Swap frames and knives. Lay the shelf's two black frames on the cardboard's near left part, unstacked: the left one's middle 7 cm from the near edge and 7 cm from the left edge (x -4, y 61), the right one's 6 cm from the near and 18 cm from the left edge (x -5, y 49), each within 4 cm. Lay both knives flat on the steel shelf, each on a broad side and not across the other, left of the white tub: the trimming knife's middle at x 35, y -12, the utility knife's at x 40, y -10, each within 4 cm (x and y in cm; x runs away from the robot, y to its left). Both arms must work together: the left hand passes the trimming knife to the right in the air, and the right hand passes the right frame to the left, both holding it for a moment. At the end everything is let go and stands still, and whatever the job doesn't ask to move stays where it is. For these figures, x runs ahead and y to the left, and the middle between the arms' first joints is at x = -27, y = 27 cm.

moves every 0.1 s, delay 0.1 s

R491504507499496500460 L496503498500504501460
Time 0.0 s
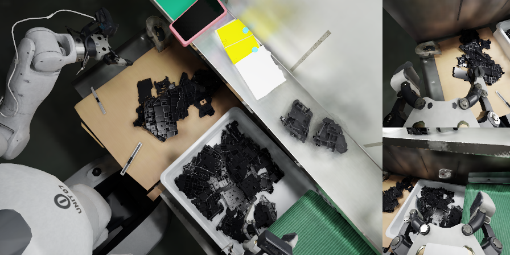C579 R559669227554531578581504442121e462695157 L451692358576554536542500409120e358688280

R482507515498491500460 L491507496500507502460
R475510520496488501460 L486511497501509502461
R474511520496488501460 L486511497501510502481
R474511521496488501467 L483513497500511503492
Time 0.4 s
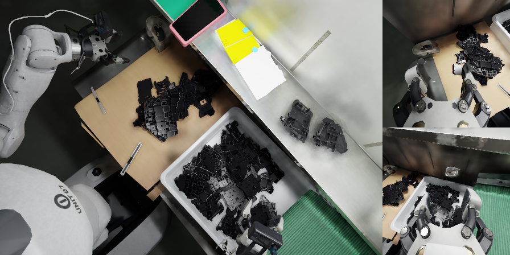C579 R552672233544534583588503452071e462694155 L448694356579555527532502405075e354686281

R473511521496488501482 L482513496501512503500
R473511522496487500495 L481515496501512504500
R473512522496487501500 L482515495500513504500e471482515
R474512521496487501500 L482514495500513503500e468477518
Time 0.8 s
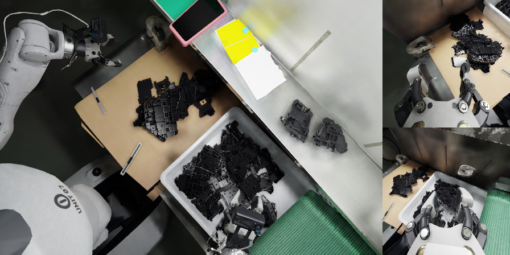C579 R541676242529539587595502468046e464694154 L442699354580558514514504401071e347683284

R474511520497487500500 L480516494501513504500
R474511520497488500500 L481517492501513504500
R473512519496488501500e512495492 L482515494500513504500e479477517
R472512519496488501500e514494490 L482514495500513503500e467458529
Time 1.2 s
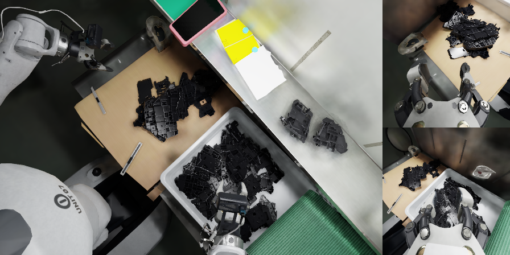C579 R531681250513543589599501485046e466693153 L435705351579561499495505400071e337674291

R473513518496488500500 L480517493501514504500
R472513517496488500500 L478520491500514506500
R472514516496488500500 L479519491500514506500e484444534
R472514516497488500500e514494495 L479518492501514505500e492448532
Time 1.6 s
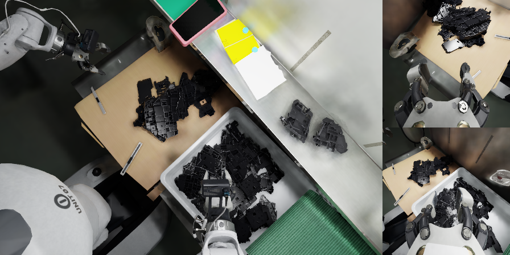C579 R519686257498548587600501501046e471691151 L428709349576563485476506403071e327657303

R472514516497488500500e516494494 L478519492500514505500
R472516513496488499500 L479518493500513505500
R471515513496488499500 L481516494500513505500e509472521
R472515513496489499500 L482514494501514504500e511476520
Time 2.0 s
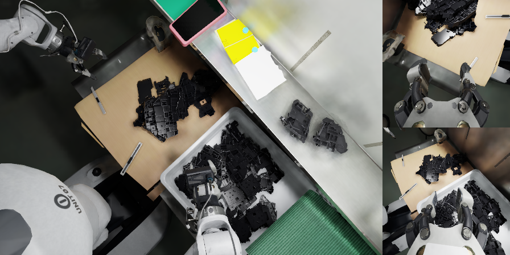C579 R508692262484552584598501518046e475690150 L421715346568567471457505410071e327642313

R472515513497489499500e513496502 L481515495501514504500
R471516512497489499500e514495500 L482514495501513504500
R471518509496489498500 L483513495501513503500
R471517510496489498500 L483512495501513503500
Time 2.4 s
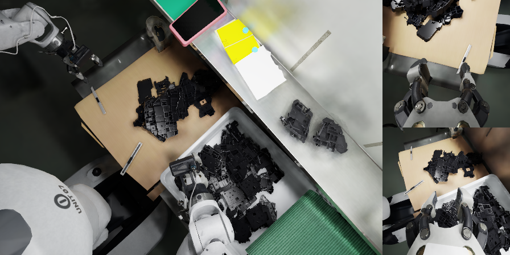C579 R496698267473557578595501533046e479689152 L413721343558571460439504421071e331636319

R471517510497489499500 L484512495500512503500
R471516510497489499500e513496507 L484511495500513503500
R471517510497489499500e516495507 L485512495501513502500
R484511505498493499500 L493507497500507501500
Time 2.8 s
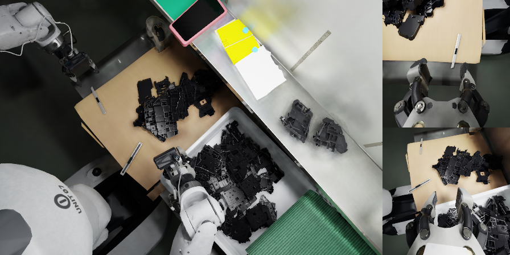C579 R484704271462560570588501547046e482689155 L405726341545574450425502434071e334637321

R486509505498495499500 L494505498500505501500
R484509506498494499500 L492506497500506501500e506497505
R481509506498493499500e513495506 L492507497500507501500e507496506
R490506504499496499500e516492501 L495504499500504501500
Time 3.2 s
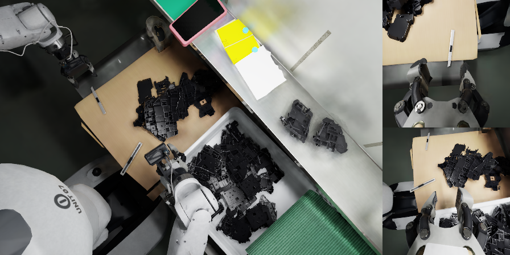C579 R477708273457562565584502554046e484688158 L402729339540575446419501441071e336638322

R494506502499497499500 L497502500501503501500
R493506502499497499500 L496502499500503501500
R491505503499497499500 L497502498500503500500
R492504503499497500500e513493503 L498503499500502500500
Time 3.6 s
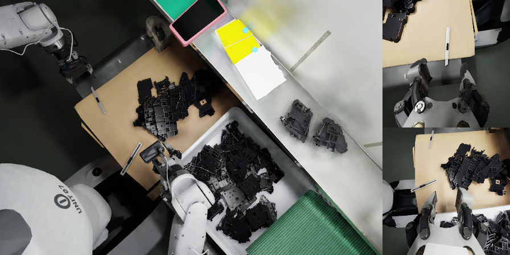C579 R474711274455564562581502558046e488687159 L400730339536576445416500445071e337638323

R494504503499497500500e515491502 L497503498500503500500
R496505501499497499500 L497502498
R494504502499498499500 L498502499500502501500
R495503502 L498502499e504496504
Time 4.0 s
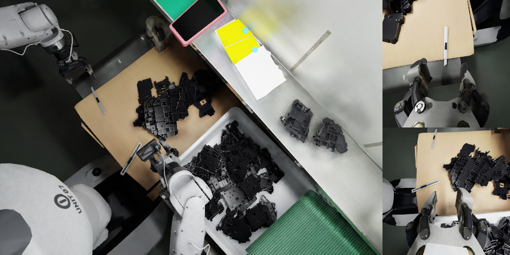C579 R471712275452565560579502561046e491685160 L399731339534576444415500448071e338638323

R498501501e508495501 Le503495503
Re509494500 L498501501
hold
hold
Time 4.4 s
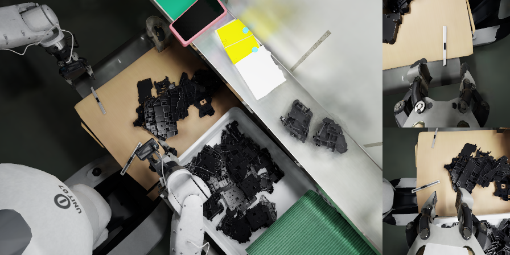C579 R470713276452565559579502561046e493684160 L399731338533576444414499449071e339637324

hold
hold
L502505498504501502466
L504509495508501504466
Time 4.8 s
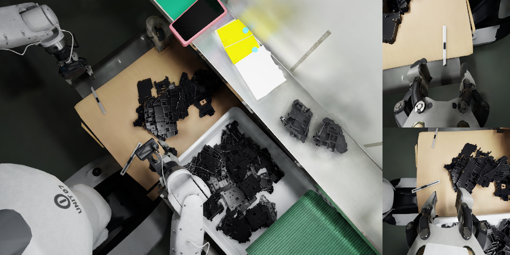C579 R470713276452565559579502561046e493684160 L399732339532577445414499449065e338637324

L506513490511501506477
L506517489514501508494
L506517487513502508500
L505514487510502506500
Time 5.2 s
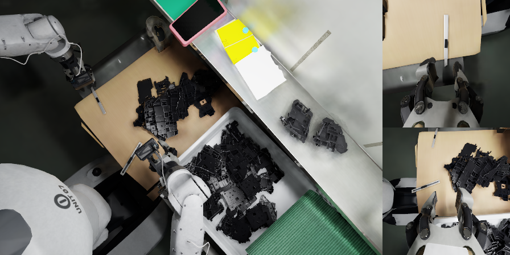C579 R470713276452565559579502561046e493684160 L401738337524588460414500449037e337635323

L503508492505501503500
L502507493502501502500e504499503
L502509497502500502500e505499504
L502508497502501501500
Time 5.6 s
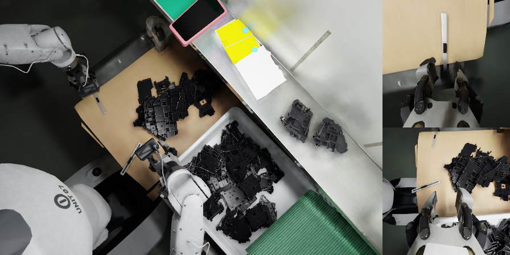C579 R470713276452565559579502561046e493684160 L402743334519592467413500450037e337636323

L502505498
L501505498
L501506499
L500506499
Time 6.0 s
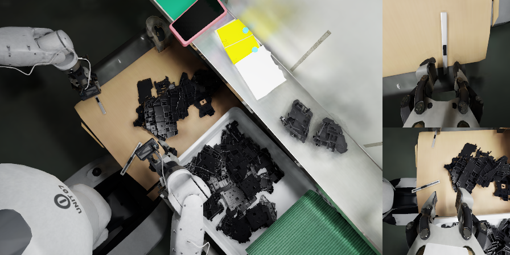C579 R470713276452565559579502561046e493684160 L402745333519593468413500450037e338637323

L500505499
L500506499
L500504499500500500464
L500502499500500500464e504496504
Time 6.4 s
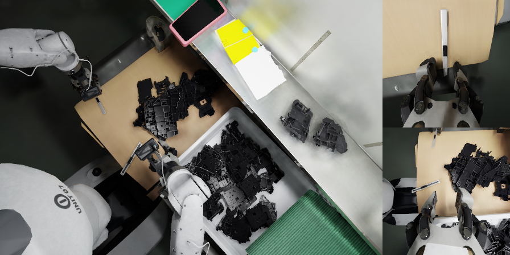C579 R470713276452565559579502561046e493684160 L403747333519593468413500450030e338638324

L499502499500500501476e504495504
L498501500500500501490
L498501500500500501490
L498501500500500501490
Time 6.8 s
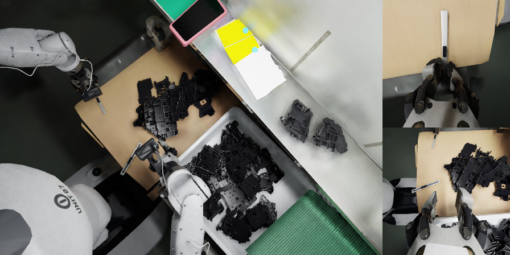C579 R470713276452565559579502561046e493684160 L403747333519593468413500450011e339637324

L498501500
hold
hold
hold
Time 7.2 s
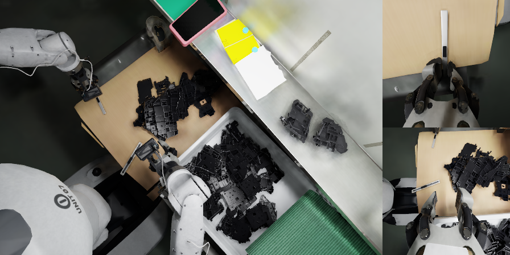C579 R470713276452565559579502561046e493684160 L403747333518593468413500450011e339637324

hold
L503489497
L508477494499499499490
L520472487498498497490
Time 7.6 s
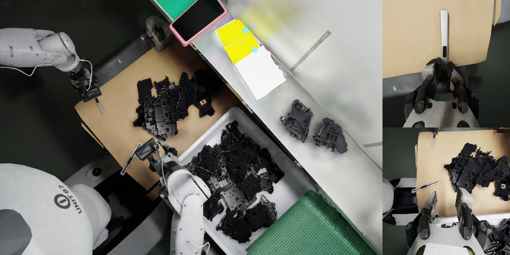C579 R470713276452565559579502561046e493684160 L403745332517593468414499450011e339636324

L527476485498498497490
L530481481497498497490
L531483481498498496490
L531484480498498496490
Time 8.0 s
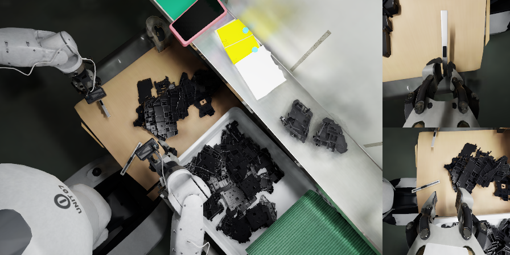C579 R470713276452565559579502561046e493684160 L411737326521592466416499446011e338634325

L531485480497498496490
L531485481497498497490
L530485480497498497490e510501505
L531485480497498496490e511500506
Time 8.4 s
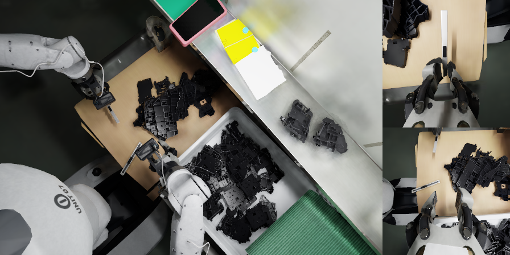C579 R470713276452565559579502561046e493684160 L422733318524590463418499443011e341637325

L530486481497498497490
L530486480497498497490
L530485480497498496490
L530485480497497496490
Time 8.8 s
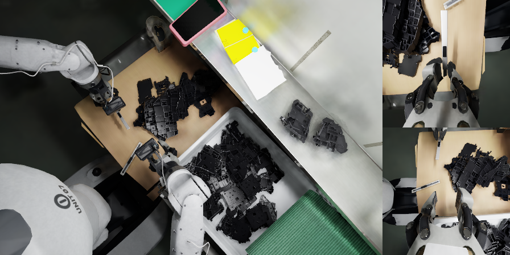C579 R470713276452565559579502561046e493684160 L432728311528588461420499440011e345639327

L530486481498497497490
L520490487
L517490488498499497490
L517490489498499498490e509499504
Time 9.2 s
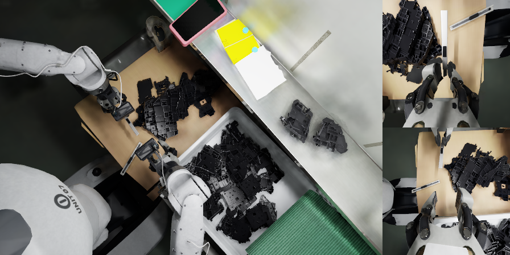C579 R470713276452565559579502561046e493684160 L441725305532586460422500438011e348641328

L519490487498499498490e511499505
L513492492
L510493493499499498490
L510494493
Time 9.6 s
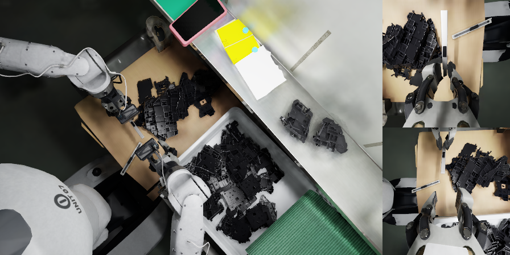C579 R470713276452565559579502561046e493684160 L446722301533585459423499436011e351642329

L510494493
L510494494498500498490
L509494494
L509494495
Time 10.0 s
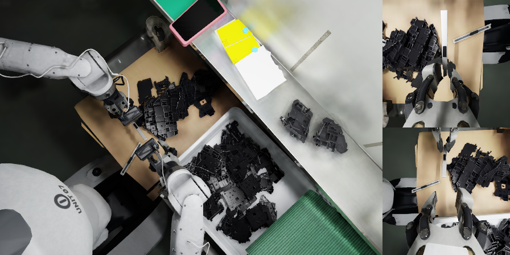C579 R470713276452565559579502561046e493684160 L448721299534584458423499436011e353643329

L509494495499499499490
L507495496
L505496497e502495503
L503496498e502494503
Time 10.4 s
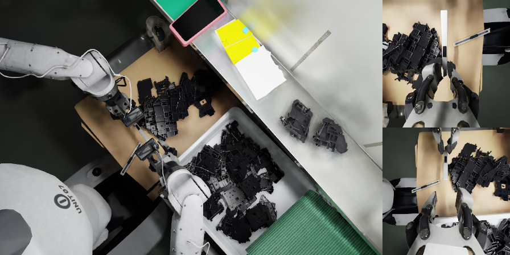C579 R470713276452565559579502561046e493684160 L450721298535584458424499435011e354643329

L503496499
L503497499
L503497499
L502497499
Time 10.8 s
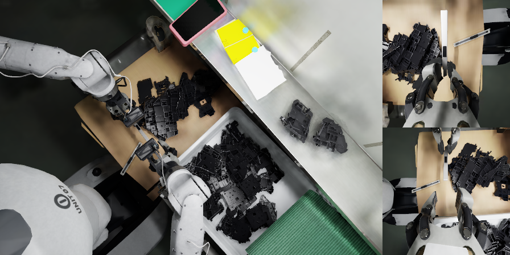C579 R470713276452565559579502561046e493684160 L451720298535584458424499435011e355642330

L501498500
hold
hold
hold
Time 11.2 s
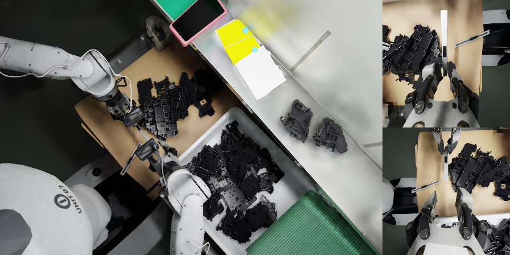C579 R470713276452565559579502561046e493684161 L451720298535583457424499435011e355642330

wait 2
R494502507
R487504514
R483504517500499501500
R486504515e501501515
R490504512e504499511
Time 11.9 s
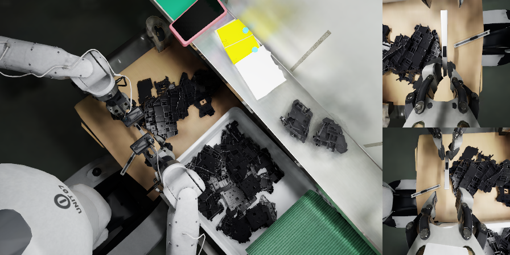C579 R466714281452565559579503562046e492685165 L451720298535583458424499435011e355642330

R494502507
R494501506
R495501506
R494502506
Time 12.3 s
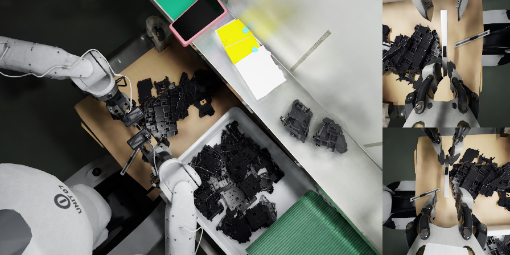C579 R463715284452565559579503562046e492685168 L451720298535583458424499435011e355642330

R495502506
R494501506e504498506
R495501506e505497506
R497501503500499499460
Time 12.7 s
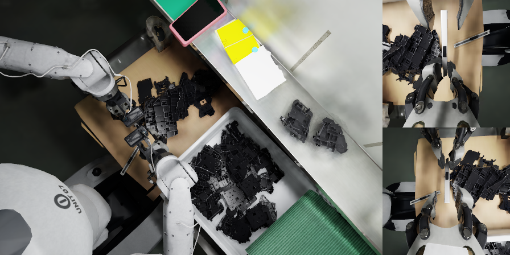C579 R461716286452565559579503562046e492686170 L451720298535583458424499435011e355642330

R498501502500499499460
R498500502500500500468
R499500501500500500488
R499500500500500500489
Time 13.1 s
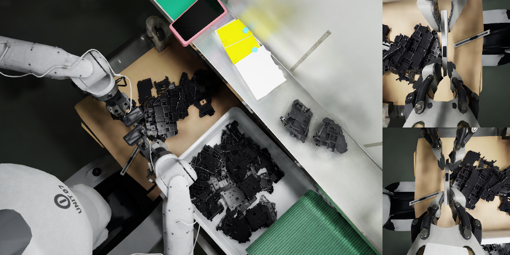C579 R461716287452565559578502562012e493685171 L451720298535583458424499435011e355642330

R499500500500500500489
R499500500500500500489 L500499500500500500540
L500499500500500500540
L500499500500500500537
L500499500500500500518
L500499500500500500506
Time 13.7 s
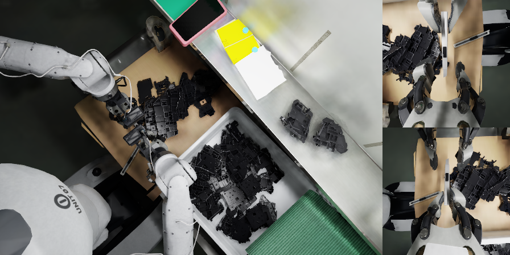C579 R461716287452565559579502562012e493685171 L451720298535583457424499435052e355642330

L500500501
hold
hold
R509492491
R518484482
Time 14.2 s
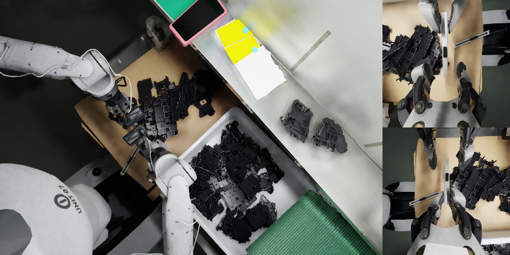C579 R461716286451565558578503562012e493685169 L451719298535583457424499435055e355642330

R533475475501501500490
R540469472502502500490
R548466476502505499490
R550466480503507500490
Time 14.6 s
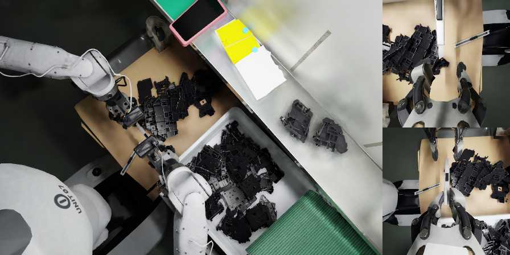C579 R472706276451564560579503561012e499679160 L451719298535583457424499435055e355642330

R551465483504507501490
R551465483504507501490
R551465483504508500490
R551465483503508500490
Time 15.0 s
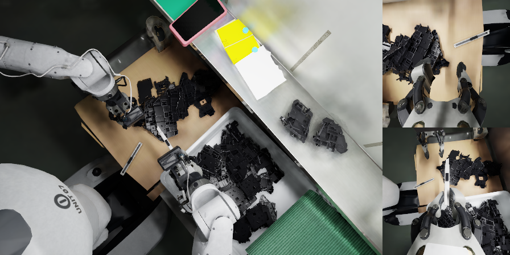C579 R491692269456560567585503553012e504671150 L451719298535583458424499435055e355642330

R550465483503507501490
R552465483503507501490
R553466482503508501490
R552466482504509500490
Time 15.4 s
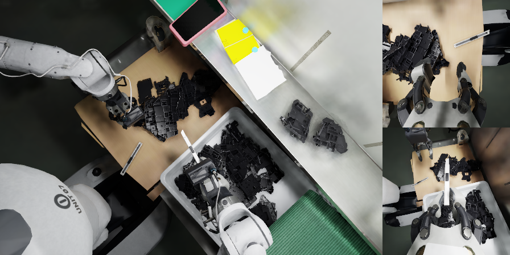C579 R510679262461556573589503546012e508662143 L451719298535583458424499435055e355642330

R552466482503510500490
R551465482503511501490
R552465482503513500490
R552465481502514500490
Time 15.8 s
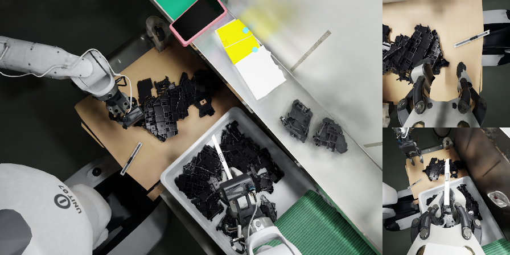C579 R529666255470552580594503533012e510654138 L451719298535583458424499435055e355642330

R551465481502516500490
R552465481502518500490
R545469483501518500490
R540472484501518500490
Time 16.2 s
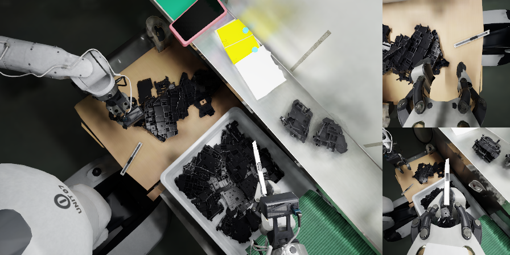C579 R548654248489551586599503511012e510647133 L451719298535583458424499435055e355642330

R533476486501516500490
R530478488500515499490
R528480489500516499490
R528479489500517499490
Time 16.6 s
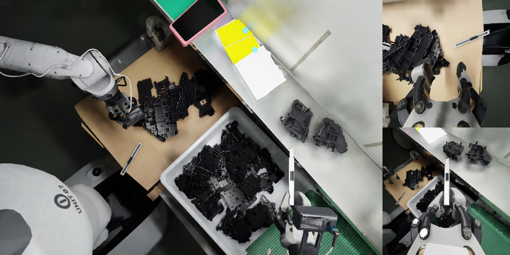C579 R562646243509551586599504487012e510643131 L451719298535583458424499435055e355642330

R528479488500518499490
R526480489499518499490
R516485493500511499490e502502504
R513487495500509499490
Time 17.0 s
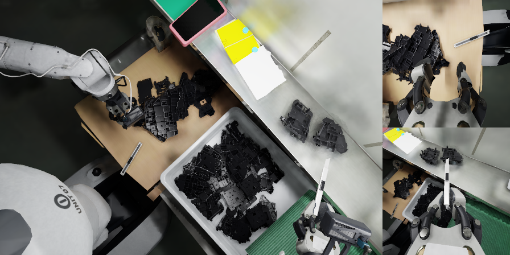C579 R573639238530552580593503463012e510641130 L451719298535583458424499435055e355642330

R515489494500510500490
R514487495500509499490
R511490496500508499490
R514489495500510500490
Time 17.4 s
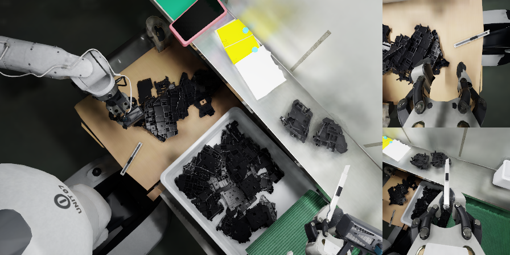C579 R579636236541552575587503451012e511642132 L451719298535583458424499435055e355642330

R517487493500512500490
R511489496501507500490
R504494499
R501498500
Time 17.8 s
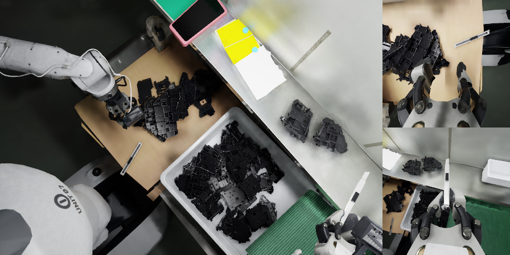C579 R583632234549553569581503441012e513642134 L451719298535583458424499435055e355642330

hold
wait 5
R506504500496501503490
R511508499492503505490
R517510501489504508490
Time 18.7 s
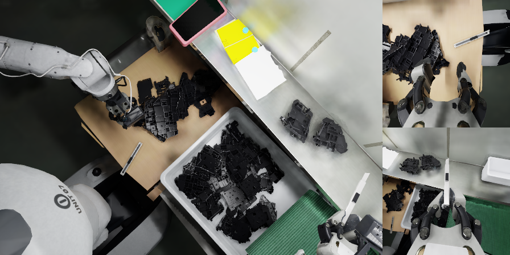C579 R585634233548557566580503440012e514642138 L451719298535583458424499435055e355642330

R521511501487504510490
R520511502488504509490
R518511502490504508490e512481525
R513515502493502506490e507484512
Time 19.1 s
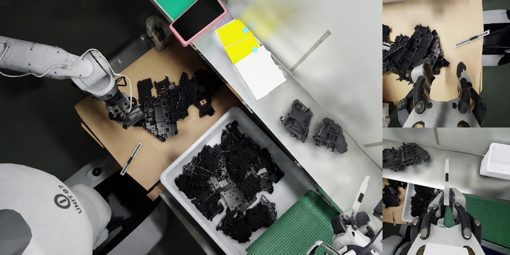C579 R592640234543574552576502435012e521640150 L451719298535583458424499435055e355642330

R510516501495502503490
R505517502
R502516503
R501515501e498497492
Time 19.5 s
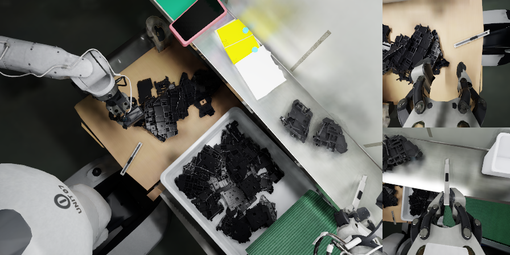C579 R596646235541578547574501433012e522636153 L451719298535583458424499435055e355642330

R501509500e499493491
R502506498
R501508499
R500510500
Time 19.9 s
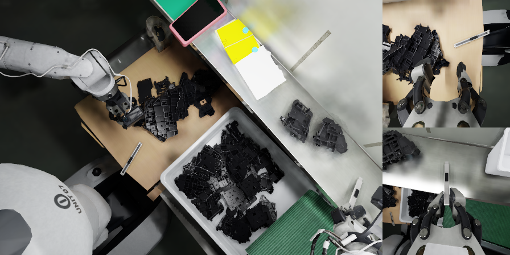C579 R596649235541578547574501433012e522635151 L451719298535583458424499435055e355642330

R500511500
R499512500e499496495
R499510500499500501524e499494495
R500507498499500501524
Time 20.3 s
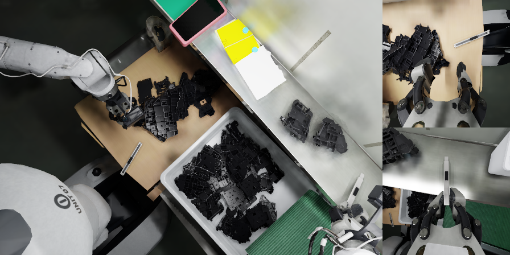C579 R597652236541578547574502433014e521635150 L451719298535583458424499435055e355642330

R501502499500500500519
R501500498
R501501499
hold
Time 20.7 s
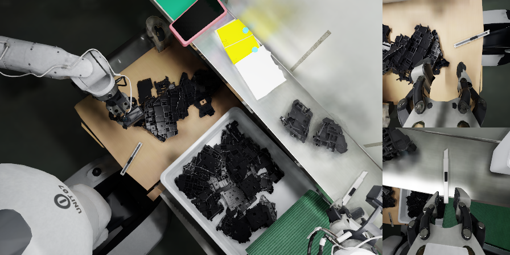C579 R597653235541578547574502433034e521634150 L451719298535583458424499435055e355642330

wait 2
R499488503
R498476506500499499500
R496470517502497497540
R495474525502497496540
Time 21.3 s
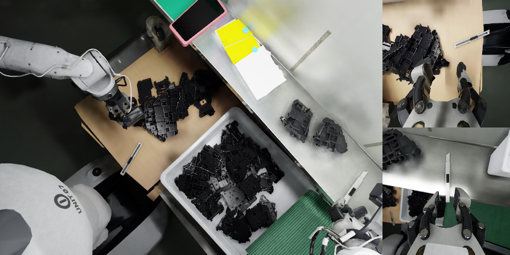C579 R596648237541578547575501434040e522633152 L451719298535583458424499435055e355642330

R493480530502496496540
R492484530502496496536
R493486529502496496524e503491511
R492487529503496497511e503490511
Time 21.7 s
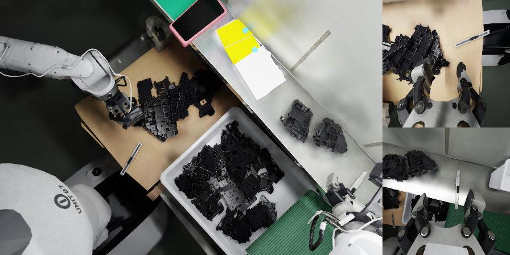C579 R593641248542574552578498438095e524632158 L451719298535583458424499435055e355642330

R496491517501498498500
R497492514501498498500
R497492516501498498500
R495492518502498498500
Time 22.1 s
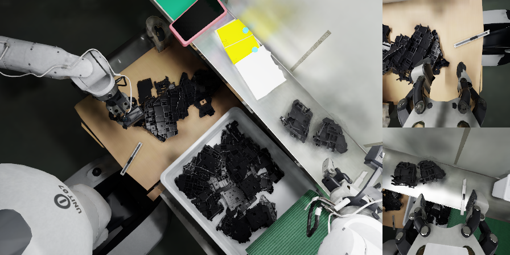C579 R591638256543572555581497441101e525629161 L451719298535583458424499435055e355642330

R497494511
R498495508501499498500
R498495509e501492502
R497496509e501491502
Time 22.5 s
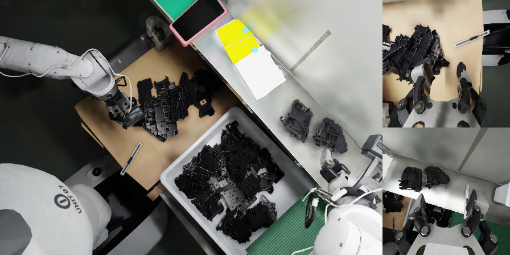C579 R590636261543570557582496442101e525629164 L451719298535583458424499435055e355642330

R498495507500499499500
R499495507
R498496507501499499500
R499496507
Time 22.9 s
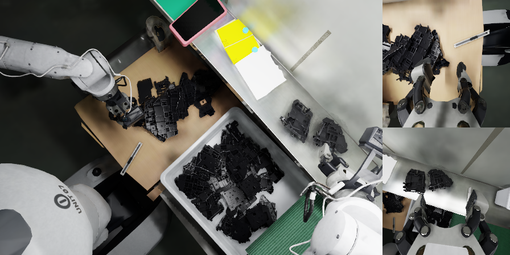C579 R589634264543569558582496444101e525627165 L451719298535583458424499435055e355642330

R499497505
R499498503
hold
hold
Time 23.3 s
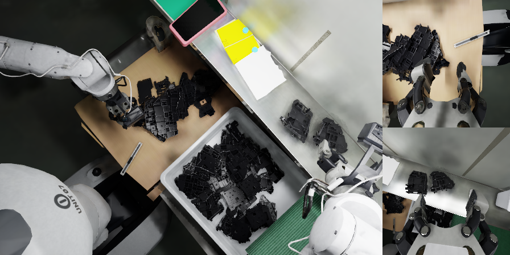C579 R589634265543569558583495444101e525627166 L451719298535583458424499435055e355642330

hold
R502511501500499499500
R503524503500498499500
R503534503499497500500
R502534504
R502531502
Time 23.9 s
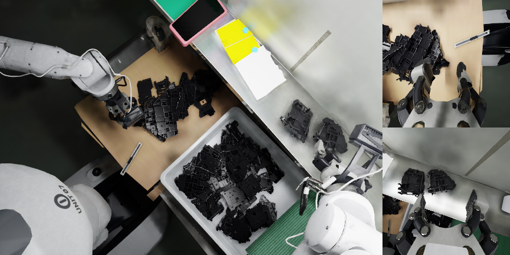C579 R590642267543568560584494446101e525630165 L451719298535583458424499435055e355642330

R501529500
R497522501
R493517503
R497509510
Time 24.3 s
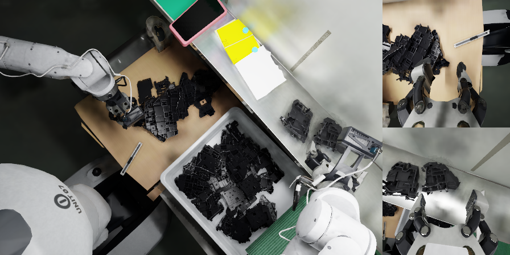C579 R590651267543568559584495446101e525633164 L451719298535583458424499435055e355642330

R503505513
R505501514
R503499507
R503499506
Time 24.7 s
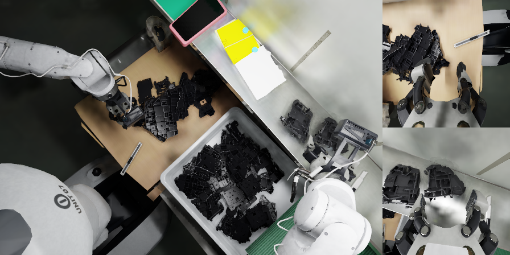C579 R590653271542569559584494446101e525634167 L451719298535583458424499435055e355642330

R504500506
R503500507
R503499507
R504499507
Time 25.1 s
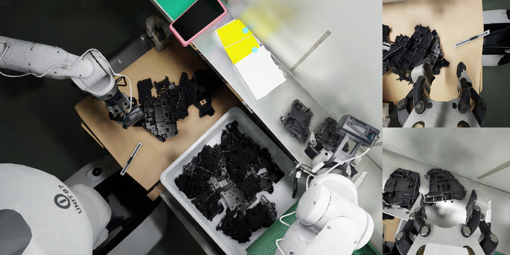C579 R592653274542569559584495446101e525633170 L451719298535583458424499435055e355642330

R503499506
R502500503500499500460
R501500502500499500460
R501500501500500500460
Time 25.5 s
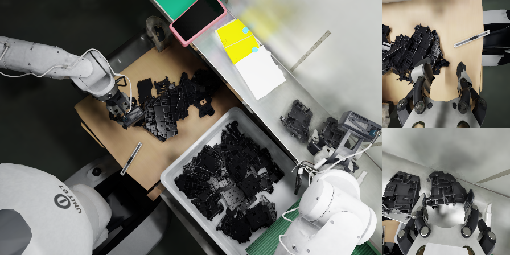C579 R593653275542569559585494447092e525633172 L451719298535583458424499435055e355642330

R500500501500500500460
R499500501500500500460
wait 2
R497485499 L498499501497498501505
R493471497 L496498503494496501505
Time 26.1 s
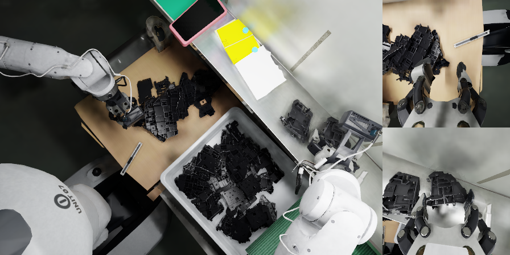C579 R593653275542569559584494447092e525632172 L451719298535583457424499435056e354642330

R482467495501496500490 L494497506492494502500
R473474493501492500490 L493496508490494504500
R469487491501490500490 L493496509488493504500
R467493491501490499490 L494496511488492503500
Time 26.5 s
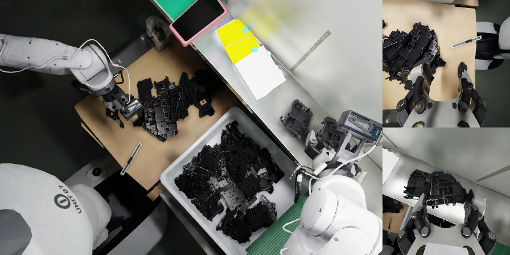C579 R585643273537569562588495453092e525630169 L449718299536578449429487431060e353640330

R466500490500490500490 L493497509488492504500
R465502491500490500490 L493497508488493504500
R466502491500490500490 L493499507489493504500
R466502491500489500490 L494499507489492504500
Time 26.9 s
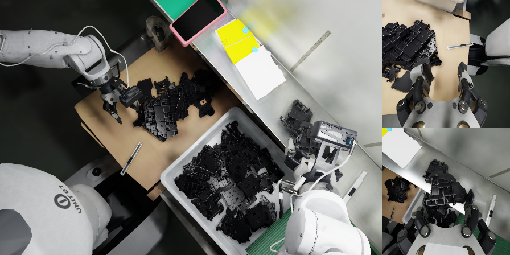C579 R571642270528569567594495466092e524631160 L447715302538570439438471427060e352640330

R466502491500490500490 L494499505488493504500
R466503492500490500490 L493500505488493505500
R465506494500490500490e495508486 L495501504488493505500
R466508496500490500490 L496500503488493504500
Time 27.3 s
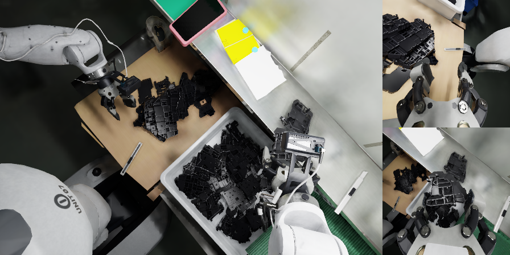C579 R557643267518569570598495480092e523633153 L445714304542561432448455428060e352640330

R466512499500491500490 L496500503488493504500
R467513500500491500490 L496501502488493504500
R467516502500491500490 L497502501488493504500
R468517503500492500490 L497501501488493505500
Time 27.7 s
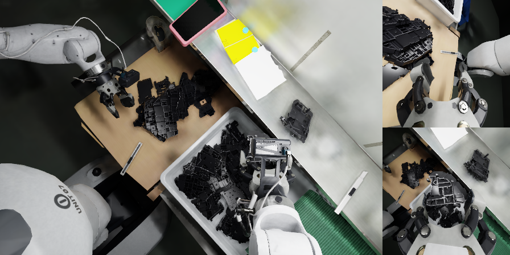C579 R544648267509568572600494493092e521635149 L444713305546550427457440432060e352641330

R469520504499493500490 L496502501488494505500
R470521505499493500490 L497501501488494504500
R470521506500493501490 L498500500487493503500
R471522507500493501490 L498501500487492503500
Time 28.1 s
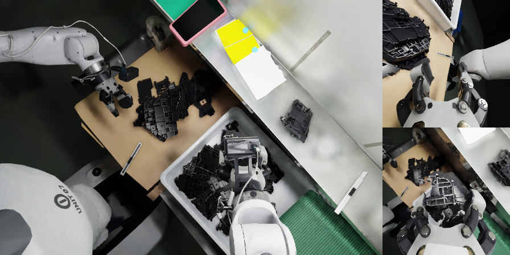C579 R532655269502568573600494503092e520637148 L444712306551540423468426440060e352644328

R472523507499493500490 L498501500488493504500
R471523508499493500490 L497501500488494504500
R470522509500493500490e499515507 L497502500488493505500
R471523509500493501490e498516507 L497503500488493505500
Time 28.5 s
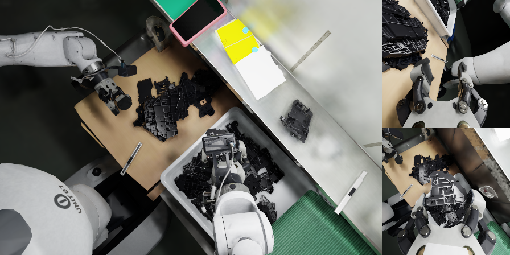C579 R521663272495569572599494512092e520641149 L444711306557528423477415452060e352647327

R470522509500493501490 L497503499488493505500
R471522508500494500490 L498502499487493504500e496513492
R470523508500493501490 L497502498487494504500e495514491
R471523508500493501490 L499501499487493504500
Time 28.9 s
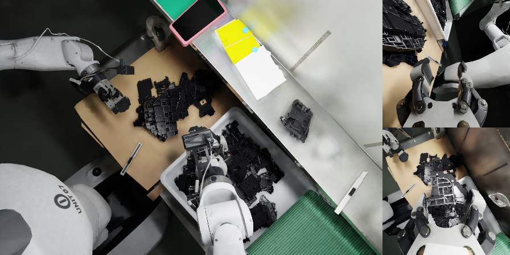C579 R510672276489569572598494521092e520646152 L443711306564518425486407466060e351650325

R472522508499494501490 L499501500488493504500
R471522508499494501490 L498501500488493504500
R471522509500493500490 L497502499487493505500
R471523508500493500490 L497503498487494505500e492511490
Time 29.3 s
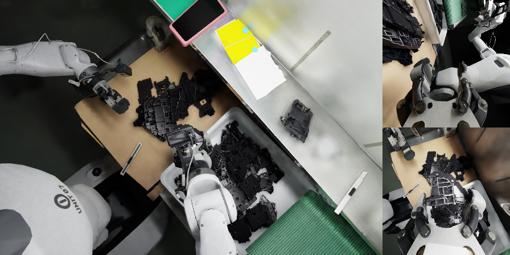C579 R500680279482569570595494529092e519650156 L443711307571508430494402482060e349653323

R471523508500493501490e495518513 L497502498489495504500e492512489
R472523508500494501490e494519513 L499500500490494502500
R472522509500494501490 L499500500492495502500
R472522508499494501490 L499501498494497502500
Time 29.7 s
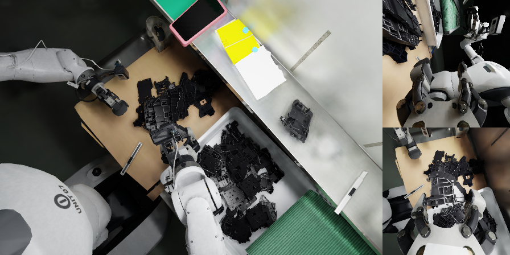C579 R489689283476569569592494538092e517656161 L443711308576502435499400497060e347656320

R472522508499494501490 L499500499497499501500
R472523508500494500490
R472523508500494500490
R472523508499493501490 Le496505495
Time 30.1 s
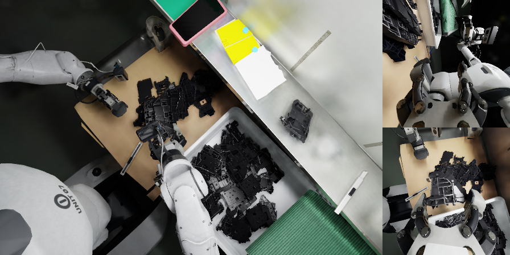C579 R478698286470569566589494546092e516661167 L443711307577500436500400500060e347656320

R473522509499493501490 Le496505494
R474522508500494501490e489516515
R483514504500497501490e491513508
R485512504499498501490
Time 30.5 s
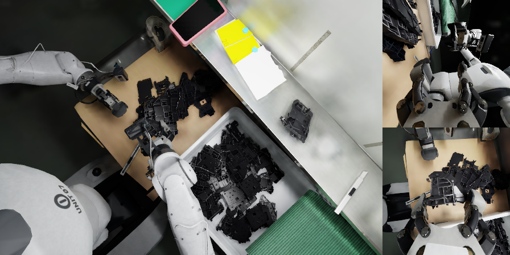C579 R467706289464569563584494554092e513666173 L443711307577500436501400501060e346657319

R487511506500497500490
R485513505500496500490
R490510502
R492507502500499500490
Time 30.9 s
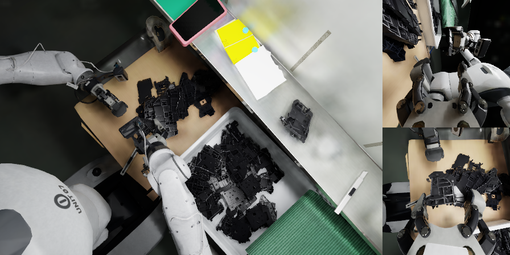C579 R462710291462569562582494557092e511669176 L443711307577500436501400501060e346658318

R492507502500498500490 Le497505495
R492507502 Le497505494
R494506502
R494505502500499501490
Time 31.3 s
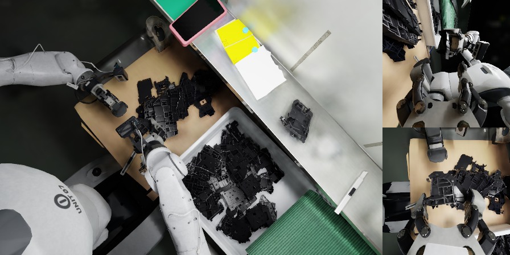C579 R459712292461569561581494559092e509670178 L443711307577500436501400501060e345659317

R494505502
R494506502499499500490
R496504501
R499502500
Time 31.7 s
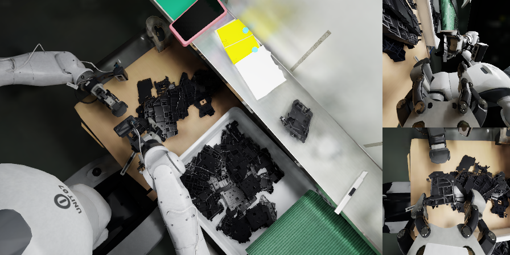C579 R457714293459569560580495560092e509671179 L443711307577500436500400501060e345659317

hold
hold
hold
L508500493
L515500487
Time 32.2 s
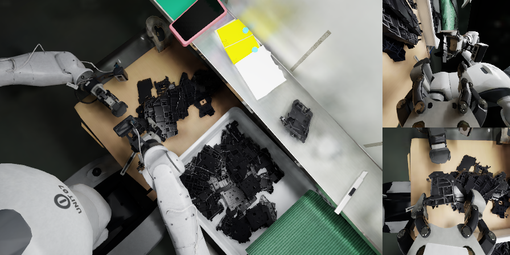C579 R457714293459569560580495560092e508671180 L443711307577500436501400500060e345659317

L518499484
L516499486
L514499489
L509499493e500506495
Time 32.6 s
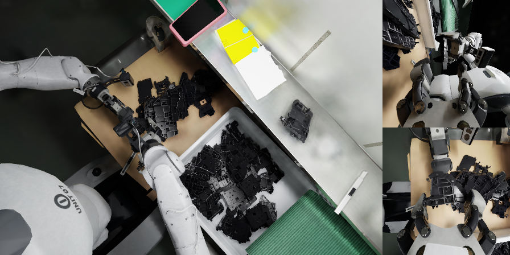C579 R457714293459569560580495560092e508671180 L449712302577500436501400501060e347661316

L507499495e499506494
L506499495
L507498495
L507499495
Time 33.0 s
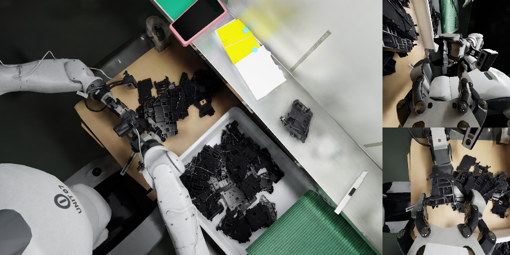C579 R457714293459569560580495560092e508671180 L452712299577500436501400501060e347663315

L507499495
L507499495
L505499496500499500460
L503499498500499500460
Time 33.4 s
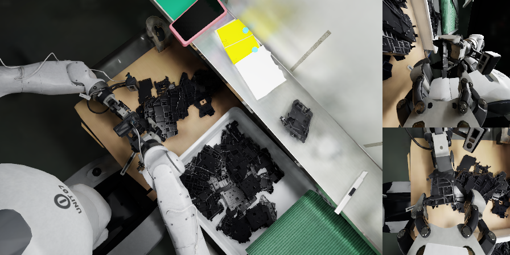C579 R457714293459569560580495560092e508671180 L454712298577500437501400501054e348664314

L500500499500500500460
L500501500500500501471
L500501500500500500484
Le499503497
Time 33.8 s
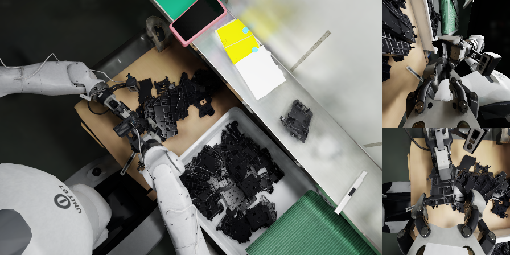C579 R457715293459569560580495560092e508671180 L455711297578500437501400501004e348664314

hold
hold
hold
R500499500500500500527
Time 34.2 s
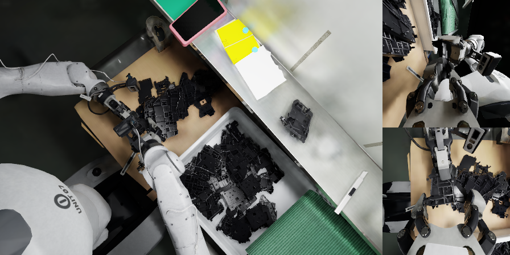C579 R457715293459569560580495560092e508671180 L455711297578500437501400501004e348665314

R500499500500500500527
R500500500500500500524
R499500500500500500506
hold
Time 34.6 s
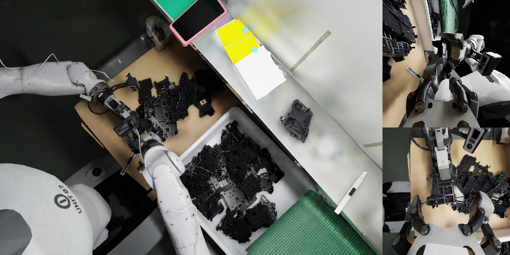C579 R457715293459569560580495560117e509671179 L455712297578500437501400501004e348664314

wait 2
R504498493 L489500507
R509496486 L479501514501500501497
R514495482 L472509514503501504497
R515494481 L471514508505502505497
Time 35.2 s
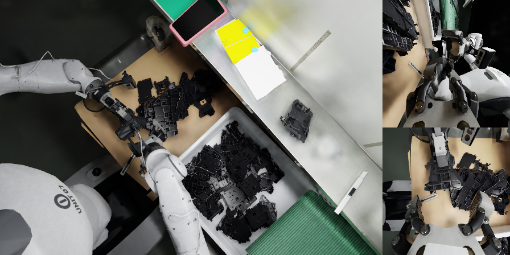C579 R459714289460569560580495560117e510669176 L449712300577502436502400500004e346663314

R516492482501500501500 L471519500506502507497
R516491484 L471521495506502508497
R518490486501501502460 L471521492506503507497e485492496
R518488487501501502460 L472521492507503507497e485492495
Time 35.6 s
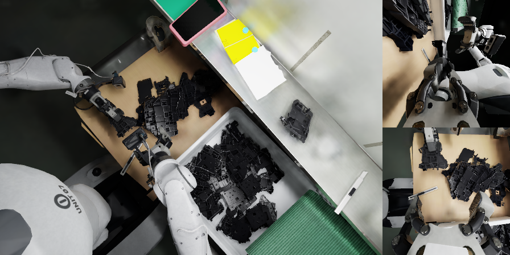C579 R465711282458568560580496560112e512666167 L438720300574515434511401491004e341658315

R520487488501501502460 L474520493507502507497
R520486490501501502460 L474521493506502508497
R524484490501502502470e501493483 L479519494504502506497
R525482489501502502485e501493482 L484517495503501504497
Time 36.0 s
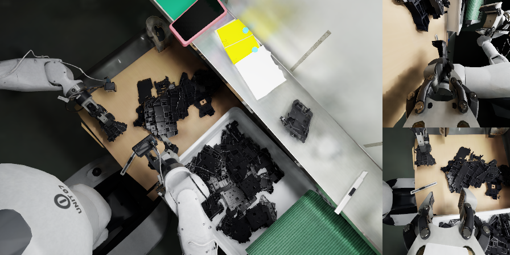C579 R473706277457566561581498559054e514662161 L428729297569528434521404481004e336655314

R524483488501502503500 L491514498502500502497
R521486490 L494511498501500502497
R519488493501501502500 L497509499
R516490495 L498507499e499507494
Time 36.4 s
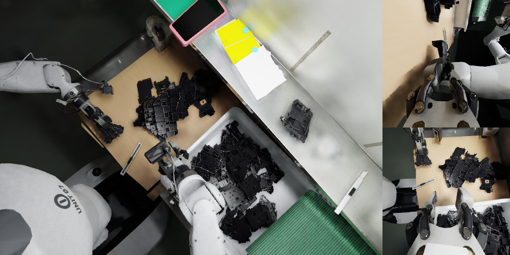C579 R481700273455564562581500558046e515659154 L424734296568532434524405478004e336655313

R514493495 L499506499e500508493
R510493496500501501500 L500505500
R509494497 L500505501
R509496498 L500504500
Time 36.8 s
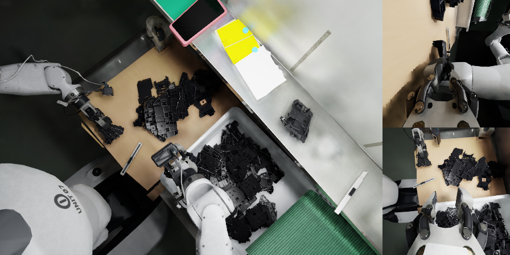C579 R485697271455563563582502558046e515657152 L423736296568532434524405478004e336658311

R508496498500501501500 L501504500
R508496498 L500505501
R507497498 L499505501
R504498499 L498505500501500501527
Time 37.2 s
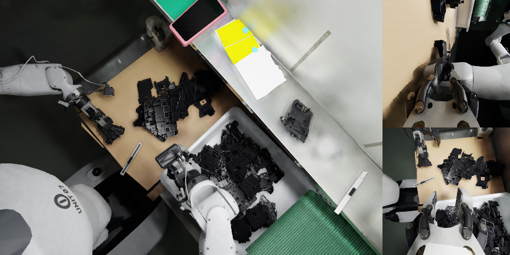C579 R488695270454563563582503557046e515655151 L424737296568532434523405478004e337659311

R502499500 L498505500501500501527
L499503500500500501520e499504496
Le499504496
hold
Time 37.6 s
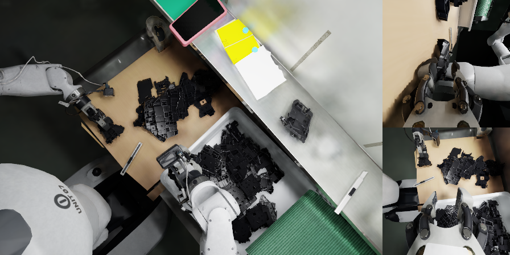C579 R488695270454563563582503557046e515655151 L423739296567533434524406477029e337660310

hold
hold
L492496508
L483492516
L483491519504503500500
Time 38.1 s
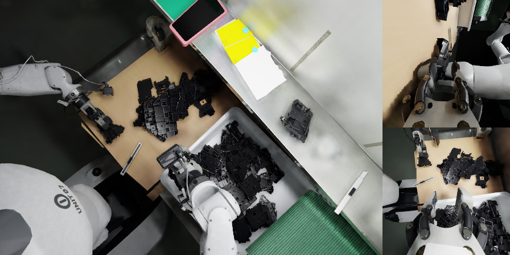C579 R488695270454563563582503557046e515655151 L422738298568533434524405478029e336659310

L488491515508505499500
L496490509512508498500
L501490505515510498500
L505490501516511497500e494489502
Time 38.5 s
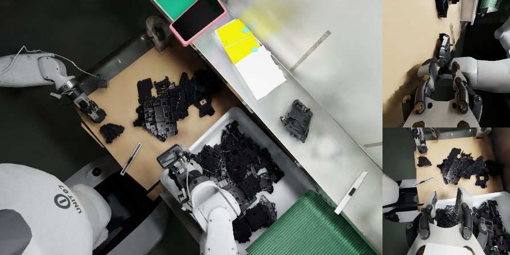C579 R488695270454563563582503557046e515655151 L417735303562541433521409464029e334653313

L506490501516511497500e494490501
L506491500515510497500
L506491501515510498500
L506491499515511498500
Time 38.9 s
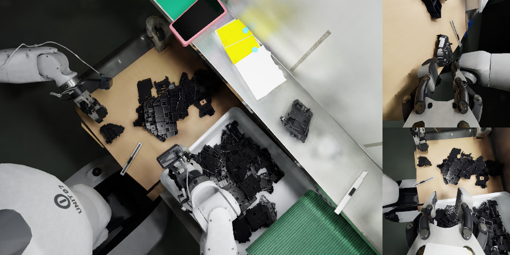C579 R488695270454563563582503557046e515655151 L418732303553555435511420441029e332648315

L506491499515512497500
L507492497514512496500
L508492497514513496500
L509492496513514496500
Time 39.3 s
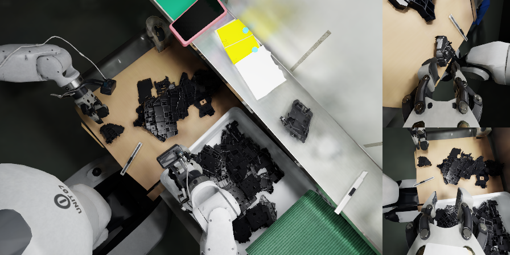C579 R488695270454563563582503557046e515655151 L420730302544566439497434425029e332645316

L510492496512514495500
L510493494512514495500
L511493492511515495500
L512494491510516495540
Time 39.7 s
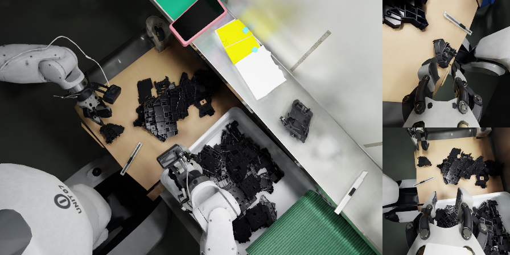C579 R488695270454563563582503557046e515655151 L422729300536575444477449417029e333645317

L512495490509516494540
L511496489508517494528
L511496488508517495509
L512496487507517495500
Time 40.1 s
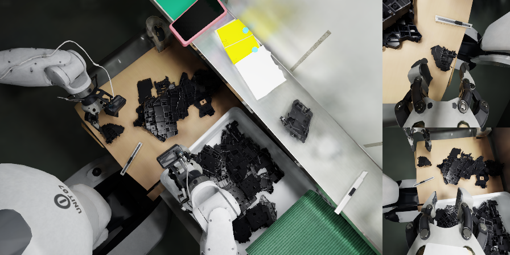C579 R488695270454563563582503557046e515655151 L426728296528580447455462419068e336650317

L513497486506518495500
L513498487505518495500
L513497486505518494500
L513498486505518495500
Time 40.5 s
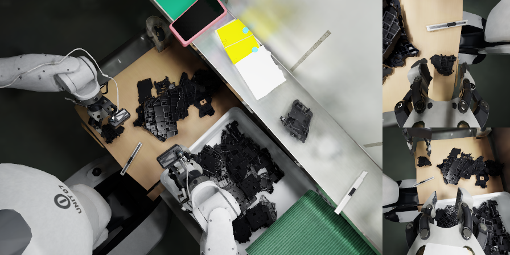C579 R488695270454563563582503557046e515655151 L430727291520583448434472431069e342656317

L513499485504519495500e521508507
L513499485503519495500e524500513
L512499486503519496500
L513500485503519496500
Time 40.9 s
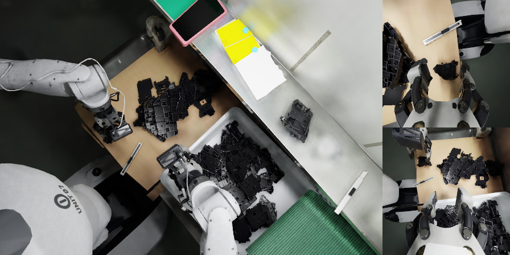C579 R488695270454563563582503557046e515655151 L434727285512584448416480449069e351657321

L511500487504519496500
L511500487503520497500
L511500486503520497500e547469521
L512501489504520497500
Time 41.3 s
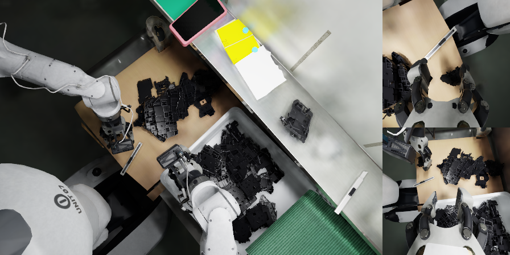C579 R488695270454563563582503557046e515655151 L438727278503585448405487473069e366648330

L511501489503518497500
L507500493502512498500
L505500494502510498500
L506501493501510498500e524487501
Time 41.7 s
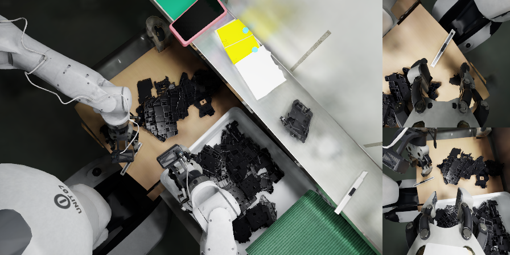C579 R488695270454563563582503557046e515655151 L442728274495587451401491494069e380640334

L506500491501510498500
L506500495502508498500
L504500494501507499500
L504500494501507499500e520488499
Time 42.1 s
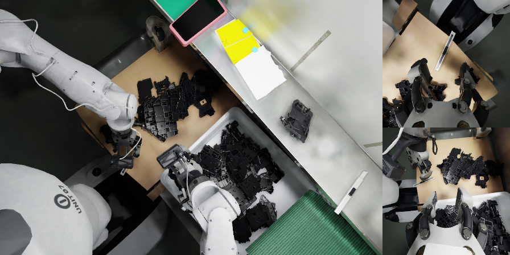C579 R488695270454563563582503557046e515655151 L444728271492588453400494506069e388637334

L505500495501508499500e521486498
L505500496501507499500
L503500498500503499500
hold
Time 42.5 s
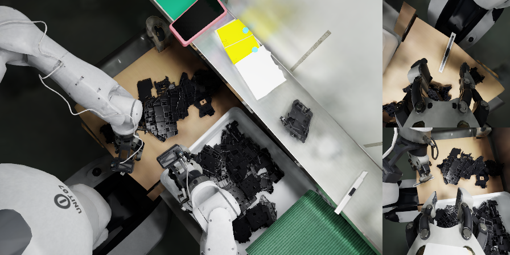C579 R488695270454563563582503557046e515655151 L445728270489589455401495515069e394634333

Le503496500
Le504496500
hold
hold
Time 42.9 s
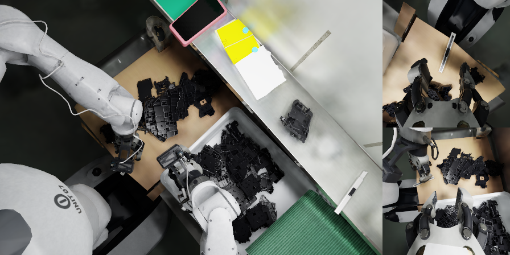C579 R488695270454563563582503557046e515655151 L445728270489589455401495515069e395633333

hold
L501505502501505499467
L502512505502510498467
L503519508504514497478e522497493
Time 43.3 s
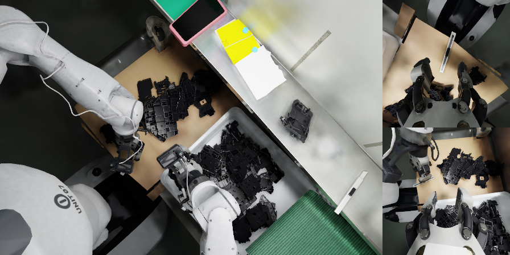C579 R488695270454563563582503557046e515655151 L446730270488589456402496520050e396633332

L504523509504516497495e528493491
L503522511505516497500
L503520511504513498500
L501513506502508499500
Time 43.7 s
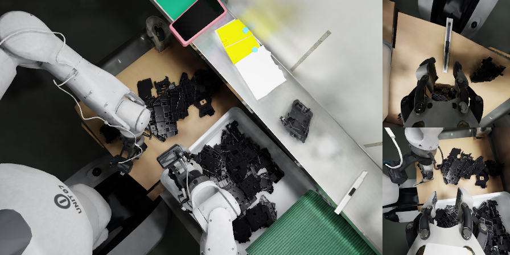C579 R488695270454563563582503557046e515655151 L447738273483592464409499541037e405632330

L501511504502505499500e519488493
L500511502502504499500e521485492
L499510505503504499500
L499509505
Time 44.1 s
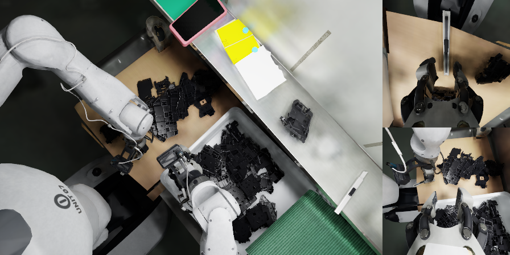C579 R488695270454563563582502557046e515655151 L447743274483593467412500547037e411630327

L500508502e512494494
L499507501e514492493
L499506504
L499506504
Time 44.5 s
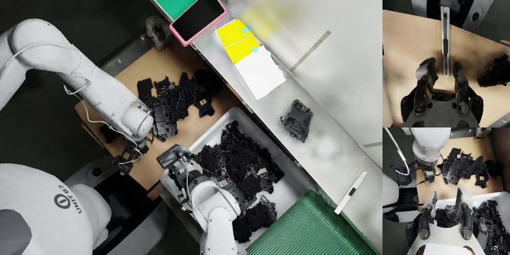C579 R488695270454563563582503557046e515655151 L447745274483593468412500548037e415628325

L500505502500500501463
L499503501500500501463e509494495
L500502502500500500476e508493495
L499501504501501500487
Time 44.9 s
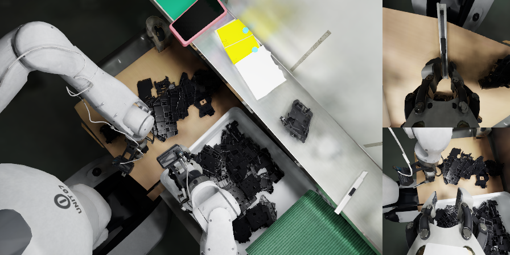C579 R488695270454563563582502557046e515655151 L448747274482593467412500548014e417628323

L499501504501501500487
L499501503501500500487
L499501503
L499501503
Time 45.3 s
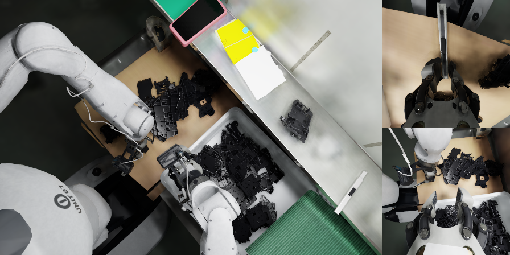C579 R488695270454563563582502557046e515655151 L447747274482593467412500548014e417627323

L499501503
L500501502
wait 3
R497503501 L500489503500498500490
R494506502 L500477505499495500490
R490509502 L502473507497488500490
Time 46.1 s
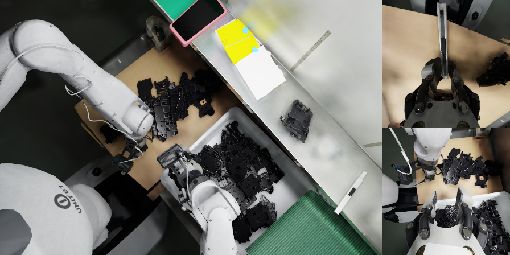C579 R488695270455563564582502556046e515655151 L447745275482593467411499546014e416625324

R488510502500498500500 L504476509496483499490
R487510502 L503481511496482499490e478485512
R488510503 L504483510496482499490e480486510
R489511503499499500500 L503486512497482499490
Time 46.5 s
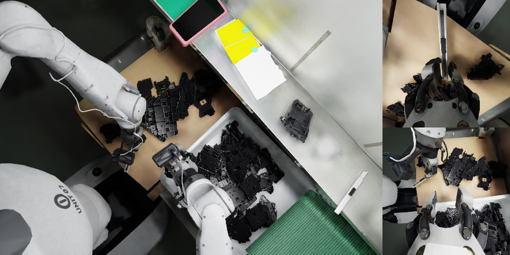C579 R485699271454563563582502558046e515657152 L448736280491591460403501525014e407620330

R488511503 L502487512496481499490
R489511502499499500500 L502487511496482499490
R489511502499498500500 L503487512496482499490
R489511503 L503487511496481499490
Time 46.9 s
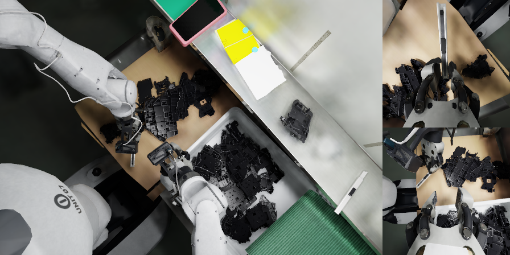C579 R481702273454563562581502559046e514660154 L448732285503590456400503498014e397617333

R488511503 L503487512496481499490
R488511502499499500500 L503487511496482499490
R489511502 L503487512496482499490
R489511503499499500500 L503486511496482499490
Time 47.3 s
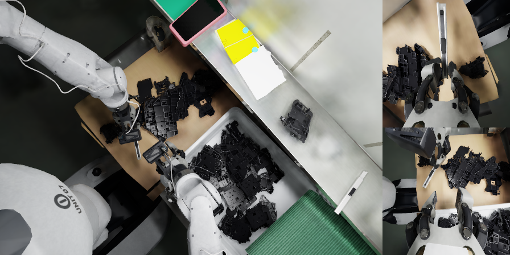C579 R477706274453564561580502560046e513662156 L449728290516587454404502472014e387616336

R489511502 L503487511496482499490
R492507501 L503491506497489499490
R494507501499499500500 L502492505498491499490
R494507502 L503491505498490499490
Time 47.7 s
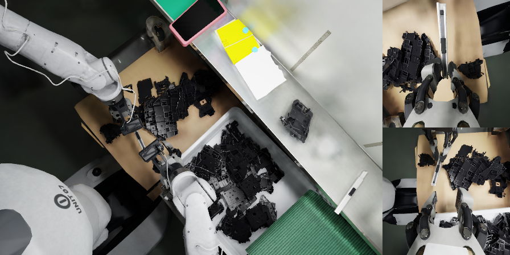C579 R474709275453564560580502560046e512664158 L450724294526585455412501452014e378615337

R494507501 L503492505498491499490e483503500
R495505501 L503493503498493499490e486504500
R494505501500499500500 L503493502497493499490
R493506501 L503493503498492499490
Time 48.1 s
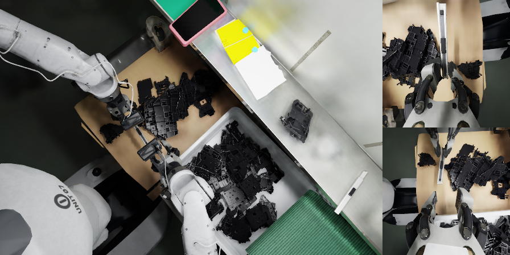C579 R472711276452565560579502561046e512665159 L450722297531585457418500442014e373615337

R493507501 L504492504498492499490
R495505501 L504493501498495499490
R497503500 L503495500
R498502500 L503497499
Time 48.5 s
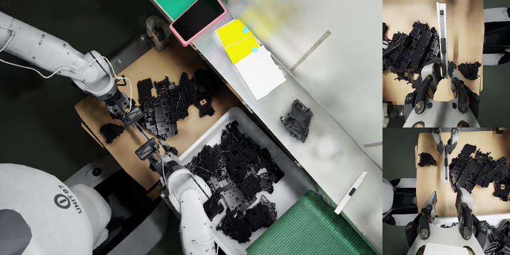C579 R471712276452565559579502562046e511666160 L450721299535584458424499435014e370615336

R498502500 L503497499
R499501500 L503497498
R499501499 L503497498
L503497498
L502498499
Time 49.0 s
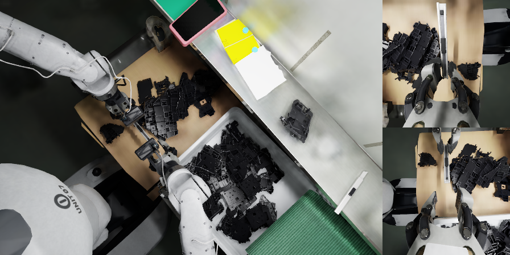C579 R470713276452565559579502562046e511666160 L450720299535584458424499435014e370615336

hold
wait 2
R494502507
R488503515
R485504518
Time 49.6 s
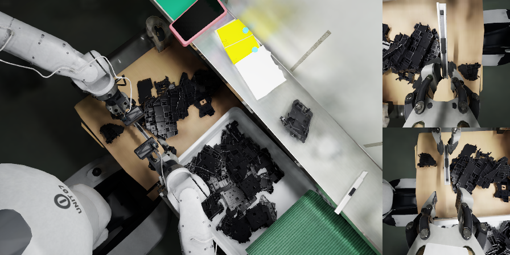C579 R469713278452565559579502561046e511667162 L451720298535583458424499435014e370615336

R488504516499499500500
R491503513
R495501509
R496502506
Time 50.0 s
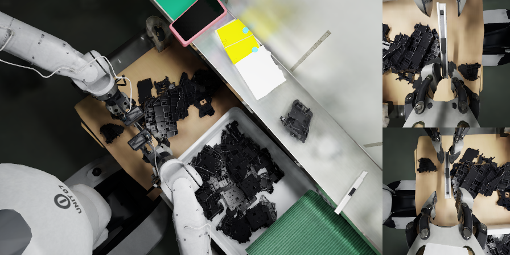C579 R464715283451565558578503562046e510670168 L451720298535583458424499435014e370615336

R497502507
R496502507
R496501507
R497502506
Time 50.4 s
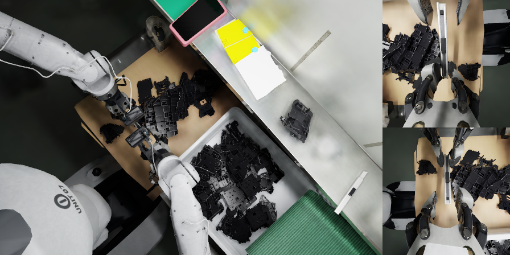C579 R462715285451565558578503562046e509671171 L451720298535583458424499435014e370615336

R497501506
R498501504500500499460
R499500503500500499460
R500500502500500500467
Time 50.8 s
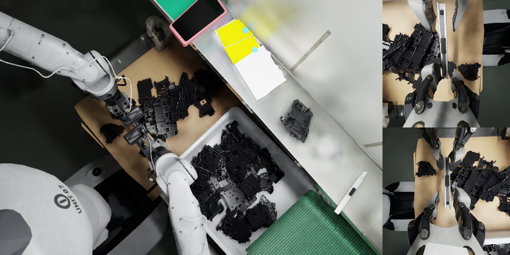C579 R461716287452565558578502562025e508671172 L451720298535583457424499435014e370615336

R499500501500500500485
R499500501500500500485
R499499501500500500485
R499499501 L500500501500499500540
R499500500 L500499501500499500540
L499499500500500500534
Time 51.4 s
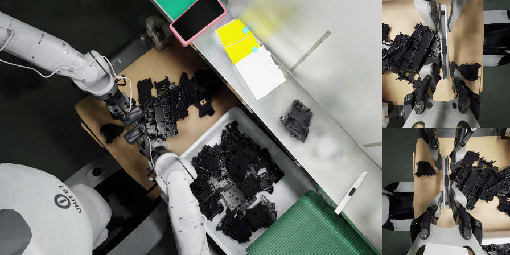C579 R461716288452565559578502562016e508671173 L451720298536583458424500435031e370615336

L499500500500500500514
hold
hold
hold
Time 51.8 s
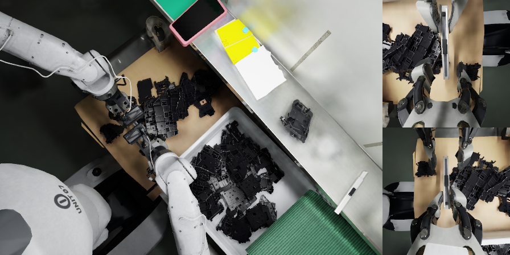C579 R461716288452565558578502562016e509671172 L451720299536583458424500435054e369615336

R509492491
R517484482
R531475477501501500490
R538469474502502500490
R545467477503505500490
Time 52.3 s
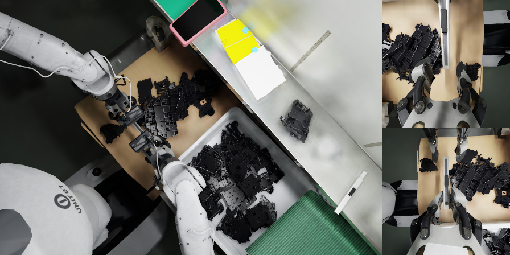C579 R468710280451565558578503562016e511667164 L451720299536583458424500435054e369615336

R546466481503506500490
R547466483503507500490
R548465484504507501490e500483472
R548466484504507501490e499484474
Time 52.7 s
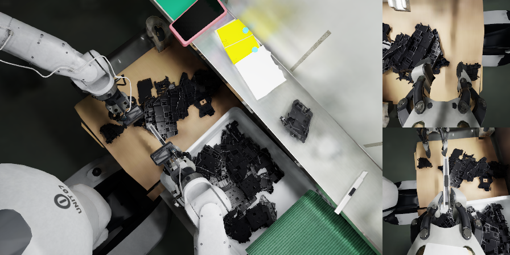C579 R486696272455562565583502556016e514657152 L451720298536583458424500435054e369615336

R548467484503507501490
R549468483503507501490
R551466484504508501490
R551467484503508501490
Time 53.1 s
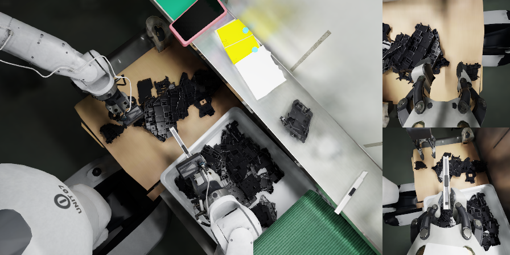C579 R504683265459557571587502549016e514650142 L451720298536583458424500435054e369615336

R550466484503508500490
R550466484503509500490
R549466483503510501490
R550466484503511500490
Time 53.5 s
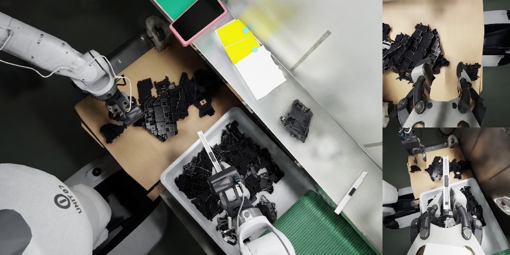C579 R522670258466553577592503539016e514643136 L451720298536583458424500435054e369615336

R550466484502513500490
R550466484502515500490
R550466484502517500490
R547468485501518500490
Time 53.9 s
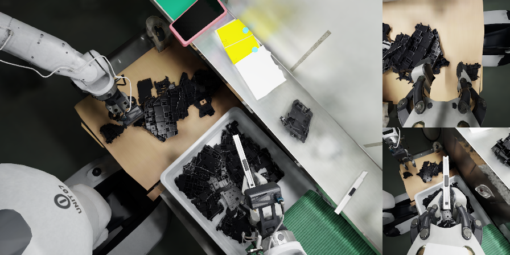C579 R541658252480551584598503521016e512638132 L451720298536583458424500435054e369615336

R544469486501519500490e497496494
R540471488501519500490
R536475489500519500490
R532479490499519500490
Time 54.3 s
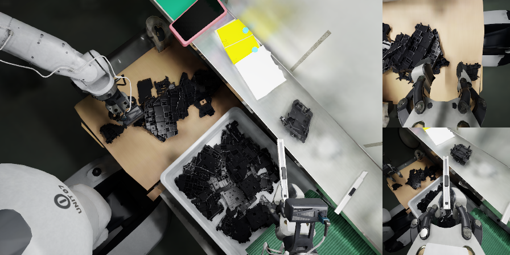C579 R559646247504550586600504494016e511636130 L451720298536583458424500435054e369615336

R529478492500519499490
R527480493500518499490
R525480493499518499490
R525479494499518499490
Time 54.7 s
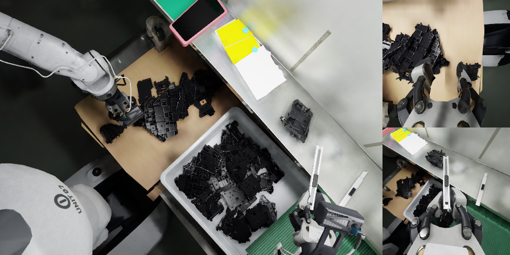C579 R572640243527552581594503466016e511634130 L451720298536583458424500435054e369615336

R523479495500518499490
R521482496500515499490
R517484497500513499490
R510490499500507500490
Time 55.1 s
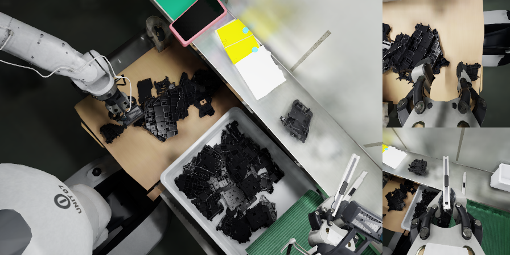C579 R581633240547552571583502444016e513635133 L451720298536583458424500435054e369615336

R502495501
hold
hold
hold
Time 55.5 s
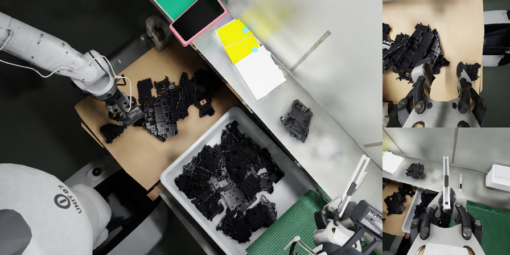C579 R583631240549552569581502441016e515635136 L451720298536583458424500435054e369615336

hold
R505504503496502503490 L501494510500499500500
R508509506493503506490 L502488520500497499500
R511511512490503509490 L506483529500495498500
R515513513487504510490 L507482530499495498500
R514513515488504510490 L508481531499495498500
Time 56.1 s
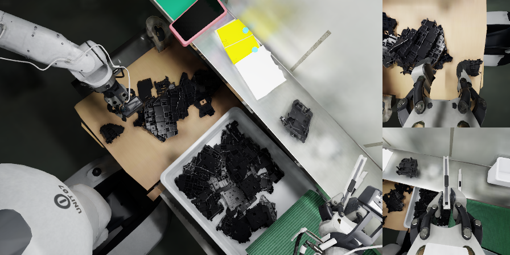C579 R587636242546566559578502437016e519635145 L451716306538583458427499432054e366614336

R512513513490503509490 L508480532499494498500
R509515509493502506490 L507480531499494498500
R507517507496502503490 L507480532499495498500
R504520504e500495500 L507480531499495498500
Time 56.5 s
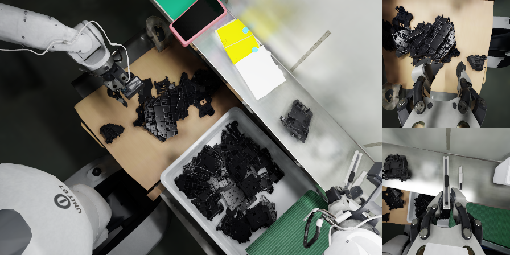C579 R591642247541577548575502434016e524633158 L453709317542581460432499427054e362612335

R502521504e499497494 L508480532500495497500
R503521500 L507480531499495497500
R501521501 L507480531499494498500
R500516500 L506487520500496499500
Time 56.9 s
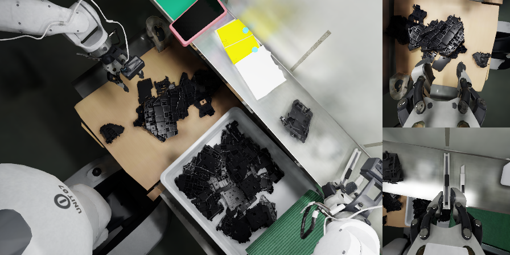C579 R593649248542577548574501433016e524633158 L455702329546580461437499423054e361611335

R499510499499500501520 L505489517500497499500
R499505500499500501520 L504489516
R499504500499500501517 L505487519500497498500
Re500493496 L505490512500498498500
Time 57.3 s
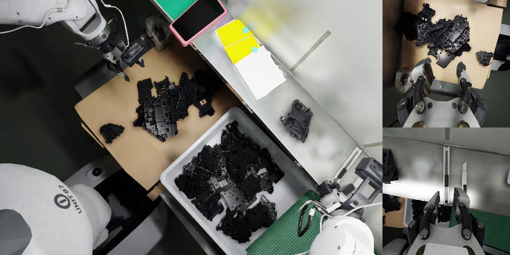C579 R593653248541578547574501433033e524633157 L456698336548579463440499420054e361610335

Re500492495 L503492510500498499500
R501501498 L503492509
L503493509500499499500
L503494508499499499500
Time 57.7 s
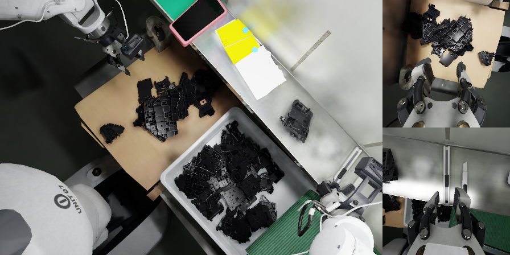C579 R593653248541578547574501433034e524632157 L456695340550579464442500419054e361609335

L503494507
L503494507500498499500
L504494506
L503495505
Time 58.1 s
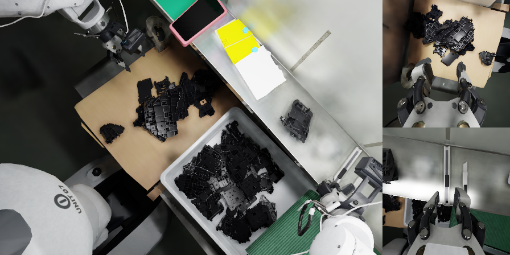C579 R593653249541578547574501433034e524631157 L457694343551579464443499418054e362609335

Re500494496 L502497503
Re500494496 L502497501e504494500
L502497500e504494500
L501498501
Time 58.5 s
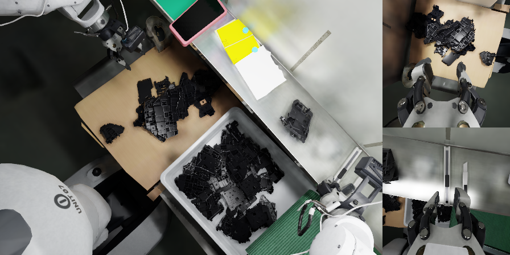C579 R593653249541578547574501433034e524630156 L457693344551578465443500418054e362608335

L502499500
hold
hold
hold
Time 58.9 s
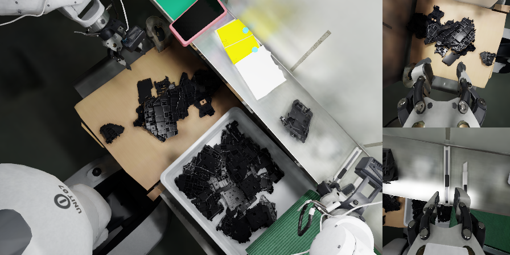C579 R593653249541578547574501433034e524630156 L457693344551578465443500418054e363608335

R497487504
R495475508500499500500
R489470520502497498540
R485474527502497498540
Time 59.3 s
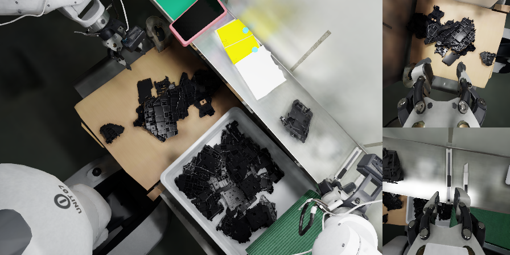C579 R591648250540579546575501433040e524628158 L457693344551578465443500418054e363608335

R481480530502497499540
R480482532502496499530
R481485531501496498518
R480485532501496498507
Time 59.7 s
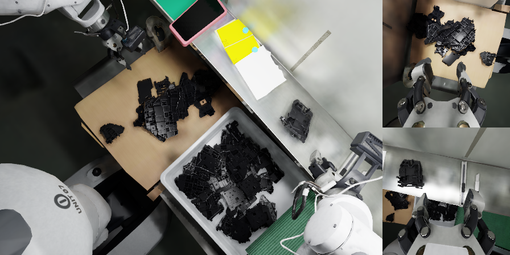C579 R584642261539578549577502436091e525626165 L458693344551578465443500417054e363608335

R480486531501497499500e501487517
R480486531501497499500e500486517
R489489518
R490490517502498499500
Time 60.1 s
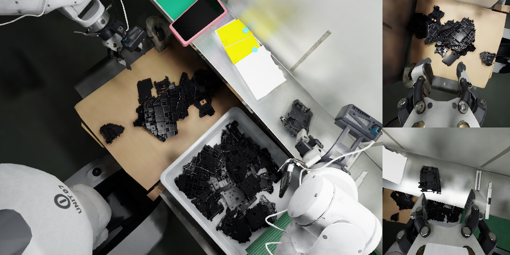C579 R577638272537578551579501439095e526622171 L458693344551578465443500417054e363608335

R490491518502498499500
R487490520501497499500
R492492513
R495492510e499489504
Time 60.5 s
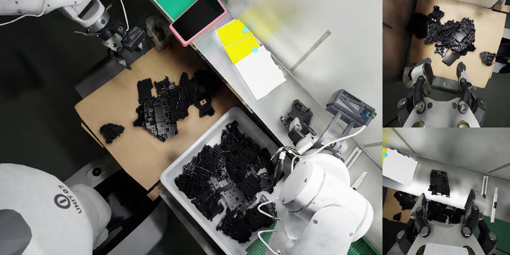C579 R573636278536577552581502441095e525621175 L458693344551578465443500417054e363608335

R495493509e499488503
R495492509501499499500
R495493509
R495494508
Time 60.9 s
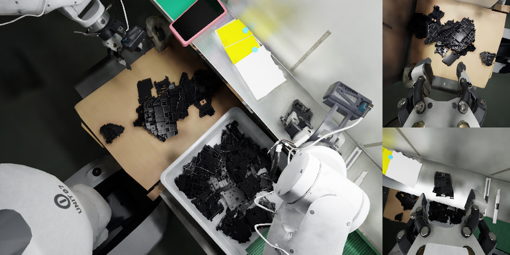C579 R571635281536577553581502442095e525618177 L458693344551578465443500417054e363608335

R495494508501499499500
R495494508
R496494507e499491502
R498495505e499491500
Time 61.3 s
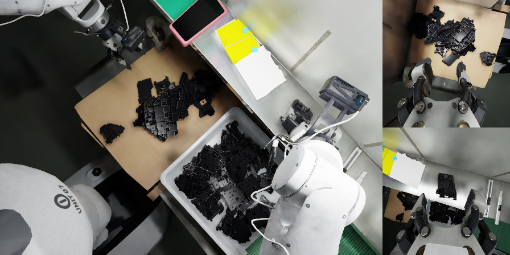C579 R570635284536577553582502442095e525617178 L458693344551578465443500417054e363608335

R500495502
R500496501
R499496502
R499496502
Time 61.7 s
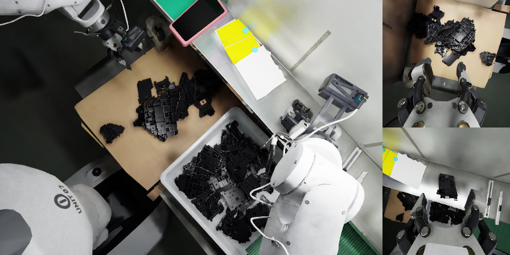C579 R570634284536577553582501442095e525615178 L458693344551578465443500417054e363608335

R499496502
R499497501
R499498501
R499498501
hold
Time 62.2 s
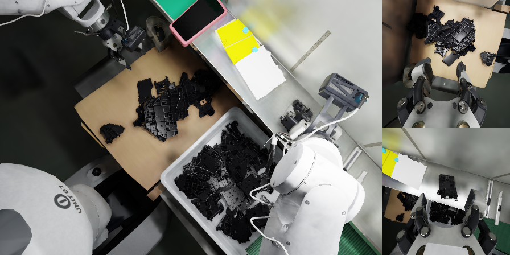C579 R570634284536576553582502442095e525615179 L458693344551578465443500417054e363608335

hold
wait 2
R503511505500496500500
R507521510500493500500
R510531510499494501500
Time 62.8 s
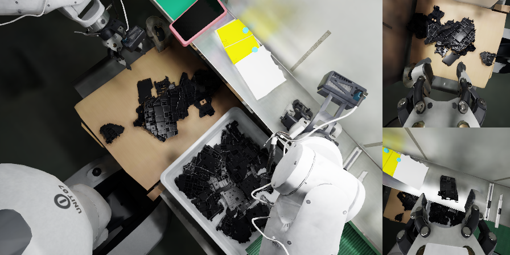C579 R570635286535575556584501446095e525616179 L458693344551578465444500417054e363608335

R510530509499495501500
R506523506499497501500
R505519505500499501500
R505517506500498500500
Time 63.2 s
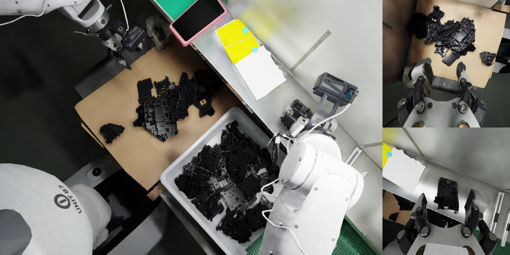C579 R573644290531576558587502451095e525620182 L458693344551578465444500417054e363608335

R505517504
R504512502
R503509502
R503509502
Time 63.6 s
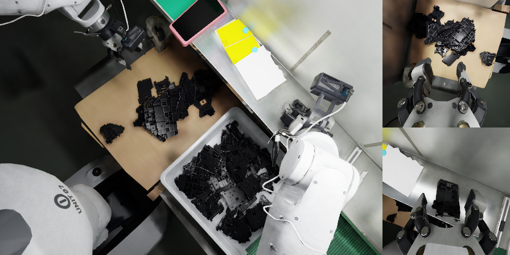C579 R574648292530576558588502453095e525622183 L458693344551578465444500417054e363608335

R503510502
R503511501
R503510502
R503509501
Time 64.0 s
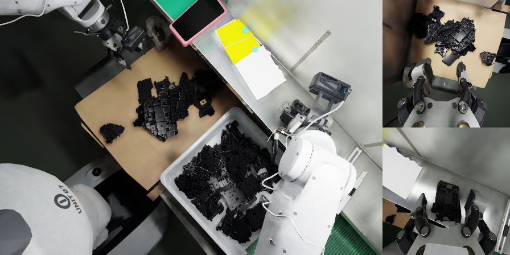C579 R574651293530575559588502453095e524622184 L458693344551578465444500417054e363608335

R502506500499500500460
R502505499499500500460
R502504499499500500460
R501504499499500500460
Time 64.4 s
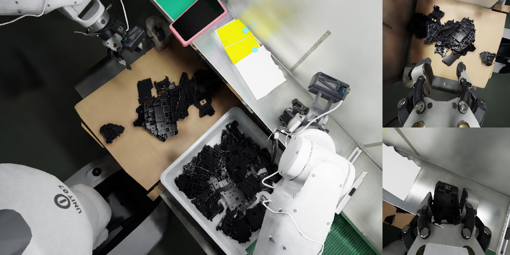C579 R575652294529576558588502453067e524623185 L458693344551578465444500417054e363608335

R501504499499500500460
R501504498499500500460
R501504498
R501503498
R501503499
R501503499
R501503498
R501503498
R501503498
R501503498
R501503498
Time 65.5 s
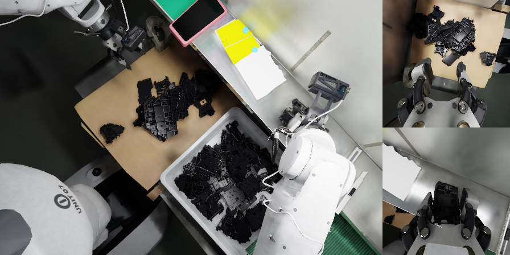C579 R575652294529576558589502454067e524622185 L458693344551578465444500417054e363608335

R496490496
R491477493500499500490
R479475492502495500490
R471478492504492499490
R466489490504490499490
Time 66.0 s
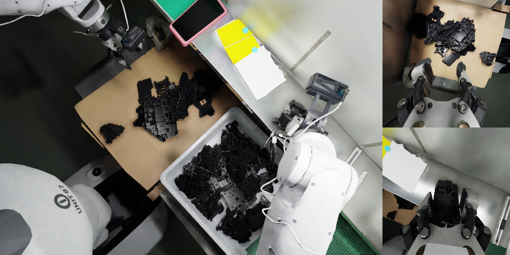C579 R569647291527576559590502457067e525621181 L458693344551578465444500417054e363608335

R465495490504489499490
R464497490503489499490
R464497490503489499490
R463497491504489499490e499514480
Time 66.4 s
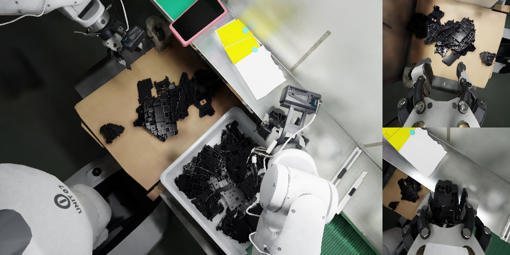C579 R556646286519574565595502470067e526624171 L458693344551578465444500417054e363608335

R463499491504489500490e499515481
R465500492503490500490
R466502496502491499490
R464505499502491499490
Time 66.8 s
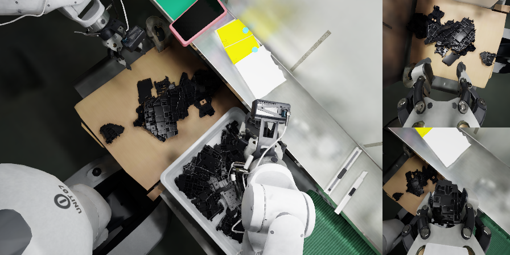C579 R542648283510572569599502484067e525628164 L458693344551578465444500417054e363608335

R464506500502491500490
R465509502502493500490
R465511504502493500490
R466512505501493499490
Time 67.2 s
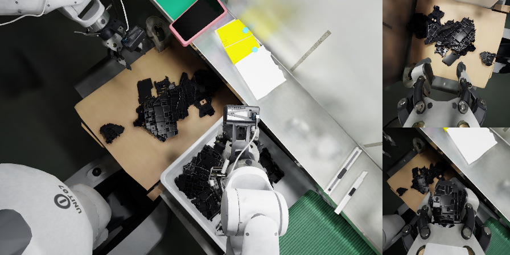C579 R528652283502570571600502495067e525631161 L458693344551578465444500417054e363608335

R468513506500494499490
R466513507500494500490e500513508
R466513507501494500490e499514509
R467513509501495500490
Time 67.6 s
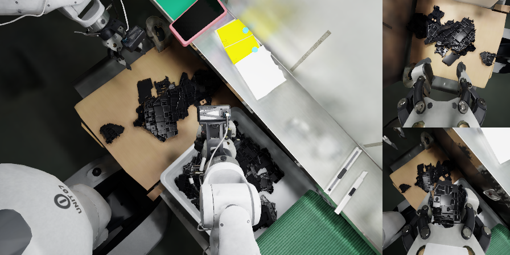C579 R516658285497571571600501503067e524634163 L458693344551578465444500417054e363608335

R467514510500495500490
R467514509500494500490
R468514509500494500490
R468515510500495500490
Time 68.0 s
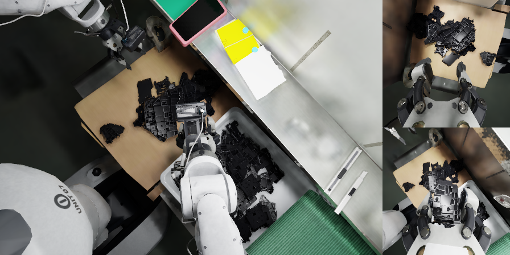C579 R504665288493571570600501509067e524638167 L458693344551578465444500417054e363608335

R468515510500495500490
R468515510500495500490
R468515510501495500490e496515517
R468515510501495500490e495516517
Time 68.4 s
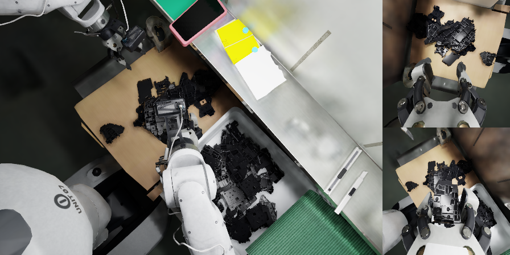C579 R492672292489572569599501515067e524641173 L458693344551578465444500417054e363608335

R467515510500495500490
R467515510500495500490
R469515510500495500490
R471515510500496500490
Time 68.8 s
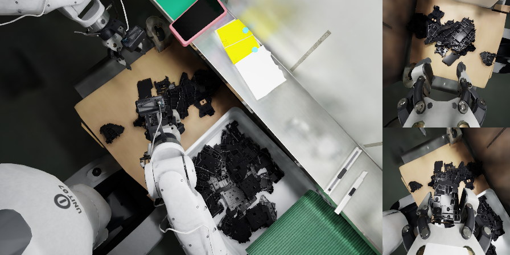C579 R480680296485572567598501522067e522646180 L458693344551578465444500417054e363608335

R470515511500496500490
R470515510500496500490
R470515510500496500490
R469516511500495501490e488515519
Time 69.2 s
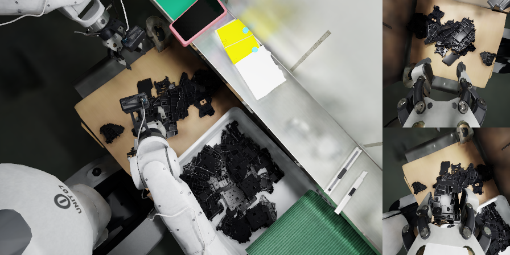C579 R468687300482573566596500527067e519650188 L458693344551578465444500417054e363608335

R470515510500495501490e487516519
R470516510499496501490
R470516511500496500490
R470515510500496500490
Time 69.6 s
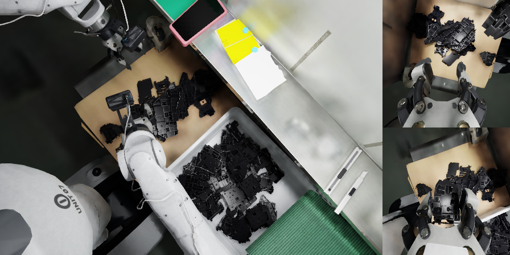C579 R457694303477574564594501533067e514655195 L458693344551578465444500417054e363608335

R471515510500496500490
R470515511500496500490
R471516510500496500490
R470516510500495500490
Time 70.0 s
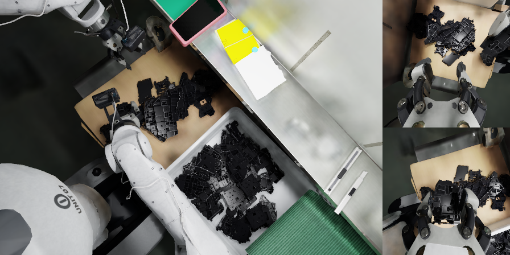C579 R445702307474574562592501538067e509659203 L458693344551578465444500417054e363608335

R470516511500495500490
R471515511500496500490e479513516
R471515511499496500490e478513515
R469516510499496501490
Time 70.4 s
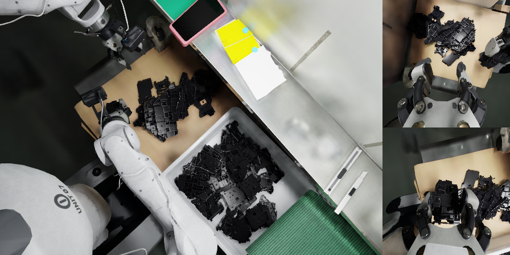C579 R433709311471575559590500544067e502662210 L458693344551578465444500417054e363608335

R470514511500496501490
R471516510500496501490
R470517511500496500490
R472516510499496500490
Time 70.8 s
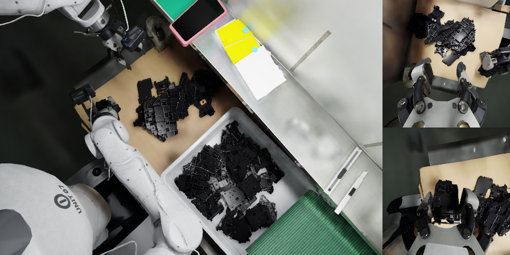C579 R422716314467575557587501549067e493666216 L458693344551578465444500417054e363608335

R472517510500496500490
R473519512500497500490
R475519509499497500490
R481516508
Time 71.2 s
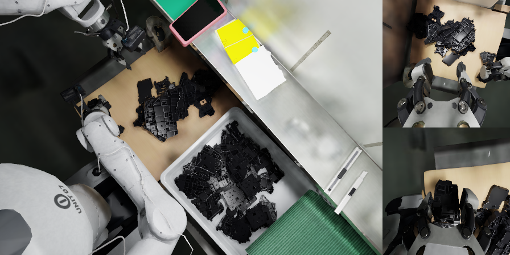C579 R411724318464576554584501554067e483668221 L458693344551578465444500417054e363608335

R487515507500499500490e481508503
R489516506e482509501
R490516506500499502490
R494509504
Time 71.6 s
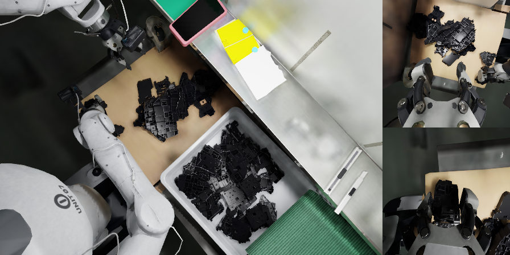C579 R405732320463577553583501556067e476670223 L458693344551578465444500417054e363608335

R498509503
R498509504
R498511503
R499506503
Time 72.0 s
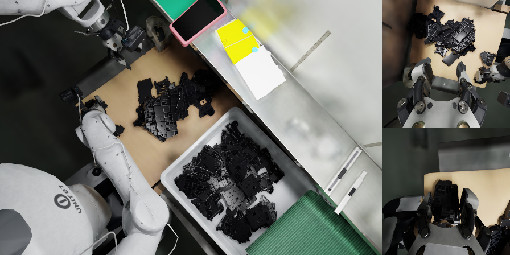C579 R404737321462576553582502557067e472671223 L458693344551578465444500417054e363608335

R499504503
R499504503
R499505502
R499505502e493505497
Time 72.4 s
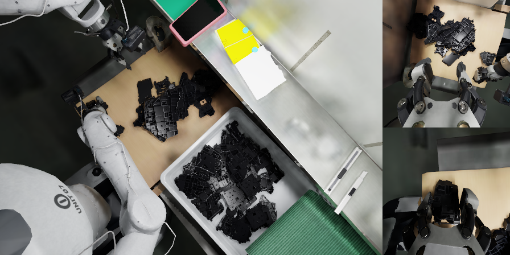C579 R404740321462576552583502556067e470672223 L458693344551578465444500417054e363608335

R499504503e492505497
R499503503
R499499503
R501499502
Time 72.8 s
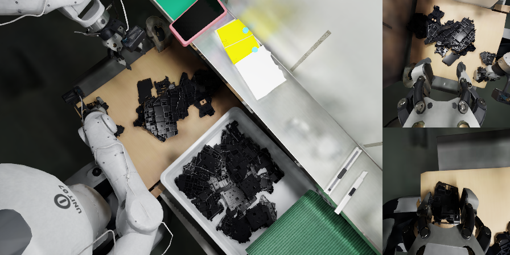C579 R403742321462576553582502557067e468673223 L458693344551578465444500417054e363608335

R501499502
R501499502
R501498501
R501498501
R501499501
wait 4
R500499501500500500539
R500499501500500500539
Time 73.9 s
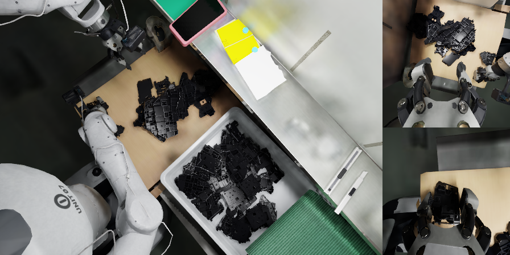C579 R403742322462576553583502556069e468673223 L458693344551578465444500417054e363608335

R500499500500500500534
R500499500500500500514
hold
hold
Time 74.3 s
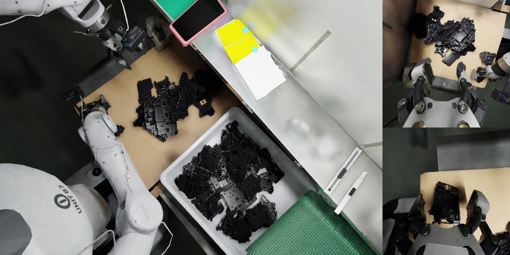C579 R403742322462576553583502556105e469673223 L458693344551578465444500417054e363608335

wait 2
R502487497
R505473494
R514459492503500501500
R522453489504499502500
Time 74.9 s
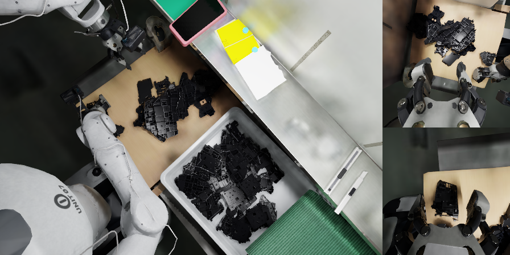C579 R405735320462576553583502556105e474673221 L458693344551578465444500417054e363608335

R530453486505500503500
R532453487506500503500e537501474
R529460487505500503500e529501475
R525465489504500503500
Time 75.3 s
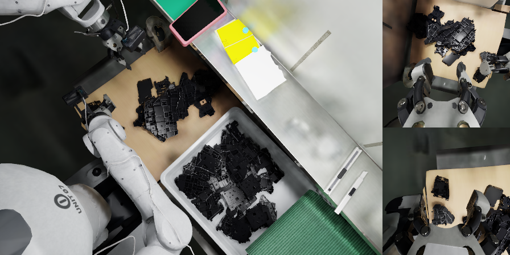C579 R416717314460571557583501556105e488672214 L458693344551578465444500417054e363608335

R514481493
R506493499
hold
hold
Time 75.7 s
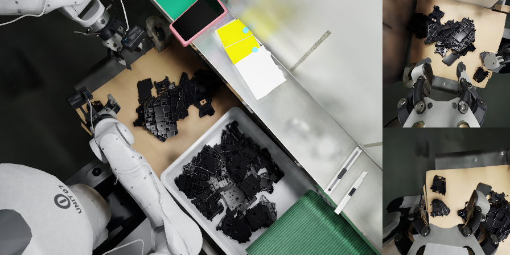C579 R421710312458569559583502556105e494671209 L458693344551578465444500417054e363608335

hold
hold
hold
hold
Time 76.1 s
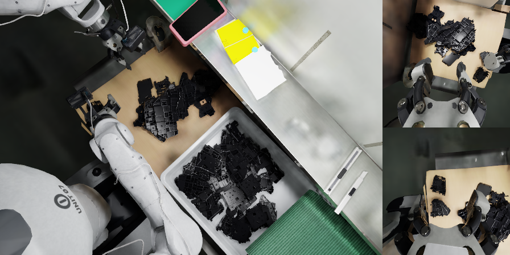C579 R421710312458569559583502556105e494671209 L458693344551578465444500417054e363608335

hold
hold
hold
hold
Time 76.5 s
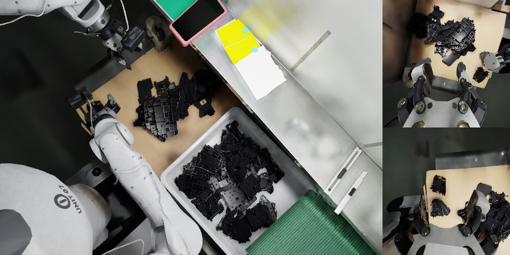C579 R421710312458569559583502556105e494671209 L458693344551578465444500417054e363608335

hold
hold
hold
hold
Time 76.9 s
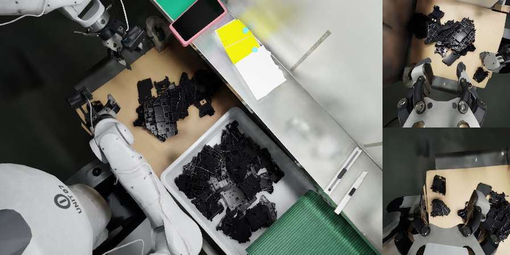C579 R421710312458569559582502557105e494671209 L458693344551578465444500417054e363608335

done
